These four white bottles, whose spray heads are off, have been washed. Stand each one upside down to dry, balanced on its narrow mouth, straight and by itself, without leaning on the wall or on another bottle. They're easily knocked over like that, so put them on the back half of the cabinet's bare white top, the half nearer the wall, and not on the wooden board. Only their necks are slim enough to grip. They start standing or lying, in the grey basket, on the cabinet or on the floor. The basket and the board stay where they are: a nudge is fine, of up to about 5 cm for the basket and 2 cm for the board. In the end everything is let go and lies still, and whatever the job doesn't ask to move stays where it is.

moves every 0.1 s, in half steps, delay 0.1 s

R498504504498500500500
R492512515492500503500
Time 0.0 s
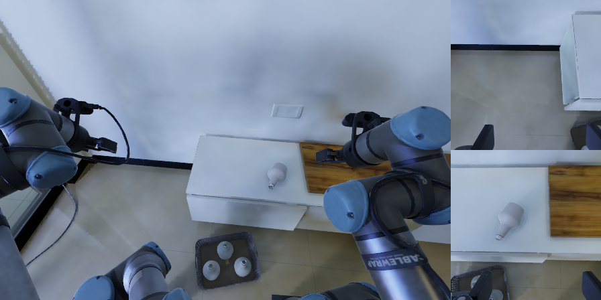C548 R587630353503588548600501492088 L404631366504588547600500492087

R481526530485500506500
R473542547475502509500
R466558562467504510500
R464574572459506512500
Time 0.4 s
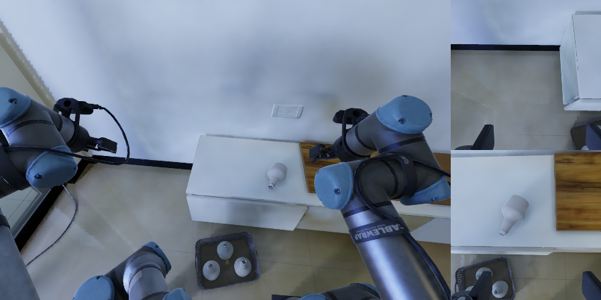C548 R583636359500593538600504491088 L404631366504588547600500492087

R460590581455506515500
R459606585452508517500
R459620587450510519500
R461632583448514520500
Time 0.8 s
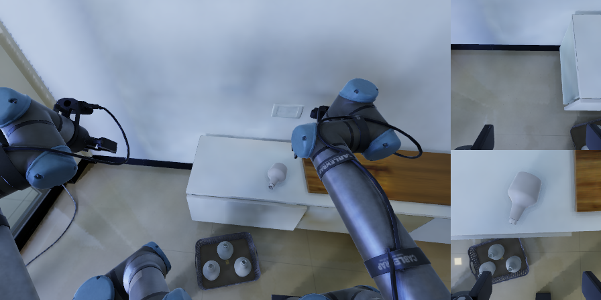C548 R576653373492599510598510485088 L404631366504588547600500492087

R466644578448516522500
R469648572448518520500
R475650565450518519500
R478646555452518517500
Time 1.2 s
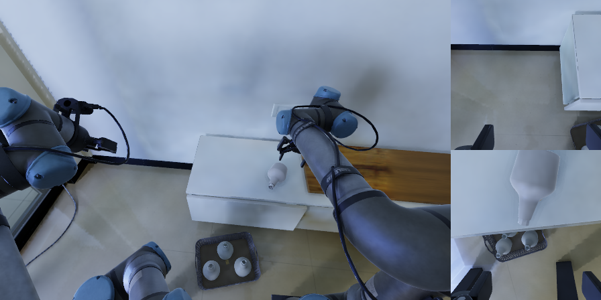C548 R570679387478595479594515471088 L404631366504588547600500492087

R483638544458518517500
R486624534463518514500
R489604525469516513500
R492580517477512509500
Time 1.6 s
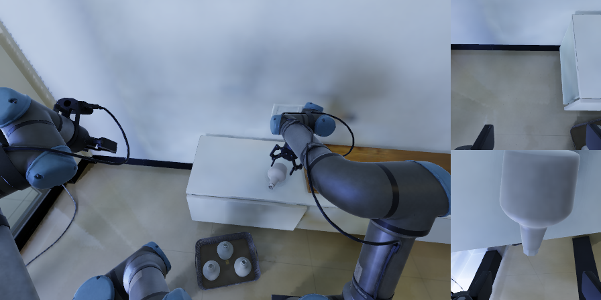C548 R566703395466584458589515457088 L404631366504588547600500492087

R495550511487508505500
R498522504494504503500
R500506502
hold
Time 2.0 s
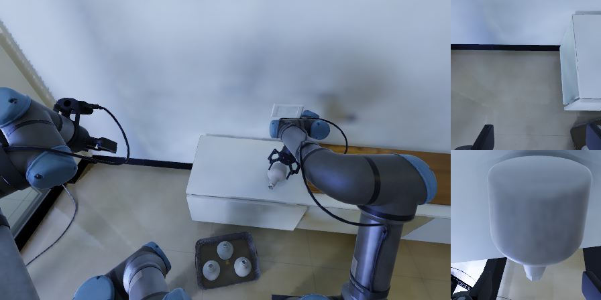C548 R566712396461579453586514451088 L404631366504588547600500492087

hold
hold
R496510496500500500474
R491518489500500500474
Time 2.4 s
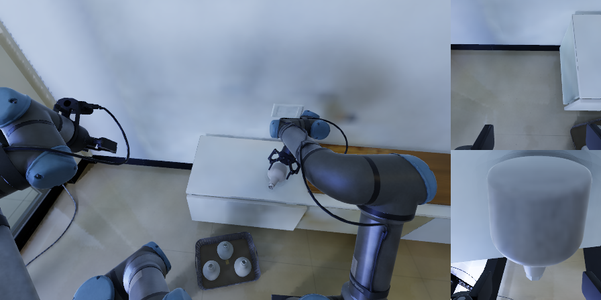C548 R566712396461579453586514451088 L404631366504588547600500492087

R486526483500500500476
R486524481500500500493
R486522483
R486520483
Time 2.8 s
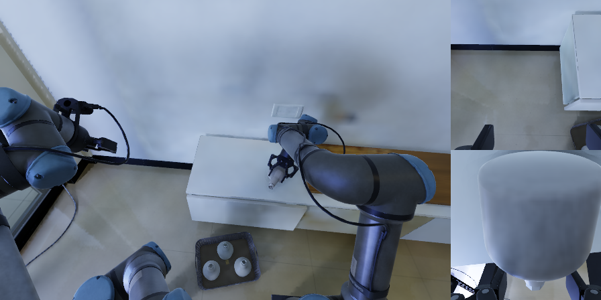C548 R564716394461579453586514451062 L404631366504588547600500492087

R486520485
R488516485
R491514487
R493508491
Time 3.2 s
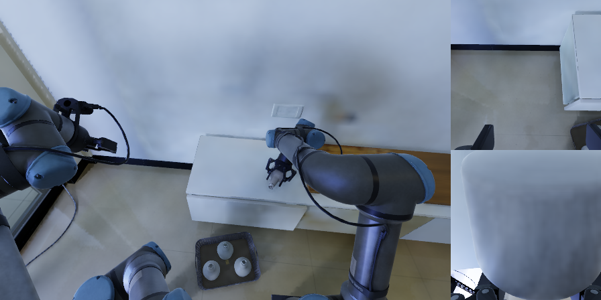C548 R562720392461579453586514451062 L404631366504588547600500492087

R495506494
R498502496500500498460
R498502496500500498460
R498500498500500500460
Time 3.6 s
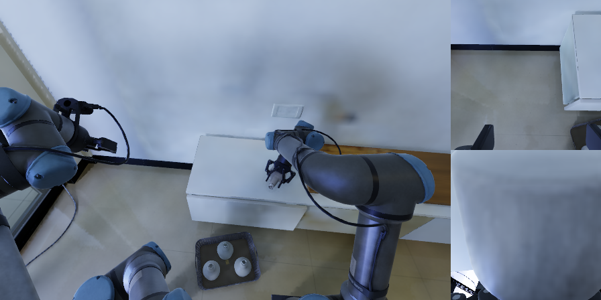C548 R561721391461579453586514451052 L404631366504588547600500492087

R500500498500500500460
R500498498500500500466
R500500498500500500466
R500488498500500500466
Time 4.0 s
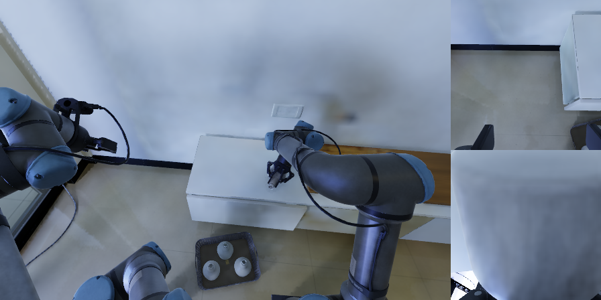C548 R561722390461579453586513451034 L404631366504588547600500492087

R498476500
R500466500
R500464502
R500464502
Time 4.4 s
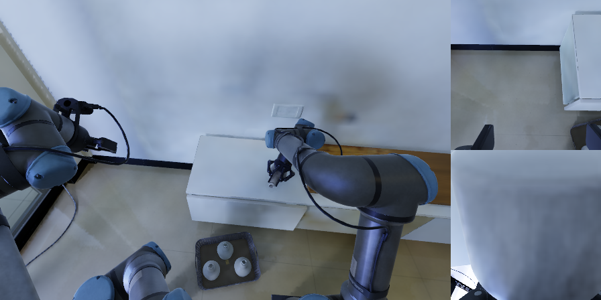C548 R561718390461579453586513451034 L404631366504588547600500492087

R500476502
R500488502
hold
hold
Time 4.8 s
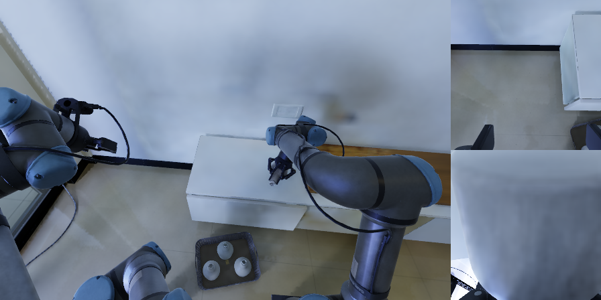C548 R561714390461579453586513451034 L404631366504588547600500492087

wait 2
R500502502502500500490
R503508510508498499490
R508516517516498498490
R515524527524496495490
R518528534530498495490
R523530544534498494490
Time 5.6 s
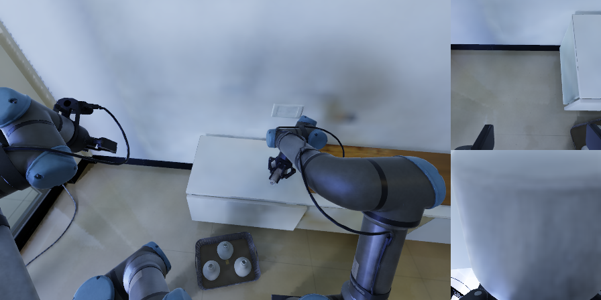C548 R562717394463585462587517454034 L404631366504588547600500492087

R525528548538498494490
R530524551541498492490
R530516553545498489490
R532508555547500489490
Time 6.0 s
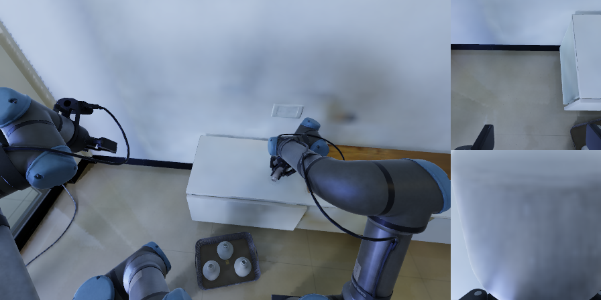C548 R567721403468593483589524460034 L404631366504588547600500492087

R532498553545500489490
R531492547543502491490
R529486541541502492490
R528482535539502492490
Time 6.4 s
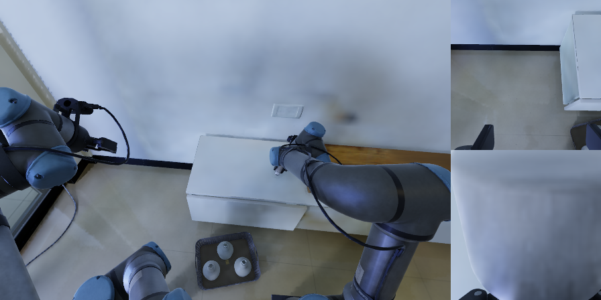C548 R572721413474596511590528468034 L404631366504588547600500492087

R525478529533502492490
R520478522527502493490
R516484514520502496490
R509490507512502497490
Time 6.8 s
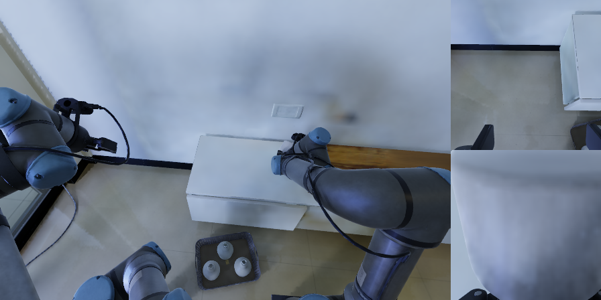C548 R577716419478593531591531473034 L404631366504588547600500492087

R504498502
hold
hold
hold
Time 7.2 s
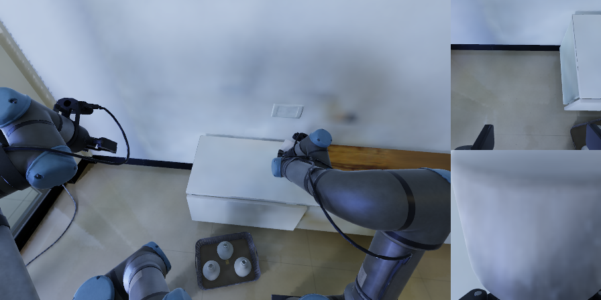C548 R577715419480592535591531473034 L404631366504588547600500492087

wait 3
R503504506502500498490
R508512517507500493490
R514524537514502484490
R520534552520504476490
R525538564525506469490
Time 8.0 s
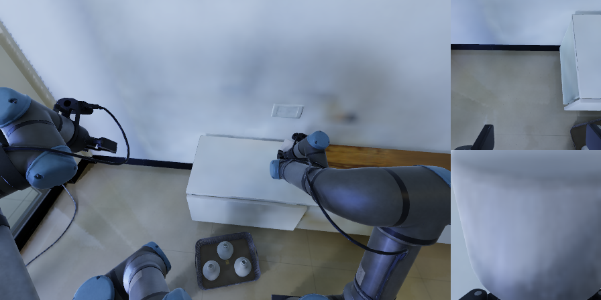C548 R579718423485590540593527474034 L404631366504588547600500492087

R529536567531508467490
R529530567534512464490
R529520563536514464490
R528510553539518466490
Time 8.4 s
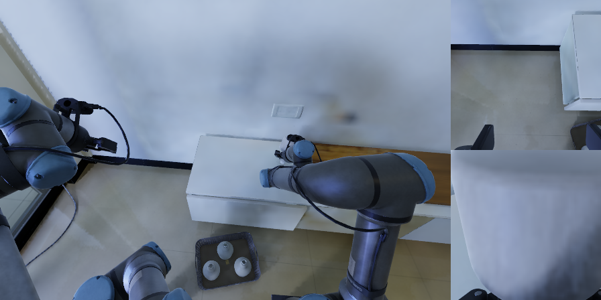C548 R584723436507581558595512472034 L404631366504588547600500492087

R526502539539518470490
R523498524535520474490
R519494512532518478490
R516494502526516483490
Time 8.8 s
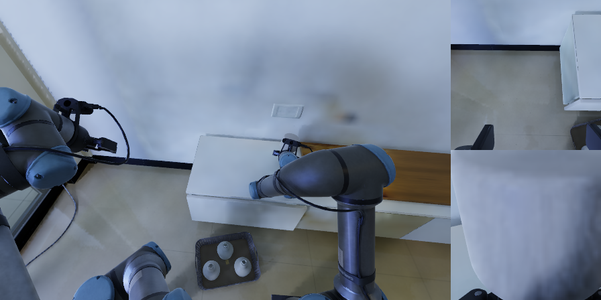C548 R588723442526564572593502464034 L404631366504588547600500492087

R514494499521512488490
R510496497513508493490
R504500498506504497490
hold
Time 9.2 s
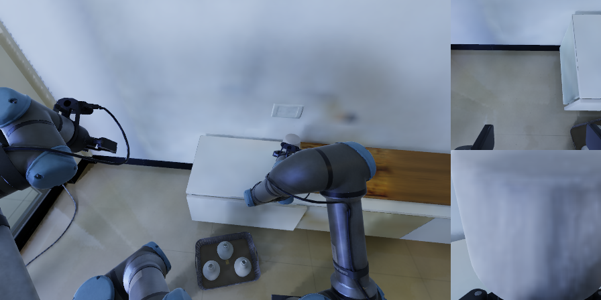C548 R591722443538550578590500456034 L404631366504588547600500492087

hold
hold
hold
R500512500
R500522500
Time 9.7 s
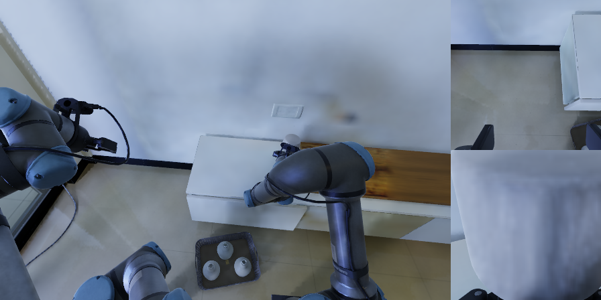C548 R591722442538550578590500456034 L404631366504588547600500492087

R500522500
R500514502
R500506502
R500504502
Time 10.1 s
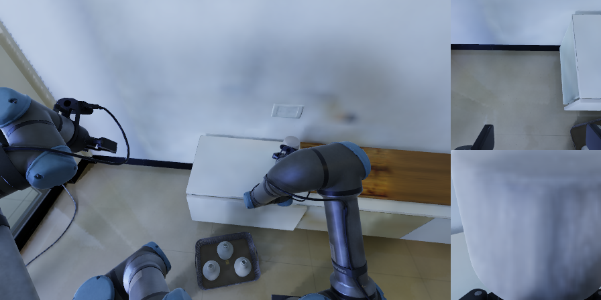C548 R591726442538551577590500456034 L404631366504588547600500492087

R500502502
hold
R500500502500500500528
R500500502500500500528
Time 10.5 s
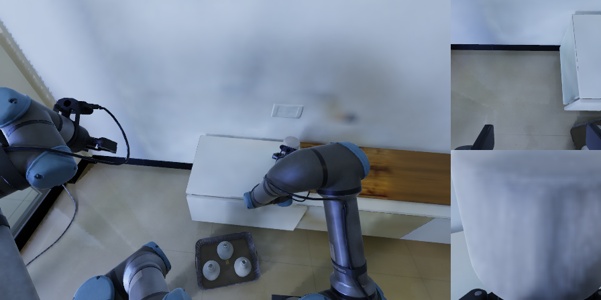C548 R591726442538550577590500456034 L404631366504588547600500492087

R500502500500500500528
R500500500500500500519
R495498490500500500506
R490496481
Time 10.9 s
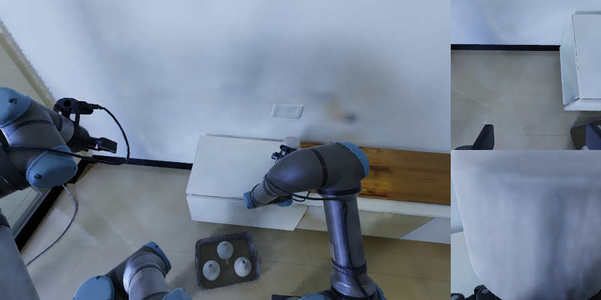C548 R591726442538550577590500456062 L404631366504588547600500492087

R487492473
R487490477
R490492479
R490488479
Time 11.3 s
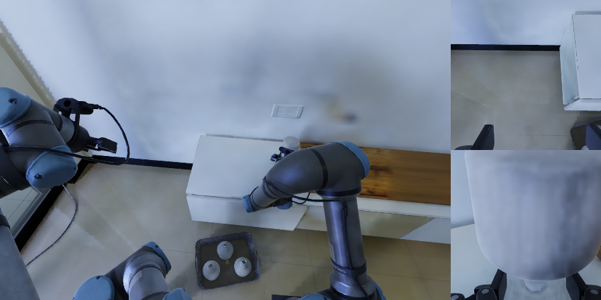C548 R589726439538551577590500456062 L404631366504588547600500492087

R489482477
R487476477
R487478475
R487480475
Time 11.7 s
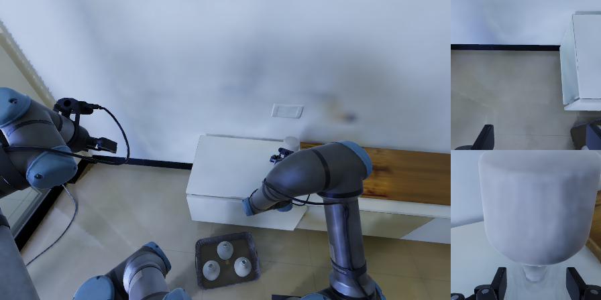C548 R587723434538551577590500456062 L404631366504588547600500492087

R487480475
R492486485
R497492492
hold
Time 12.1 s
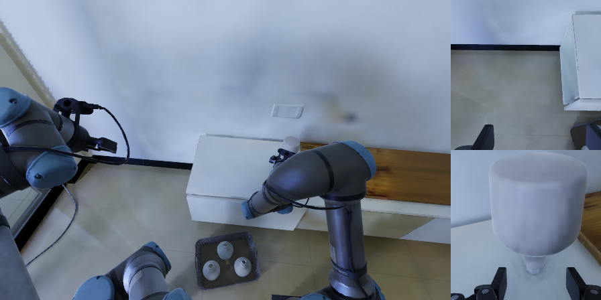C548 R585720431538551577590500456062 L404631366504588547600500492087

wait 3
R465502494498490500500
R376506473490466501500
R261512429478432504500
R174516364470402505500
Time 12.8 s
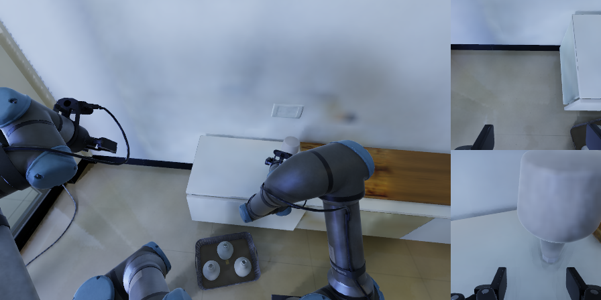C548 R573721428528554580595499468062 L404631366504588547600500492087

R273512392478430502500
R272512347478422502500
R275512297476412503500
R303510314478422502500
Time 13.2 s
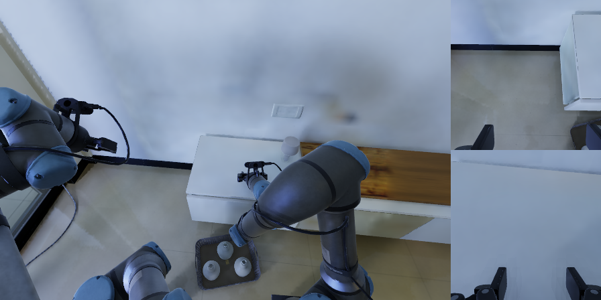C548 R527723403486566574598500518062 L404631366504588547600500492087

R356506316482432502500
R391506327484440500500
R394504318484438502500
R457500418492472501500
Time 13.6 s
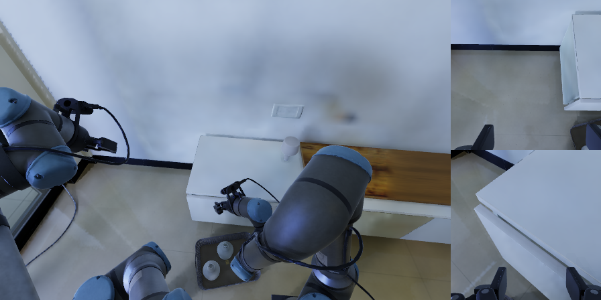C548 R497724367456574551579506561062 L404631366504588547600500492087

R492500479498492500500
hold
hold
hold
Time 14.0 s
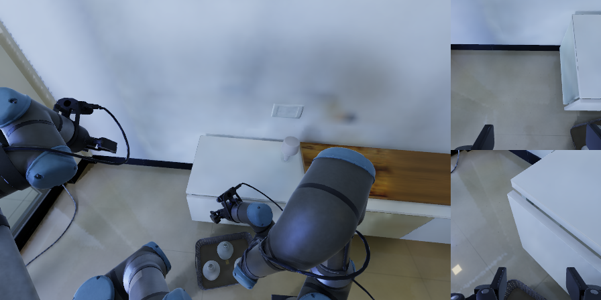C548 R494724361452575546574507567062 L404631366504588547600500492087

hold
R498520500497498494500
R496570498492490481500
R497642490482480460500
R506700477472470445500
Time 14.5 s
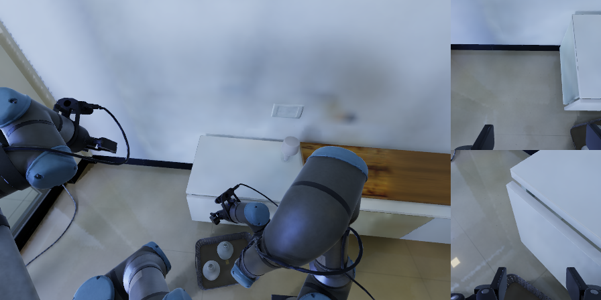C548 R494728361454577544573505568062 L404631366504588547600500492087

R524732461463464438500
R543736447459462438500
R558716439460464444500
R558672441465470453500
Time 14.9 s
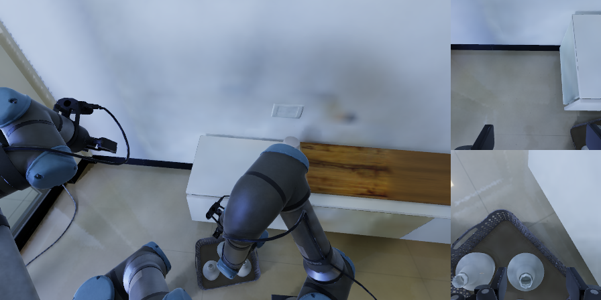C548 R499772353484598515555497583062 L404631366504588547600500492087

R542610457477480470500
R520550478489490487500
R505514493
hold
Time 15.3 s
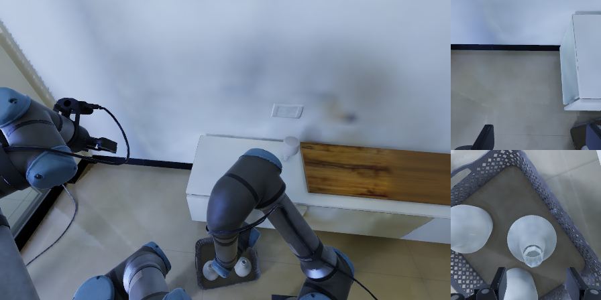C548 R506790347500600500545500589062 L404631366504588547600500492087

hold
hold
R500512500
R498524500
R498534500
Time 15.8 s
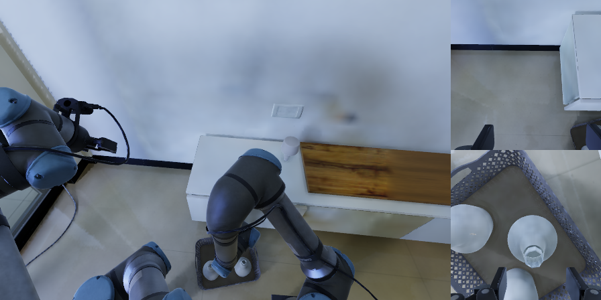C548 R506792346500600500545500589062 L404631366504588547600500492087

R496534500
R496532500
R496528500
R498526500
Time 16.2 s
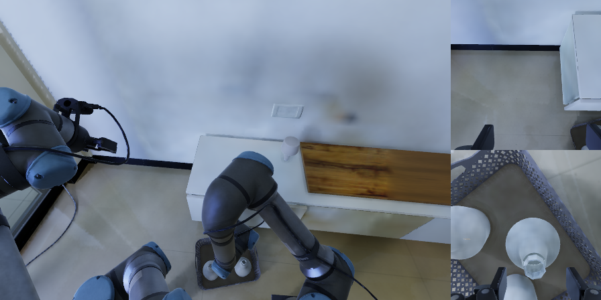C548 R505797347500600500545500589062 L404631366504588547600500492087

R498522500
R498514500
R498510500
R498508500
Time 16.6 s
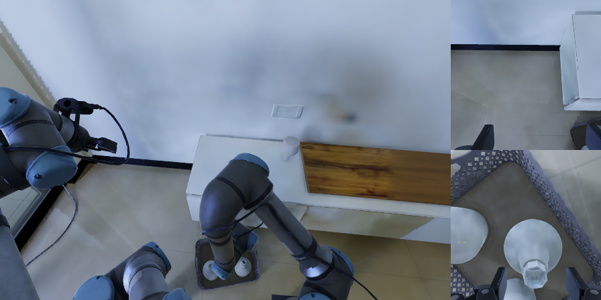C548 R505801347500600500545500589062 L404631366504588547600500492087

R498506500500500500460
R498502498500500500460
R500500498500500500460
R500502498500500500460
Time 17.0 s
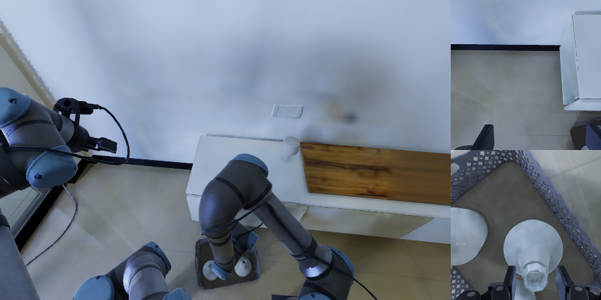C548 R505802347500600500545500589035 L404631366504588547600500492087

R500502500500500500473
R500502500500500500475
R500502500500500500475
R500502500500500500475
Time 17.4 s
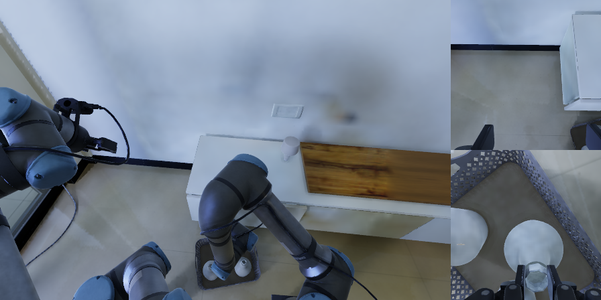C548 R505802347500600500545500589025 L404631366504588547600500492087

R500490500
R502476500
R502466500
R500464500
R498466500
R500476500
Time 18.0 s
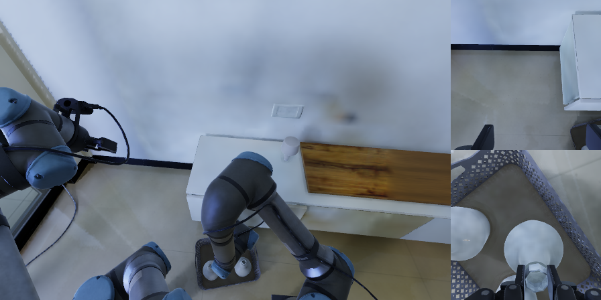C548 R505797347500600500545500589025 L404631366504588547600500492087

R500490500
hold
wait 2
R494488501500504502490
R482458504503512508490
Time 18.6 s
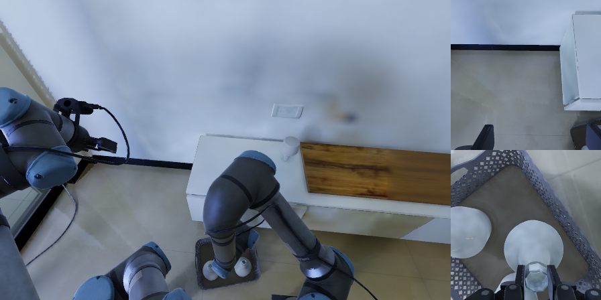C548 R505795347500600500545500589025 L404631366504588547600500492087

R469412507504526518490
R457372509505536526490
R452340507503544532490
R458324501502548536490
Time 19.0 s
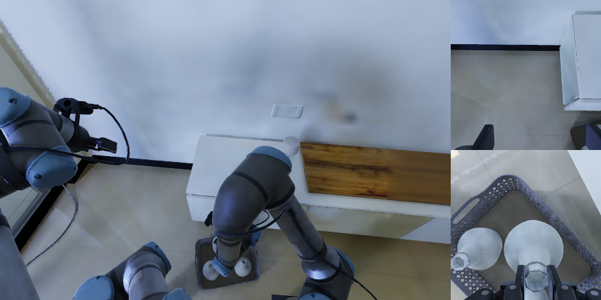C548 R499778348489599503559504581025 L404631366504588547600500492087

R469316491500550540490
R480324482496550541490
R487338477494544539490
R495364476493538533490
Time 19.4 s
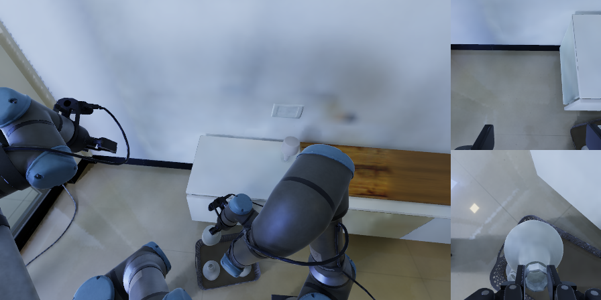C548 R494746346467594510578521559025 L404631366504588547600500492087

R502396478495528525490
R504436483496518517490
R503472490497508508490
R502494498
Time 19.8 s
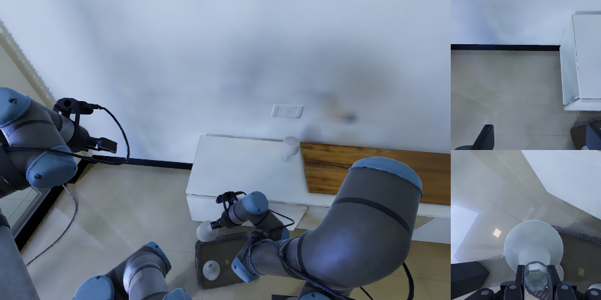C548 R494729343456589513582534545025 L404631366504588547600500492087

hold
hold
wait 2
R497484508502504502490
R495438531509516511490
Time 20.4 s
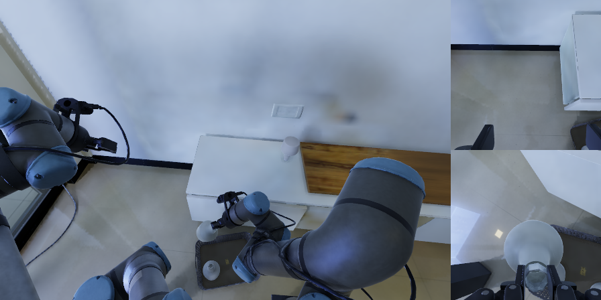C548 R494728342455588513582536544025 L404631366504588547600500492087

R496374559519534524490
R505312580524550538490
R523270582525560548490
R544246574524564558490
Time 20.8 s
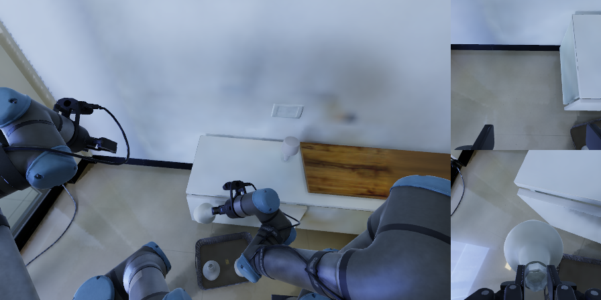C548 R494704353446578533584545530025 L404631366504588547600500492087

R564244555523562562490
R576266534519554562490
R574312516514542553490
R555380504508526535490
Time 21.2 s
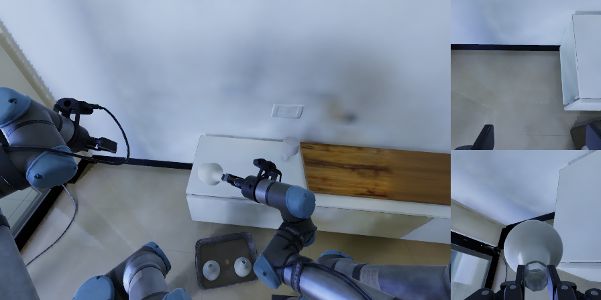C548 R505661362440549563569572509025 L404631366504588547600500492087

R526444501504512516490
R506486501
hold
hold
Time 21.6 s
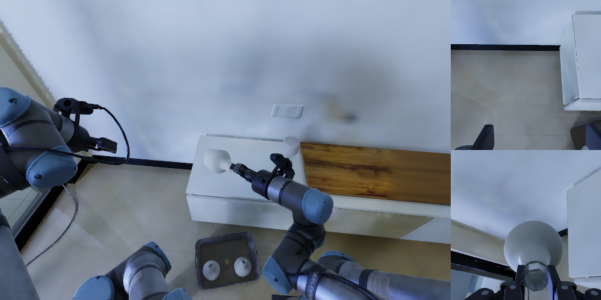C548 R510650363441541569561579505025 L404631366504588547600499493087

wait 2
L508502503500500496500
L532510513496500484500
L565522527491498469500
L601532537483498452500
L633536540473494440500
L659536537463492434500
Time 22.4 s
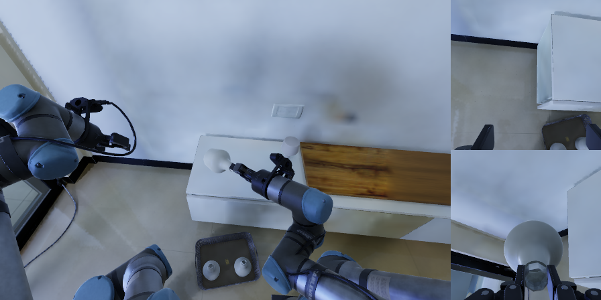C548 R510650363441541570561579505025 L414635369518588543598483494087

L680536529448490431500
L693532517438488430500
L700528505427486435500
L696524493422484444500
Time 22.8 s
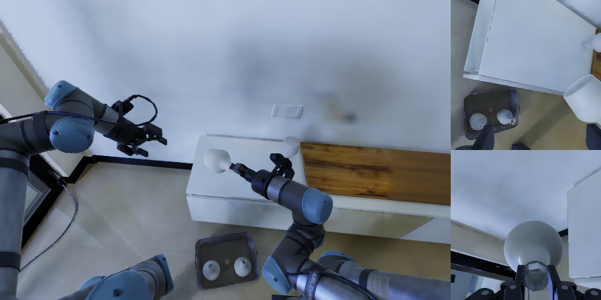C548 R510650363441541570561579505025 L450642375558580515579440515087

L687520484417486455500
L673518479418488465500
L652514478423490474500
L624514477434492483500
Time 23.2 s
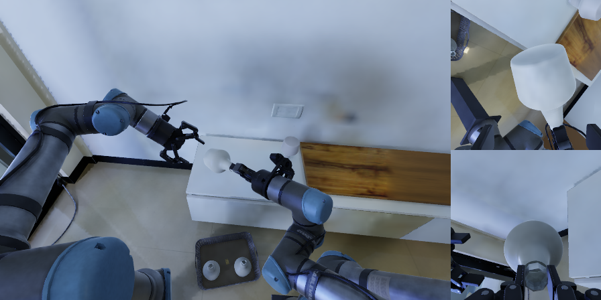C548 R510650363441541570561579505025 L483646372578561485558439554087

L592510480449494491500
L557508488467496495500
L526502495484498498500
L506500499
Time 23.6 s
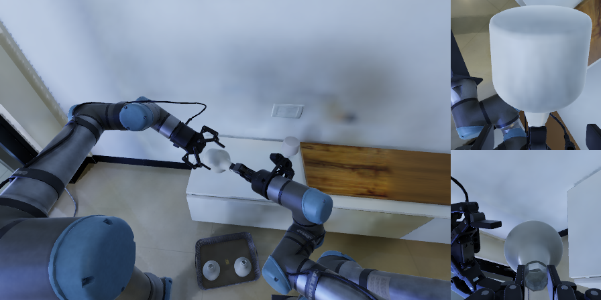C548 R510650363441541570561579505025 L499647369582549471552454572087

hold
hold
hold
L510508499500500500474
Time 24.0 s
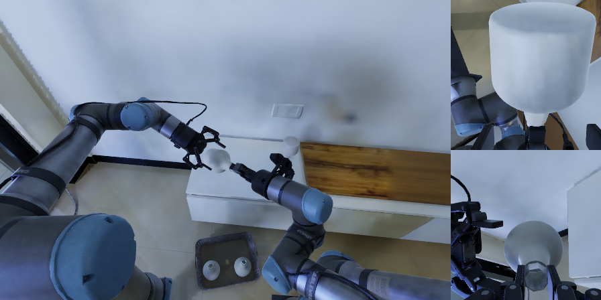C548 R510650363441541570561579505025 L499647369583548471552455573087

L520514496500500500474
L527520491500500500476
L527518491500500500494
L527518489
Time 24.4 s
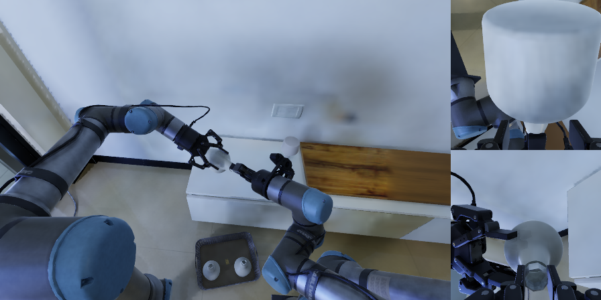C548 R510650363441541570561579505025 L503650368583548471552455573061

L527518491
L525518491
L521514492
L513510495
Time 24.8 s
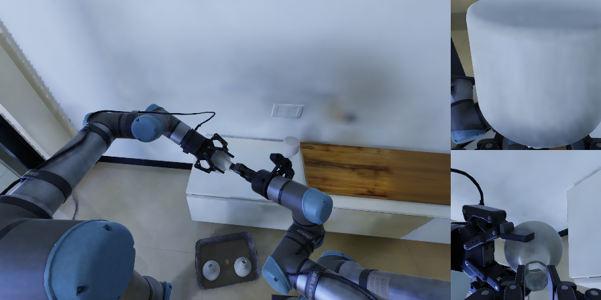C548 R510650363441541570561579505025 L507653366583548471552455572061

L510506495
L506504497500502498460
L504504498500502498460
L502502500500500500460
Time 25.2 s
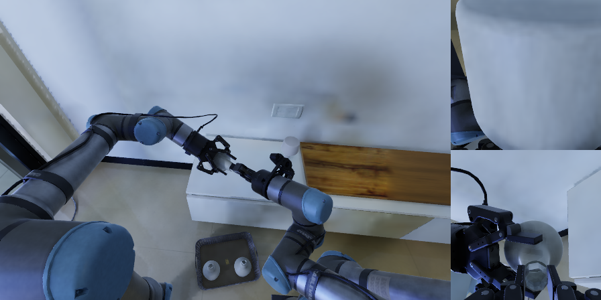C548 R510650363441541570561579505025 L509654366583548470552455572051

L500500500500500500460
L502500498500500500466
L500500498500500500466
L502500500498500500466
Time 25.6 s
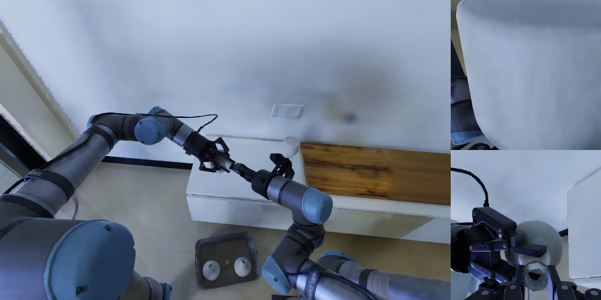C548 R510650363441541570561579505025 L509654366583548470552454572034

hold
R500500498500500500537
R500500498500500500537
R500500498500500500537
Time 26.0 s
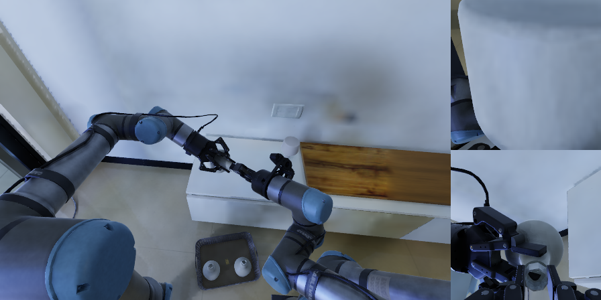C548 R510650363441541570561579505030 L509654366583547470552455572034

R502502500500500500527
R506490497500500500515 L498492502
R508478495 L494484505
R507468491 L493478507
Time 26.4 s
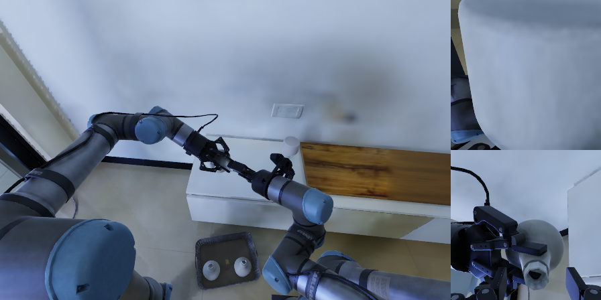C548 R511649362441541569561579505062 L509653366583547470552455572034

R505466491 L491478509
R505466491 L493478509
R507464493 L491478509
R505468493 L493482507
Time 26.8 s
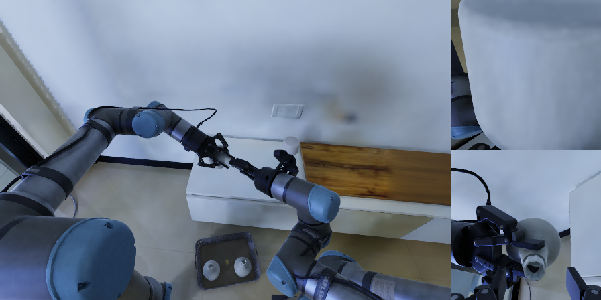C548 R512643361441541569561579505062 L508649367583547470552455572034

R504480496 L494488505
R500492498 L498496502
hold
hold
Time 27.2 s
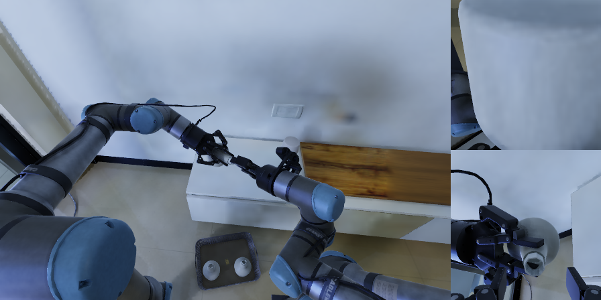C548 R512640360441541569561579505062 L507647368583547470552455572034

hold
L498504502502500502490
L499514506505504506490
L501530514509508509490
L502548520514514515490
L503564530518518518490
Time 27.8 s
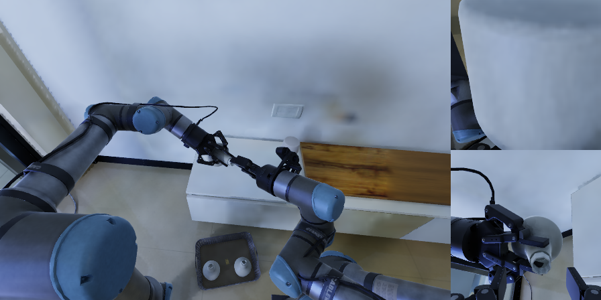C548 R512640360441541569561579505062 L507649369581550469555455570034

L504580542525522524490
L506592554529526525490
L507604566533528529490
L511612579536528532490
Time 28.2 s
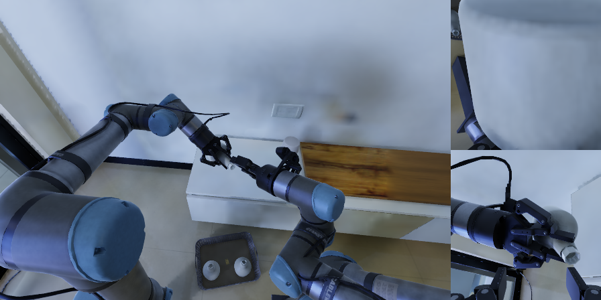C548 R512640360441541569561579505062 L508665377567567468572454552034

L516618595540526536490
L522620608544524537490
L527618620548524537490
L534616629552522537490
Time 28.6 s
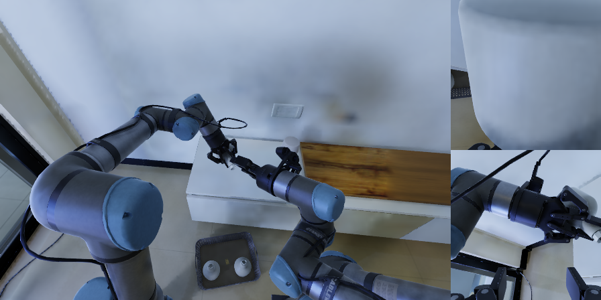C548 R512640360441541569561579505062 L511686395544587479588462528034

L543608634554520536490
L553600635556516534490
L562586632558512532490
L570574625559508528490
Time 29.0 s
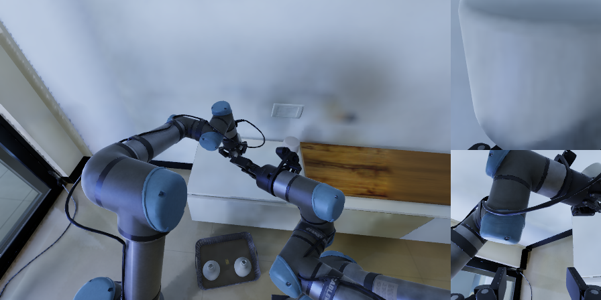C548 R512640360441541569561579505062 L519706420522597508597477506034

L575562615561504526490
L577550600559502522490
L577538584556500518490
L578528566554496514490
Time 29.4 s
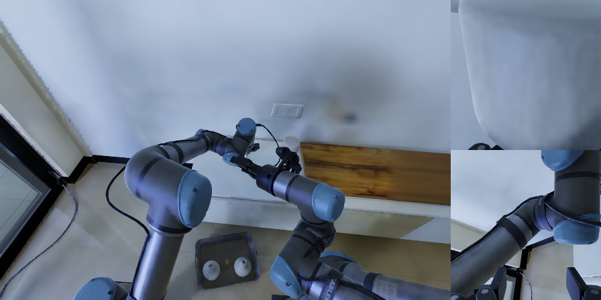C548 R512640360441541569561579505062 L532716440508590543600492497034

L571522547553494510490
L565516529549492509490
L558512514545492505490
L551508503538490502490
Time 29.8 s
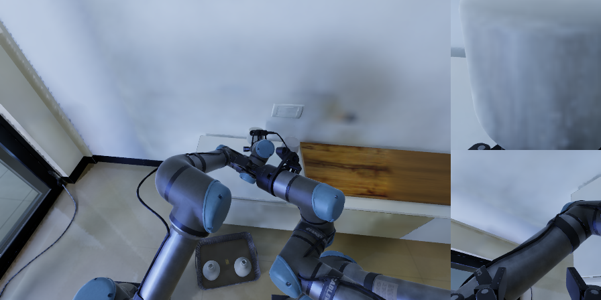C548 R512640360441541569561579505062 L545720449500571570600500500034

L542508494534492500490
L531504489528492499490
L525504487524494499490
L517504488518494498490
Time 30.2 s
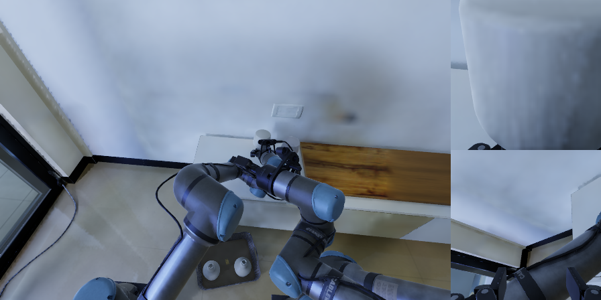C548 R512640360441541569561579505062 L552721448496555583600500505034

L509504493510496499490
L504502496
hold
hold
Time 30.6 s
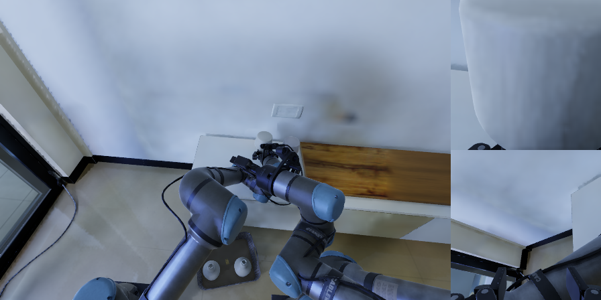C548 R512640360441541569561579505062 L554721447494550586600499508034

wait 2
L500512500
L500524500
L500524500
L500514500
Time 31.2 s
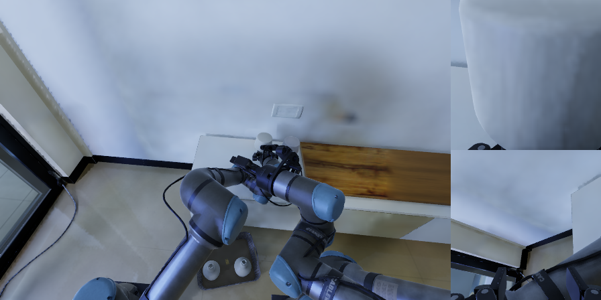C548 R512640360441541569561579505062 L554724446494550586600499508034

L500506500
hold
hold
L500500500
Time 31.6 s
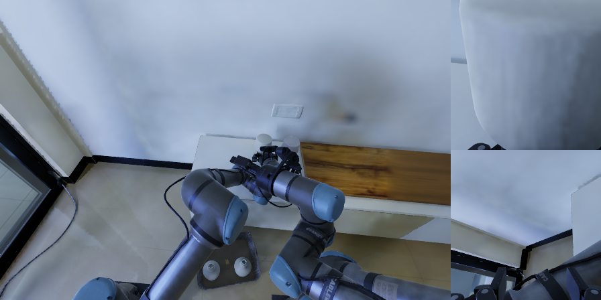C548 R512640360441541569561579505062 L554726446494550586600499508034

L500500500502500500528
L500502500500500500528
L500502500500500500528
L502502500500500500519
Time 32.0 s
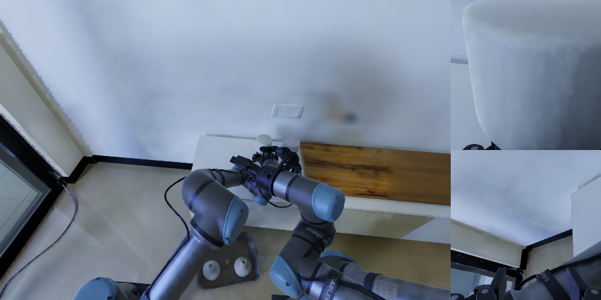C548 R512640360441541569561579505062 L554726446494550587600499508049

L501494490500500500506
L502494480
L501494472
L503490474
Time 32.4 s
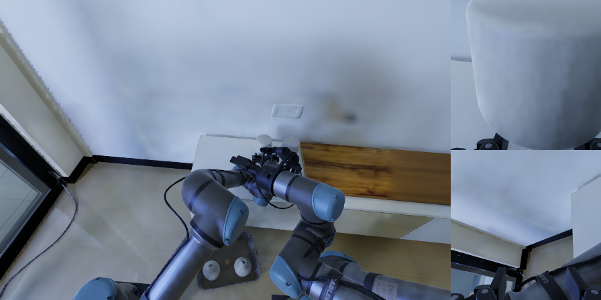C548 R512640360441541569561579505062 L554726444494550586600499508062

L502488478
L502484478
L501480476
L501476472
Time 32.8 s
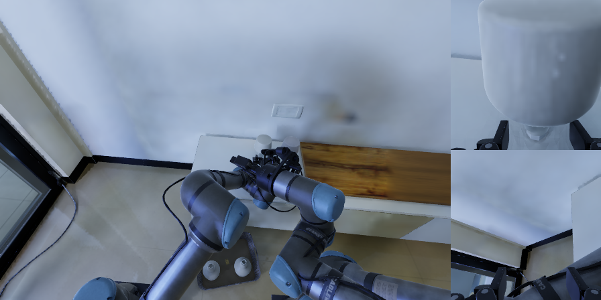C548 R512640360441541569561579505062 L554724440494550586600499508062

L501476472
L501476474
L503478474
L502486484
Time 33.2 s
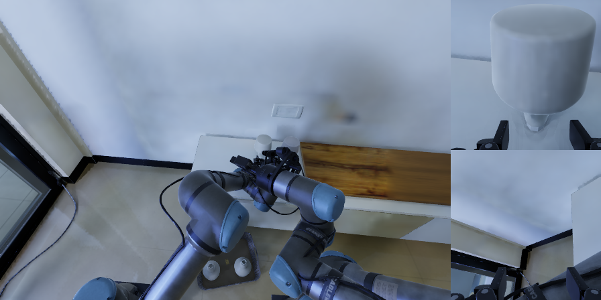C548 R512640360441541569561579505062 L555721435494550586600499508062

L501492492
hold
hold
L517500472496508498500
L558506399484528500500
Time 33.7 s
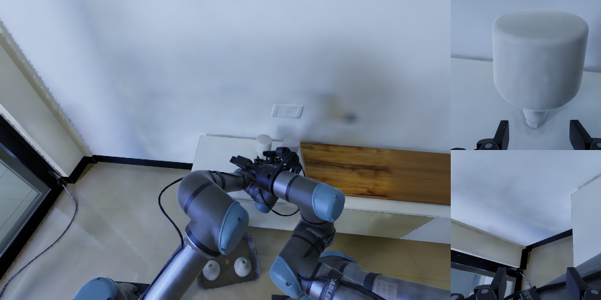C548 R512640360441541569561579505062 L555720433494550586600499507062

L603516294470554501500
L617520204458574502500
L574514287472552501500
L549512280472550501500
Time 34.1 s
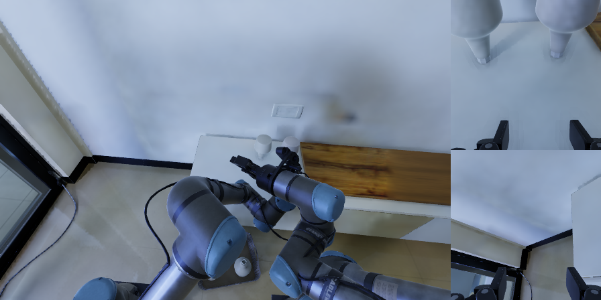C548 R512640360441541569561579505062 L571723397520565573597498475062

L531514281472548501500
L524514270470548501500
L509504392486522500500
L501500474
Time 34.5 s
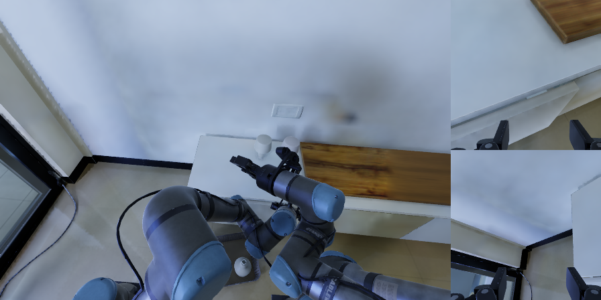C548 R512640360441541569561579505062 L577725360537576553587492451062

hold
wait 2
L453604475482502516500
L330808398437500549500
L339786403441500547500
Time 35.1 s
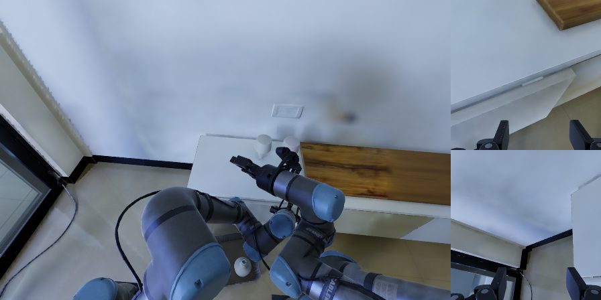C548 R512640360441541569561579505062 L572735356534582547586493450062

L263816332418494557500
L360666392453496531500
L322684358442492538500
L436558445479496512500
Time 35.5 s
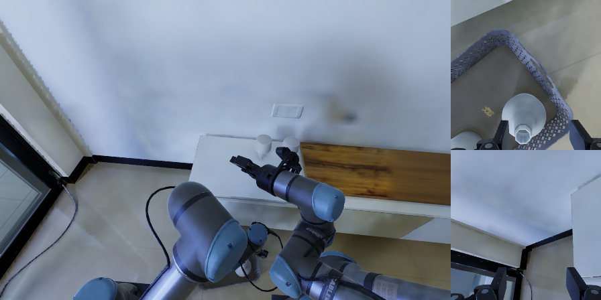C548 R512640360441541569561579505062 L537784332505600508589499454062

L447546455483496512500
hold
hold
hold
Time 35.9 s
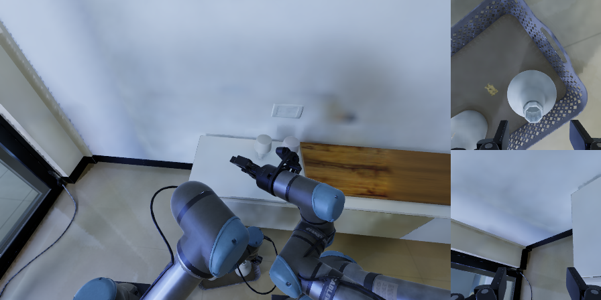C548 R512640360441541569561579505062 L530790325500600500589500455062

hold
L498514498
L496526498
L496534500
L498534500
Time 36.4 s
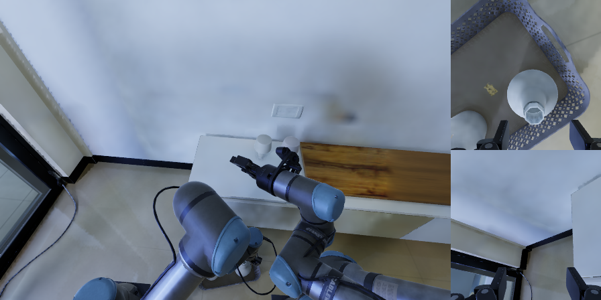C548 R512640360441541569561579505062 L529793325500600500589501455062

L498532500
L498532500
L498528500
L498526502
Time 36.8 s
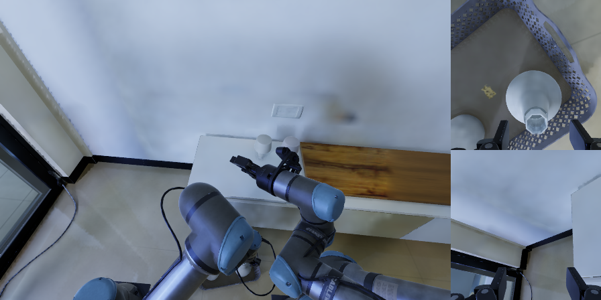C548 R512640360441541569561579505062 L529799325500600500589501455062

L498518500
L498512500
L500508500
L500506500500500500460
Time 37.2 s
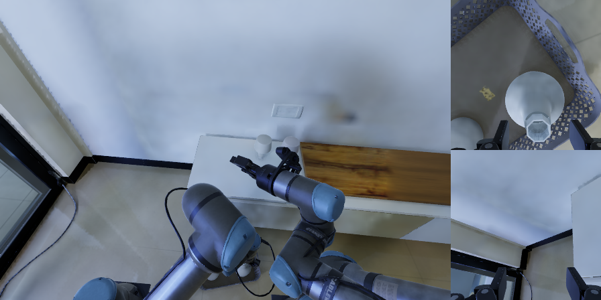C548 R512640360441541569561579505062 L529802325500600500589501455062

L500504502500500500460
L500502500500500500460
L500504500500500500460
L500504500500500500474
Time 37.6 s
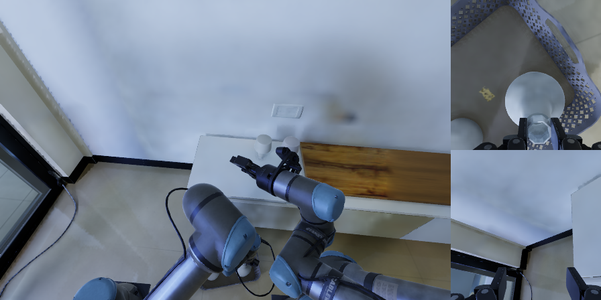C548 R512640360441541569561579505062 L529802325500600500589501455025

L500504500500500500476
L500502500498500500476
L500502500498500500476
L498490498
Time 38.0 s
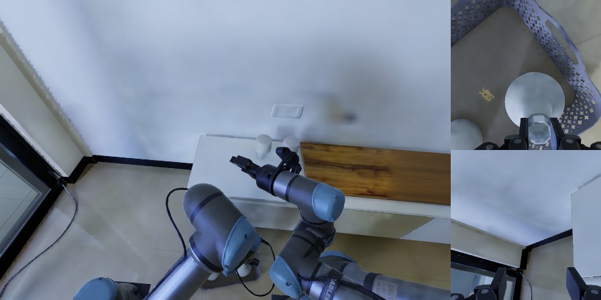C548 R512640360441541569561579505062 L529802325500600500589500455024

L498478498
L498468498
L502464502
L502464502
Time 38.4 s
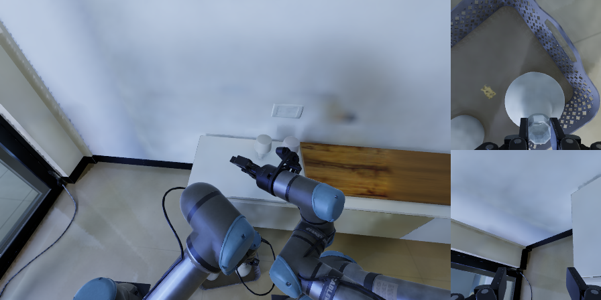C548 R512640360441541569561579505062 L528799325499600499589500455024

L502476502
L500488500
hold
hold
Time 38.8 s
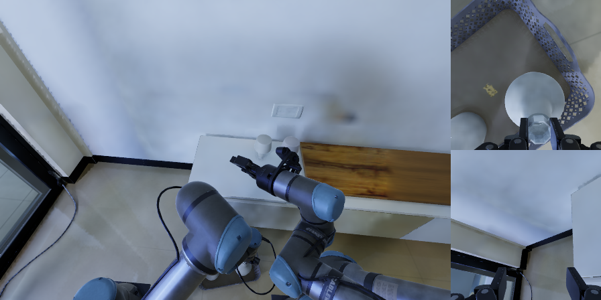C548 R512640360441541569561579505062 L529795325499600499589500455024

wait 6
L497490506500494500490
L484462524494482501490
L469422546488462503490
L450386560482446504490
L434366561480436504490
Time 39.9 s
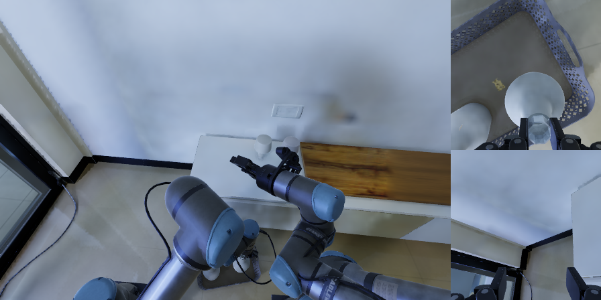C548 R512640360441541569561579505062 L525786330499600495595499469024

L423360553480434504490
L424368540481438506490
L436392525483448506490
L457430513488466503490
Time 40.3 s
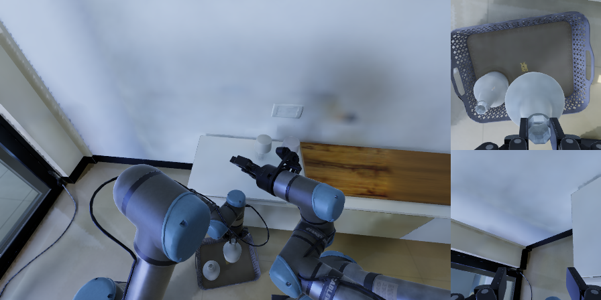C548 R512640360441541569561579505062 L513765339500599483600501504024

L480470504496484500490
L496494500
hold
hold
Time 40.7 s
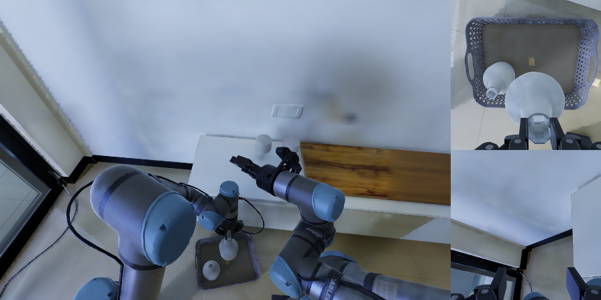C548 R512640360441541569561579505062 L508756340502598479598502519024

hold
L496498502496498500490
L485492506490488499490
L469482511479472496490
L454468517471456491490
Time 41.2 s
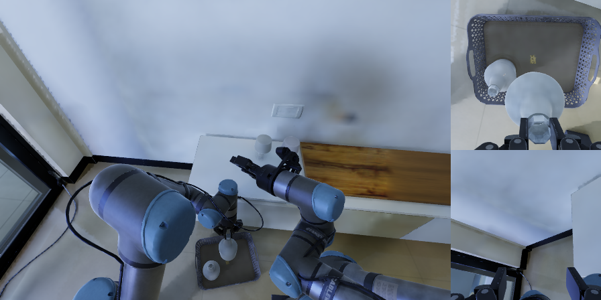C548 R512640360441541569561579505062 L506755341503597475597503523024

L444452522461444488490
L437436529454432485490
L436420539450422483490
L435402551447414478490
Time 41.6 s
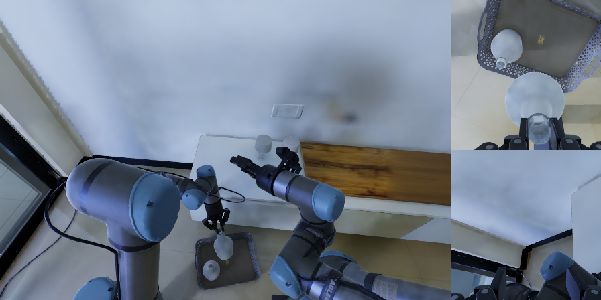C548 R512640360441541569561579505062 L496746345523587456583506556024

L434388561445408474490
L430376578446404470490
L423370591448402469490
L414370602450404469490
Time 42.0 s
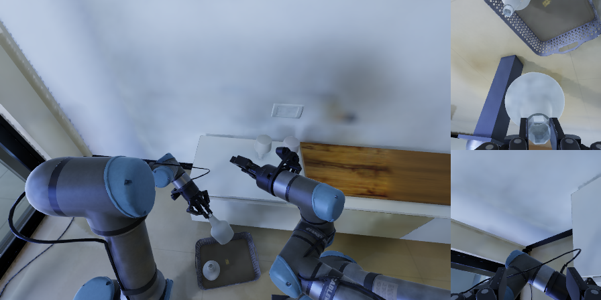C548 R512640360441541569561579505062 L484726356563563455541521588024

L405374605454408467490
L398386601460416468490
L397400593467424471490
L408418578473438475490
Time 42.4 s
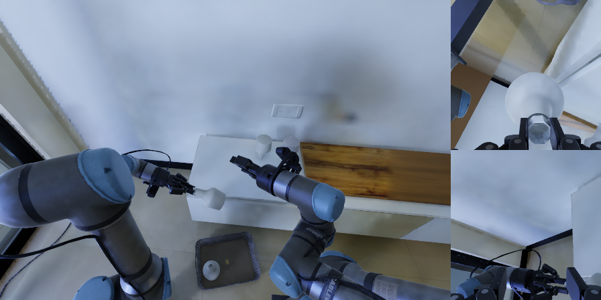C548 R512640360441541569561579505062 L467704375591538486496544590023

L424438558480452480490
L452462535489472487490
L477484514495488494490
L494496503
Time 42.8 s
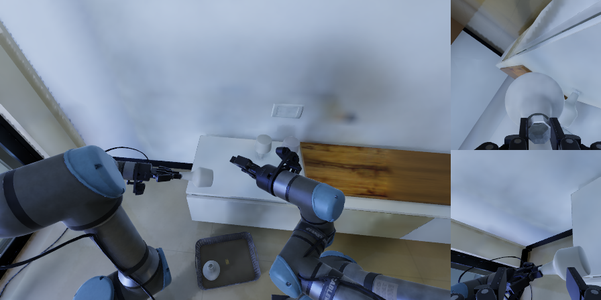C548 R512640360441541569561579505062 L455693385596527508478555580023

hold
hold
hold
R494502505498500502500
R479508514495504509500
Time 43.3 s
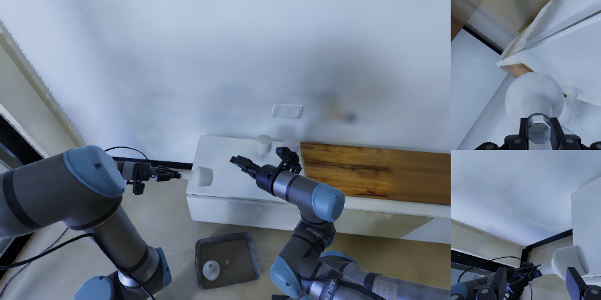C548 R512640360441541569561579505062 L454693385596527508478555580023

R459516529488508517500
R436526541480512524500
R419542549475514531500
R403558555472516537500
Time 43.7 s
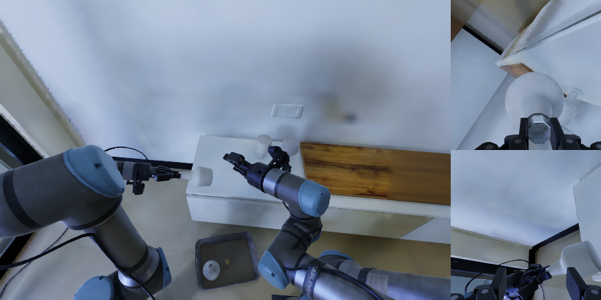C548 R504644365440540569552586495062 L454693385596527508478555580023

R395574556468518542500
R393590554465518544500
R396602545463518544500
R403614537461518544500
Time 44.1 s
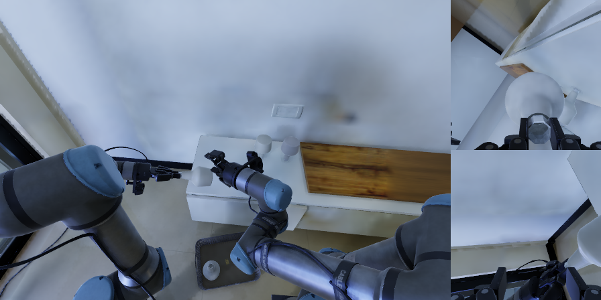C548 R488655374437538568530592476062 L454693385596527508478555580023

R414618525462518542500
R427620518464516540500
R443610510470514535500
R458596504473512529500
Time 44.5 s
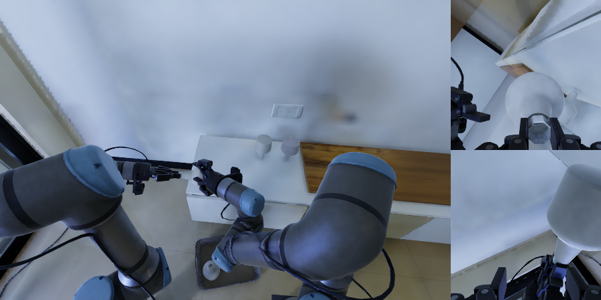C548 R471679379434537566498587450062 L454693385596527508478555580023

R470574499480508522500
R484546500487506513500
R492520499495502507500
R498504500
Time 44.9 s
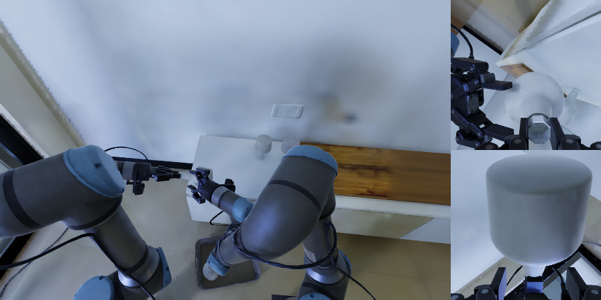C548 R466691380433536565484579441062 L454693385596527508478555580023

hold
hold
hold
R493504509
R484508518
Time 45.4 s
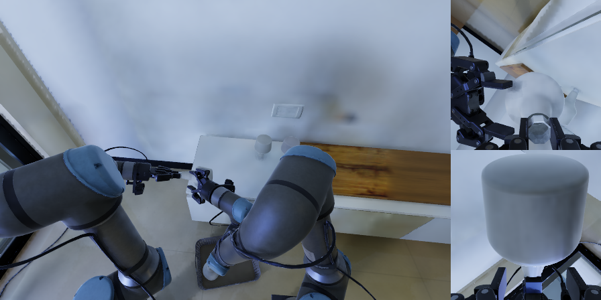C548 R465691380433536565484579440062 L454693385596527508478555580023

R478512522
R478512522
R480512522
R480510522
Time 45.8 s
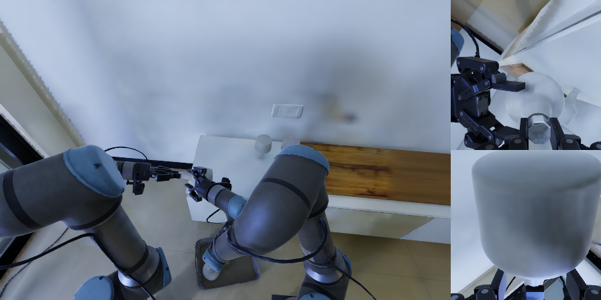C548 R462693383433536565484579440062 L454693385596527508478555580023

R482510520
R486508516
R489506511
R493506509
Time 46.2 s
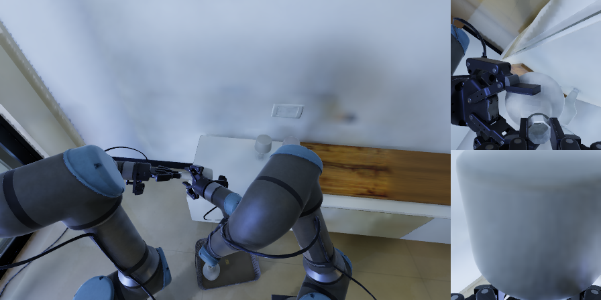C548 R459694386433536565484579440062 L454693385596527508478555580023

R496504504502500500460
R498502502502500500460
R500500500502500500460
R500502500500500498460
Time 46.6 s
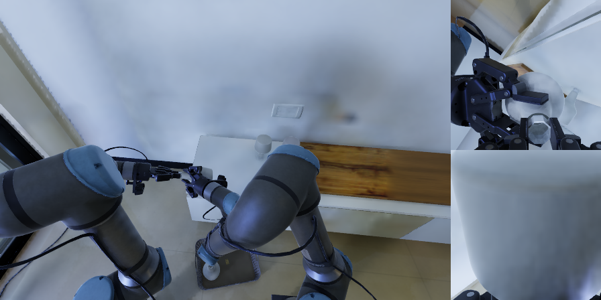C548 R458695387433535565484579441039 L454693385596527508478555580023

R498502500500500498466
R498502500500500500466
R498500500500500500466
hold
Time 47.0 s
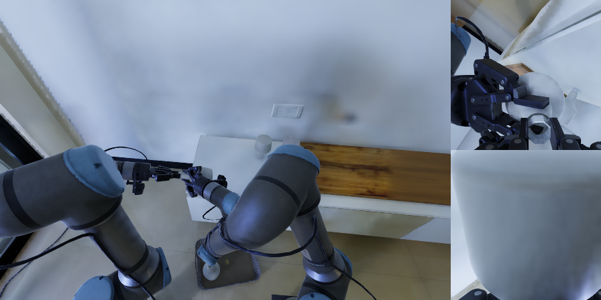C548 R458695388433535565484579441034 L454693385596527508478555580023

L502500500500500500538
L500500500500500500538
L500500500500500500538
L500500500500500500527
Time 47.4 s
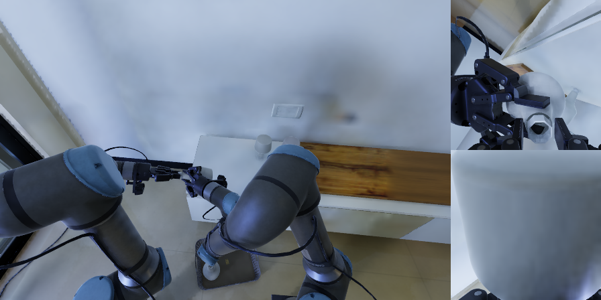C548 R458695388433535565484579441034 L454693385596527508478555580041

R504490502 L496488500500500500514
R508482501 L492478499
R514474502 L488468499
R514476500 L486468500
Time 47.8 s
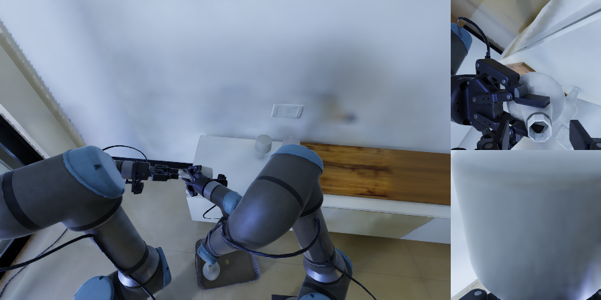C548 R459693388433535565484579441034 L453691385596526508478556580061

R516476500 L486466500
R514476500 L486468500
R512484501 L492480499
R506494501 L496490500
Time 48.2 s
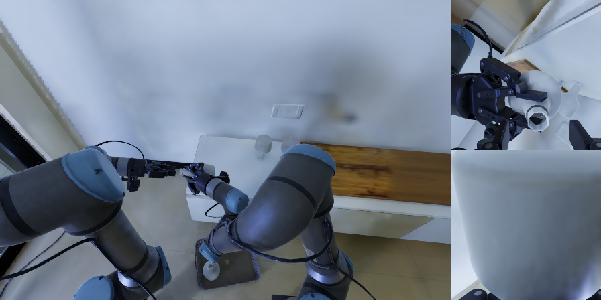C548 R461689388433535565484579441034 L451686385596526508478556580061

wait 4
R503504506500502498490
R506512519503504492490
R514524539508506481490
R523534560515510468490
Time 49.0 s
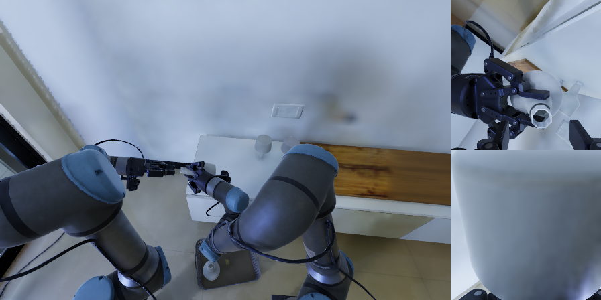C548 R462690390435537567486580442034 L451685385596527508478555580061

R532544577518512458490
R544552592519514450490
R555558601518512442490
R566560606519512434490
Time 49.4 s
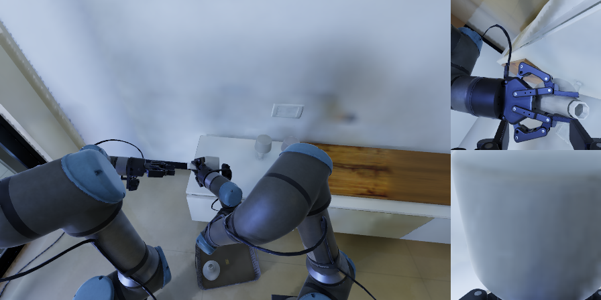C548 R468698404451545575505587452034 L451685385596527508478555580061

R576562608518510428490
R586562605516510422490
R593558603509508419490
R597552596505506415490
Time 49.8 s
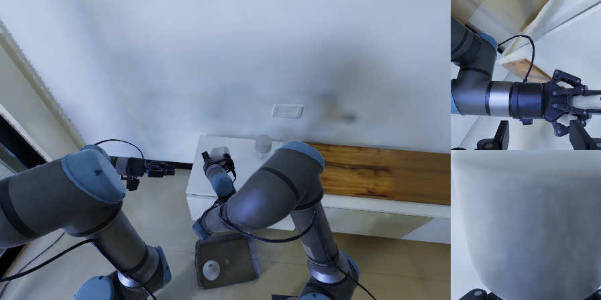C548 R482709423479552583542581459034 L451685385596527508478555580061

R600546588501504417490
R601540578499502418490
R598534568494502422490
R591526561490500427490
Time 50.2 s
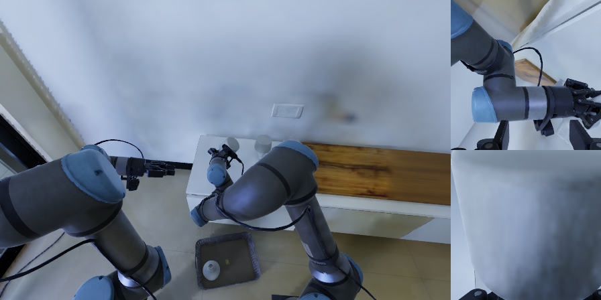C548 R501717438510555583576549458034 L451685385596527508478555580061

R582520552489500435490
R573514542490500443490
R560510532491500453490
R543506524492500465490
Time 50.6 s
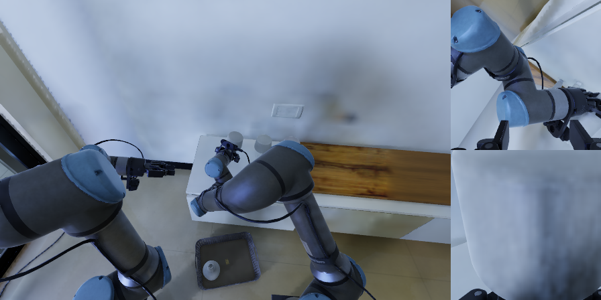C548 R514721447530552580589516457034 L451685385596527508478555580061

R526504513494500479490
R511502507497500492490
R504500502
hold
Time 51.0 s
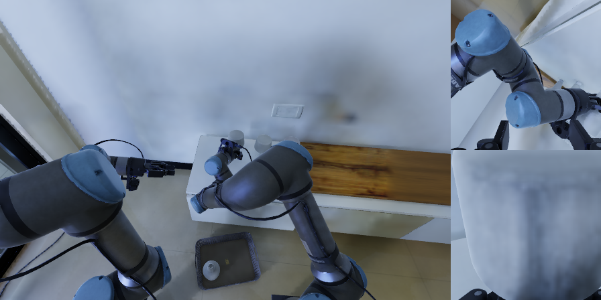C548 R520722450538550578590499456034 L451685385596527508478555580061

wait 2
R500512500
R500522500
R500524500
R500516502
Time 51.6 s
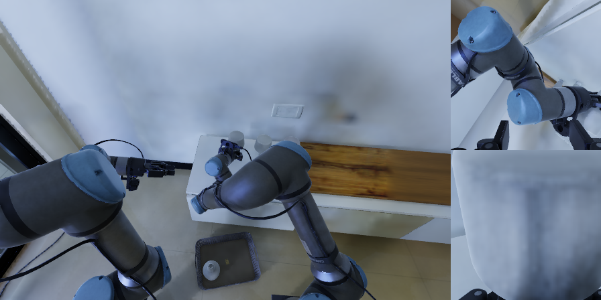C548 R520724450538550578590500456034 L451685385596527508478555580061

R498508502
R498506502
hold
hold
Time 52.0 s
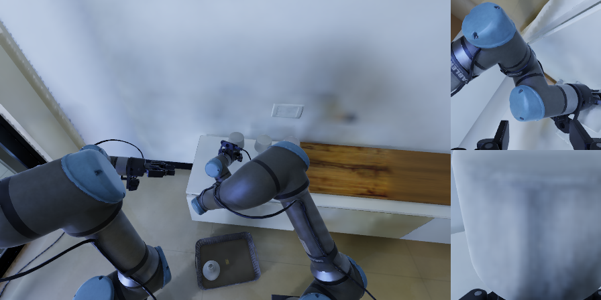C548 R520726450538550578590500456034 L451685385596527508478555580061

R498500500500500500528
R498500500500500500528
R500500500500500500528
R500500500500500500519
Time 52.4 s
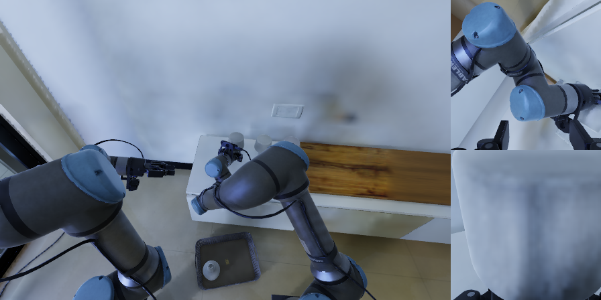C548 R520726450538550578590500456049 L451685385596527508478555580061

R495498488500500500506
R490496481
R487494473
R489490477
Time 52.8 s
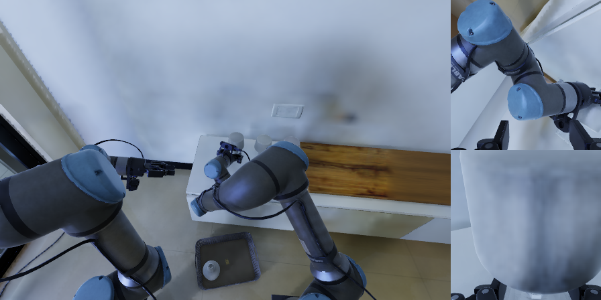C548 R519726448538550578590500456062 L451685385596527508478555580061

R492492479
R492486479
R489482477
R489478475
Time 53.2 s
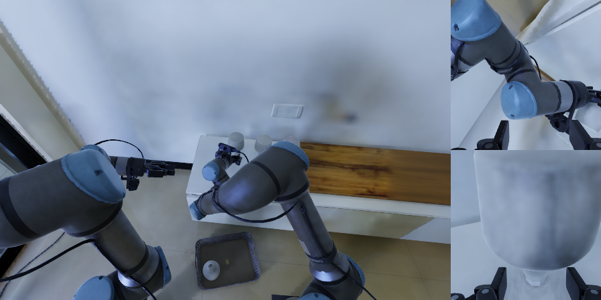C548 R517724444538550578590500456062 L451685385596527508478555580061

R489478475
R489478475
R489478475
R494486485
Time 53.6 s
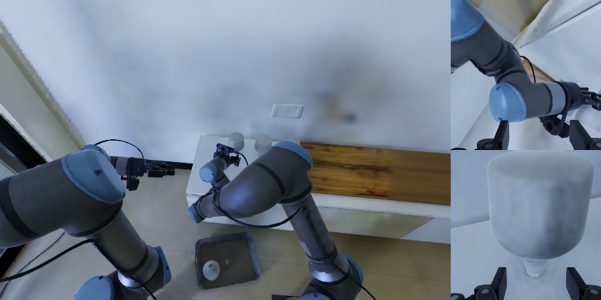C548 R515721440538550578590500456062 L451685385596527508478555580061

R497492492
R500498500
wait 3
R474500479496494502500
R409504417485474510500
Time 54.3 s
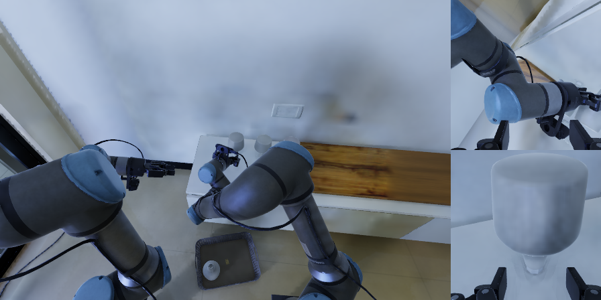C548 R514720438538550578590500457062 L451685385596527508478555580061

R335512327470450517500
R300518248458432523500
R368514319471454515500
R397516306471456513500
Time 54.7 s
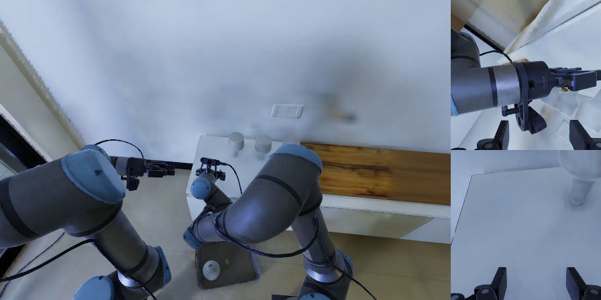C548 R487722407509566574599504485062 L451685385596527508478555580061

R421518309471458509500
R426518299469456509500
R472508406484480504500
R495504476
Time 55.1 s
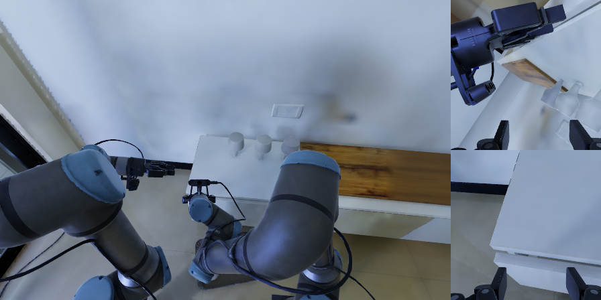C548 R473724377488577562599509507062 L451685385596527508478555580061

hold
hold
hold
R499524488496500500500
R495584454482500500500
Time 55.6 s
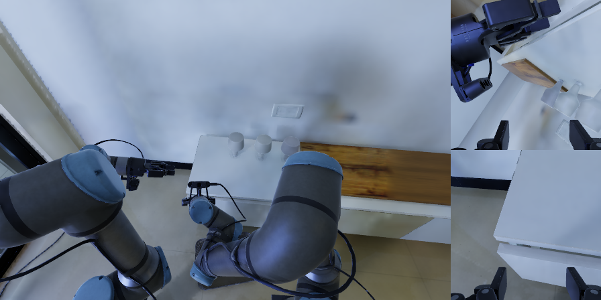C548 R473725374487579561599510509062 L451685385596527508478555580061

R496662404462500498500
R509722356443502494500
R531744322435508491500
R557734305432512489500
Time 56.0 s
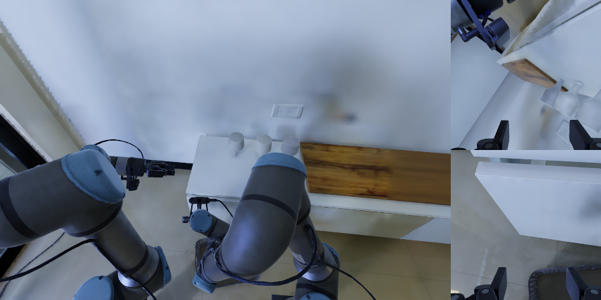C548 R473754356489591539599510506062 L451685385596527508478555580061

R574700311438516487500
R577648341448516485500
R557590393466512488500
R529538451483504494500
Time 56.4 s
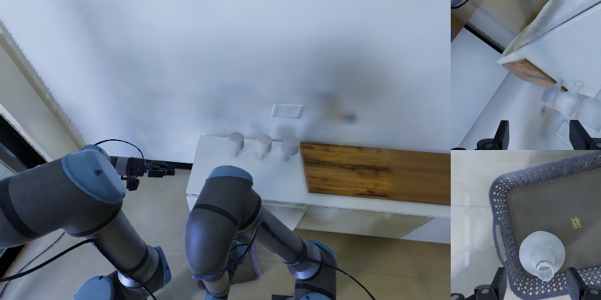C548 R485787325498600504600502494062 L451685385596527508478555580061

R507510487
hold
hold
hold
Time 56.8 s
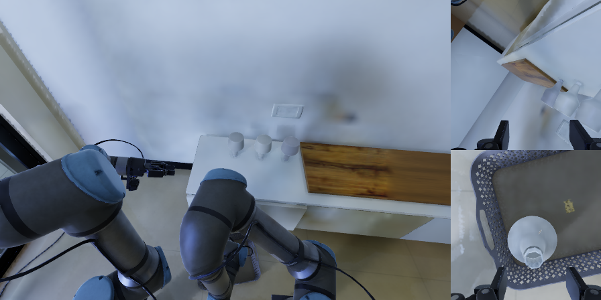C548 R487791321500600500600500493062 L451685385596527508478555580061

hold
R500512500
R500524500
R500534502
R500534502
R500532502
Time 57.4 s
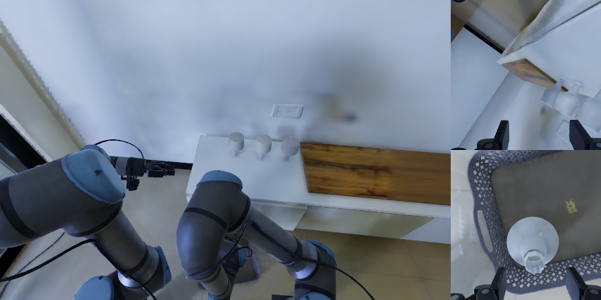C548 R487795321500600500600500493062 L451685385596527508478555580061

R500530500
R500526500
R500524500
R500514500
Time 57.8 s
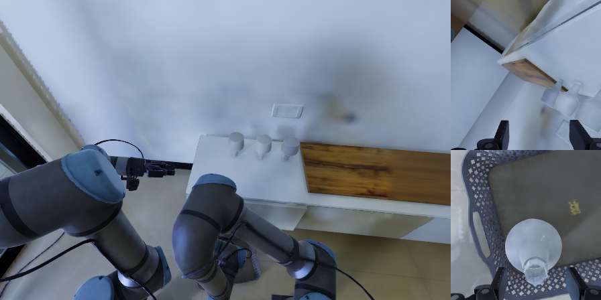C548 R487800321500600500600500493062 L451685385596527508478555580061

R500510500
R500508500
R500508500500500500460
R502504500500500500460
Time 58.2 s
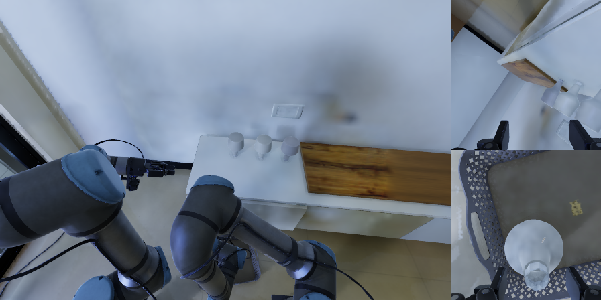C548 R486802321500600500600500493061 L451685385596527508478555580061

R502502500500500500460
R502502500500500500460
R502502500500500500473
R502502500500500500475
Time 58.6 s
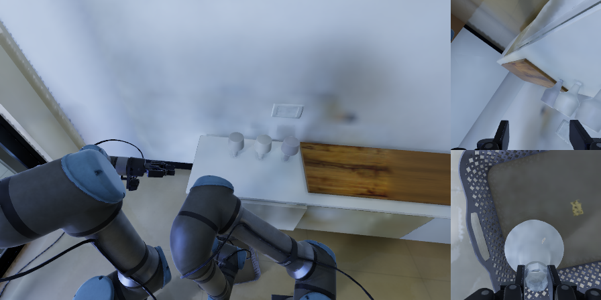C548 R486802321500600500600500493025 L451685385596527508478555580061

R502502500500500500475
R502502500500500500475
R502490500
R502476500
R500466500
R498464500
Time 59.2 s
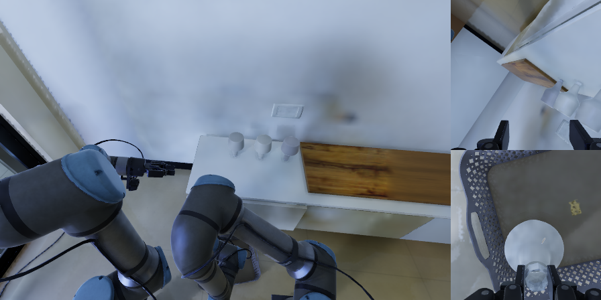C548 R487800321500600500600500493025 L451685385596527508478555580061

R500466500
R500478500
R500490500
hold
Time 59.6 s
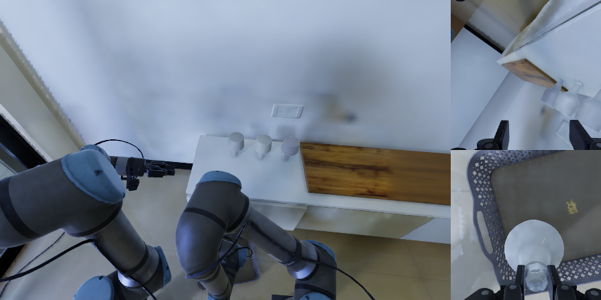C548 R487795321500600500600500493025 L451685385596527508478555580061

hold
R503464510497504512490
R515398527494510537490
R524368534493512547490
R518412522497506530490
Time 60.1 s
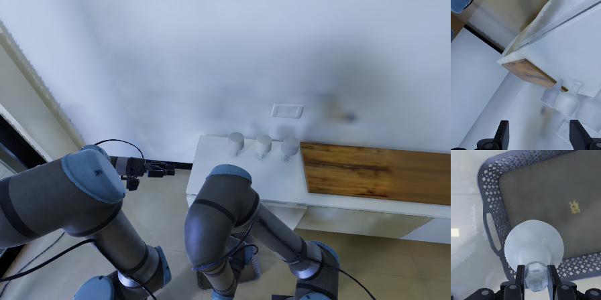C548 R488785324487599498599512489025 L451685385596527508478555580061

R505472508501502508490
hold
hold
hold
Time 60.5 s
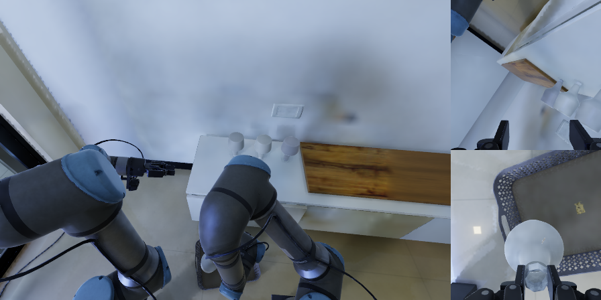C548 R490777326479598498597520487025 L451685385596527508478555580061

hold
R462470524500504516490
R383382593506514556490
R316248681519520603490
R365290645519516580490
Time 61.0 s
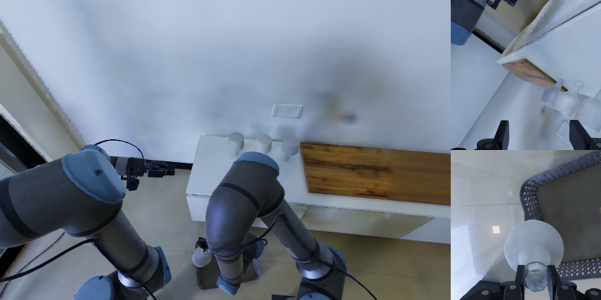C548 R482771330468595499594531485025 L451685385596527508478555580061

R406230659529510585490
R455208646535506581490
R470240630534506569490
R501346562522502538490
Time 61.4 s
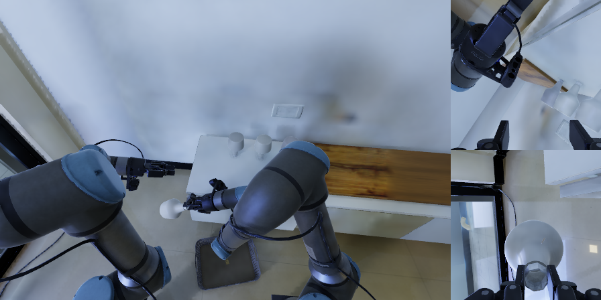C548 R460714365418554519553584491025 L451685385596527508478555580061

R502448520507500513490
R502458516505500512490
hold
hold
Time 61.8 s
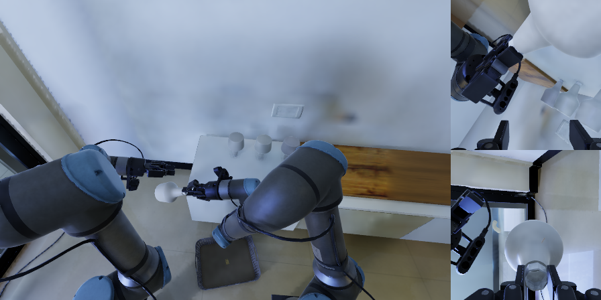C548 R460701370413543523543590496025 L451685385596527508478555580061

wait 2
L502504496504504504500
L504514483519514510500
L505528469538528520500
L503538457555542526500
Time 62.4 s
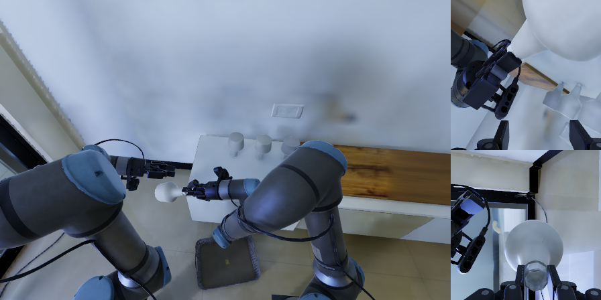C548 R460701370413543523543590496025 L451685384596528507479552583061

L497546452564552529500
L491548455565558529500
L486546461559554526500
L485538471549546521500
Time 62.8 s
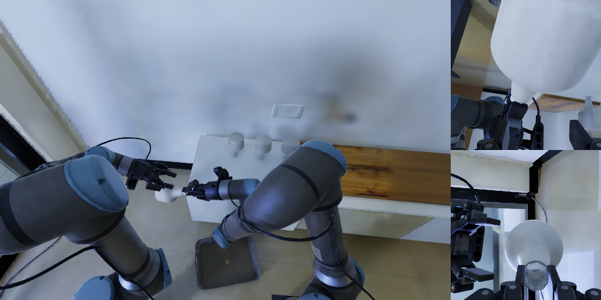C548 R460701370413543523543590496025 L450694375588547491505511599061

L488524483532530513500
L495512492515514506500
hold
hold
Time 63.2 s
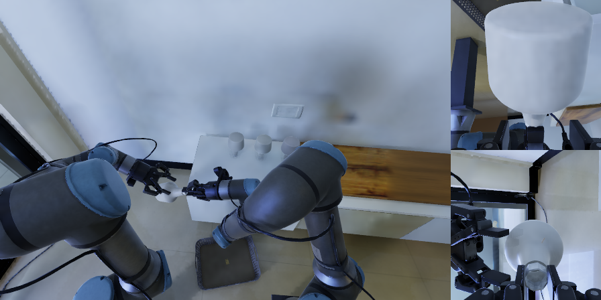C548 R460701370413543523543590496025 L448698372582556486521494597061

hold
hold
L510508497
L518516496
L526520495
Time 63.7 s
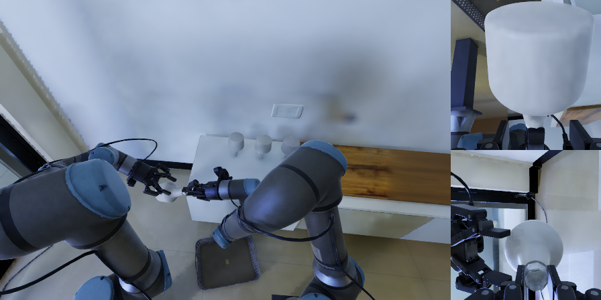C548 R460701370413543523543590496025 L449699372582556486522493597061

L526520495
L525522493
L525522493
L524522495
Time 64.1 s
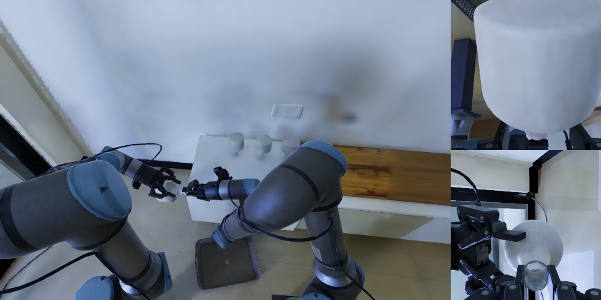C548 R460701370413543523543590496025 L454703371582556486522493597061

L518516496
L512512499
L508506499
L506504499498500500460
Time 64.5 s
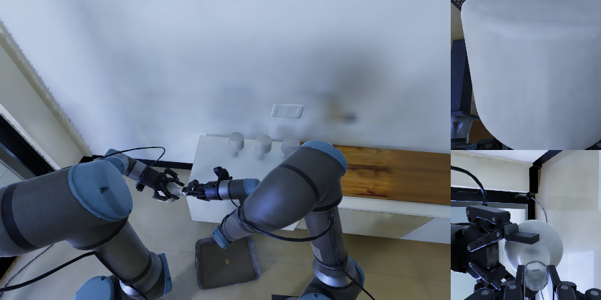C548 R460701370413543523543590496025 L457705370582556486522493597061

L504502500498500500460
L502502500498500500460
L500502500500500500460
L500502500500500498466
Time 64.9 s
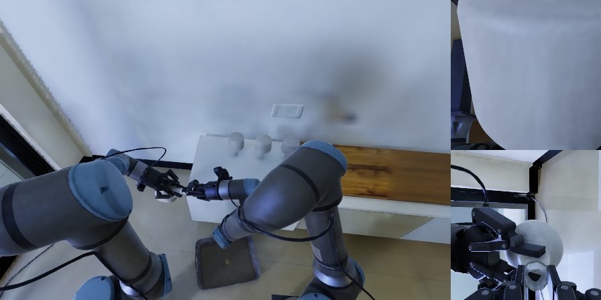C548 R460701370413543523543590496025 L457706370581556485522494597033

L500502500500500498466
L500502500500500500466
hold
R500498500502500500537
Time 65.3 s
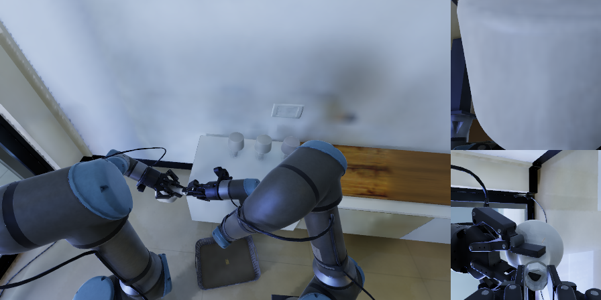C548 R460702370413543523544590496025 L457706370582556485522494597033

R500498500502500500537
R502498500502500500537
R502498502500500500527
R506488499500500500515 L498492500
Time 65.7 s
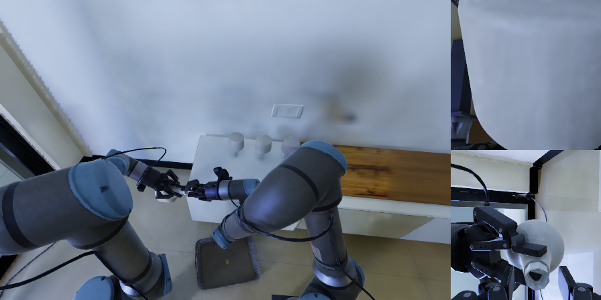C548 R460701370413543523544590496054 L457706370581556485522494597033

R508476499 L494484503
R510468499 L490476503
R510468499 L488476505
R510470499 L488476503
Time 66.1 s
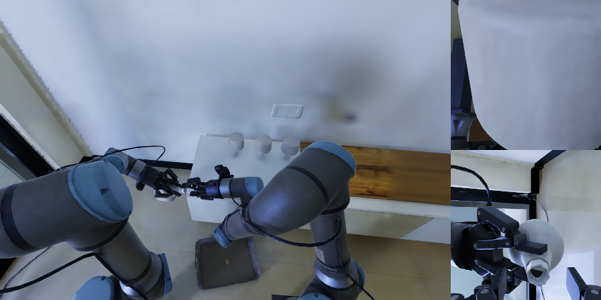C548 R462697369413543523544590496062 L456703370581556485522494597033

R510468497 L488478503
R510472497 L490480503
R508482497 L494486503
R504494500 L498494502
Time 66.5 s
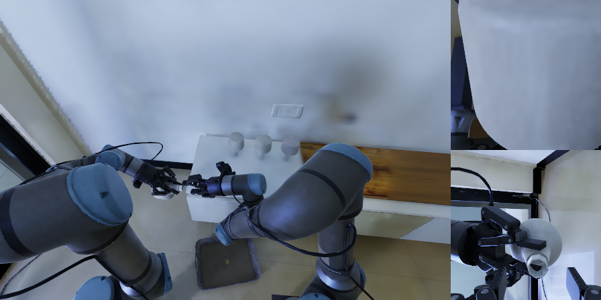C548 R463692369413543523543590496062 L455700371581556485522494597033

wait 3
L499500506502502500490
L498506518510506499490
L496514537522510500490
L496524557536516502490
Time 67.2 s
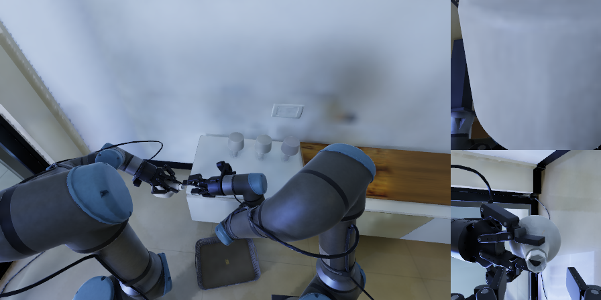C548 R463691369413543523544590496062 L454700373581557486524490597033

L496530577549522503490
L498536593559528504490
L501538604569532505490
L506538616577536506490
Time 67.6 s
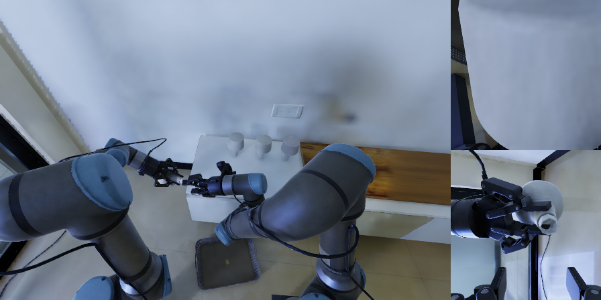C548 R463691369413543523544590496062 L454705387578562493538462584033

L513538623581542505490
L520538629585546507490
L528536630589548508490
L536532627592550510490
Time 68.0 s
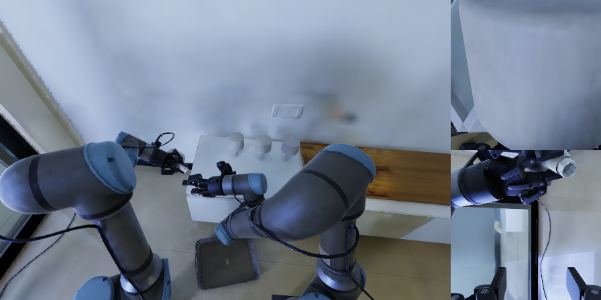C548 R463691369413543523544590496062 L456712410576565506557430542033

L543530622594552512490
L548526613592552514490
L556524605592552514490
L560520592588550515490
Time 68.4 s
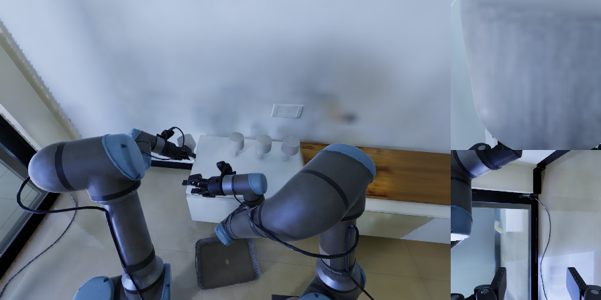C548 R463691369413543523544590496062 L464717432575563520567429477033

L563518580586548513490
L563516566580544514490
L560516554572540514490
L557514540564536513490
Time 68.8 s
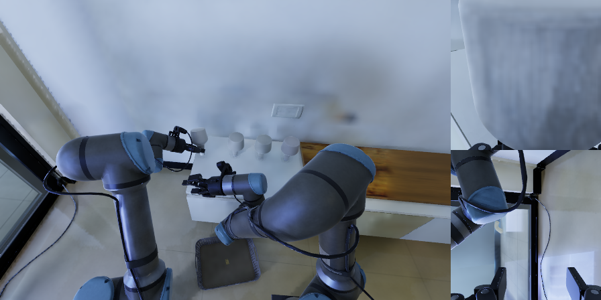C548 R463691369413543523544590496062 L475720446577557530557461428033

L550512531555530510490
L543508522547524509490
L532508515535516506490
L521506508521510504490
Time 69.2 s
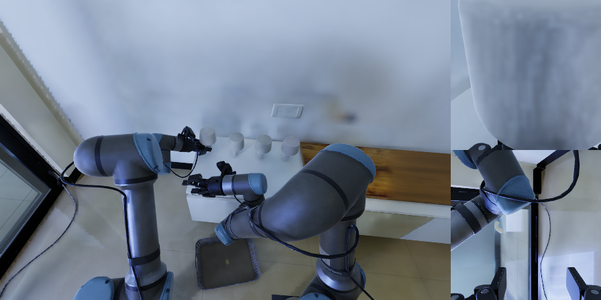C548 R463691369413543523544590496062 L483721452579551535544493410033

L510504503508506501490
hold
hold
hold
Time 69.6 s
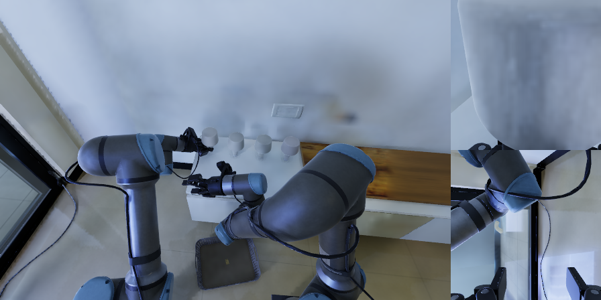C548 R463691369413543523544590496062 L485722452579550535541499409033

hold
L500512500
L500526500
L500524500
L500514500
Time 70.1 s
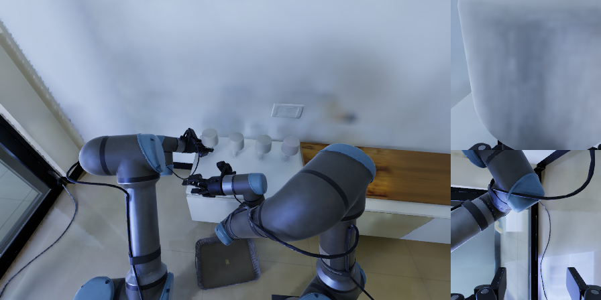C548 R463691369413543523544590496062 L485724452580550535541499409033

L500508500
L500508500
L500506500
L500504500
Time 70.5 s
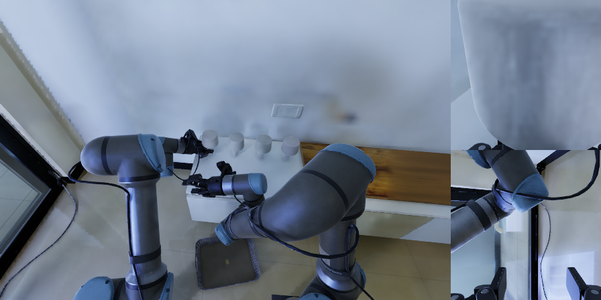C548 R463691369413543523544590496062 L485726452580550535541499409033

hold
L500502500500500500529
L500500500500500500529
L500502500500500500529
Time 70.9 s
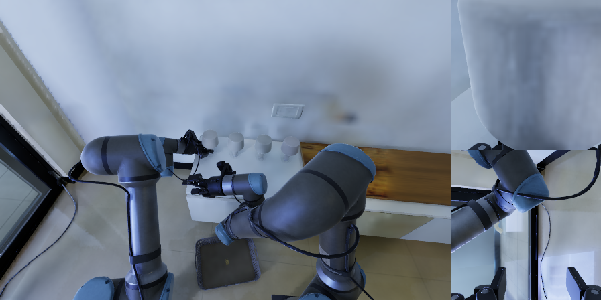C548 R463691369413543523544590496062 L485726452580550535541499409037

L500502500500500500520
L489498495500500500506
L479494490
L472492487
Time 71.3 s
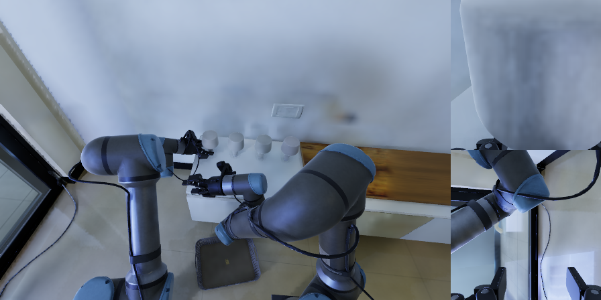C548 R463691369413543523544590496062 L484726452580550535541499409062

L475490489
L479492492
L479488490
L477482490
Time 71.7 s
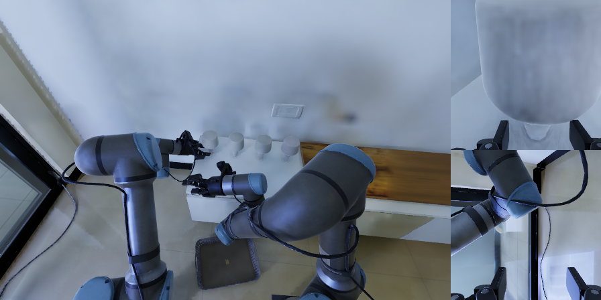C548 R463691369413543523544590496062 L480725450580550535541499409062

L475478489
L473478491
L475478489
L475478489
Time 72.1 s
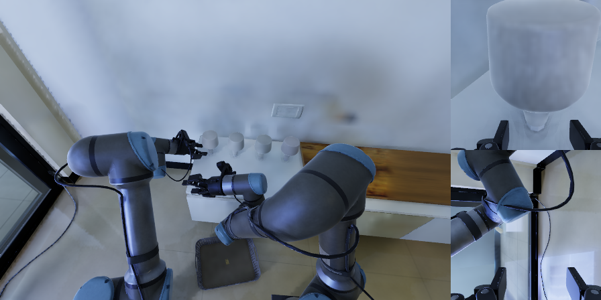C548 R463691369413543523544590496062 L476722448580550535540499409062

L485484492
L492492497
hold
hold
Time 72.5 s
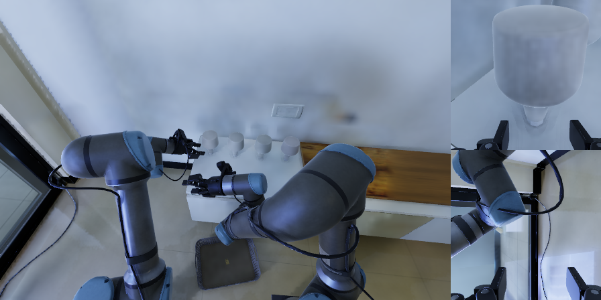C548 R463691369413543523544590496062 L473720447580550535541499409062

L465498492492492505500
L391502463476476519500
L329508426463464528500
L342508418465468526500
L416504451481484514500
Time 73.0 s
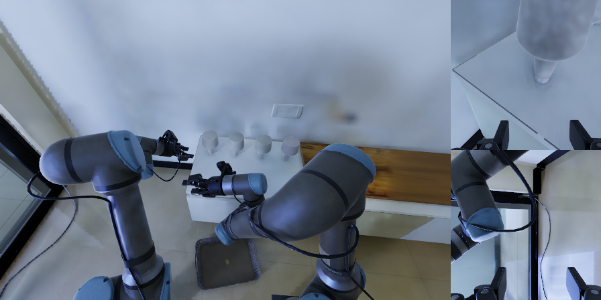C548 R463691369413543523544590496062 L454721439568563537554491416062

L476500484494496505500
hold
hold
hold
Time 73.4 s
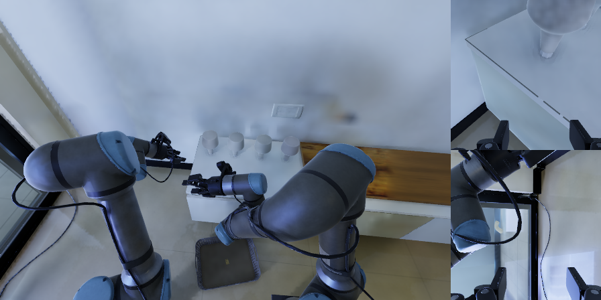C548 R463691369413543523544590496062 L447722435564568536558489419062

hold
hold
hold
hold
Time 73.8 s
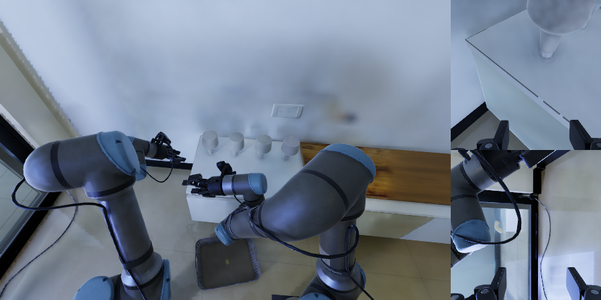C548 R463691369413543523544590496062 L447721435564568536558489419062

hold
hold
hold
hold
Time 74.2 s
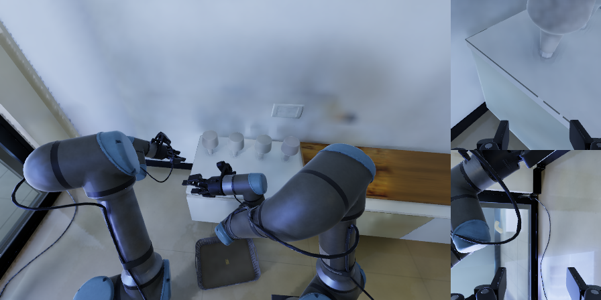C548 R463691369413543523544590496062 L447721435564568536558489419062

hold
hold
hold
hold
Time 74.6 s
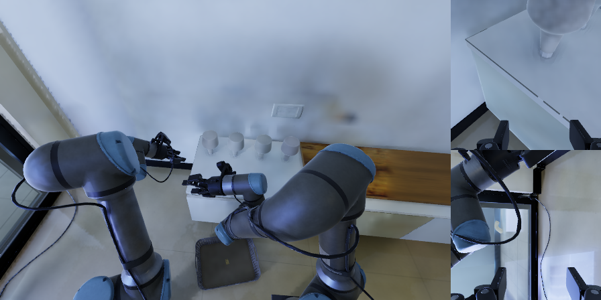C548 R463691369413543523544590496062 L447721435564568536558489419062

done
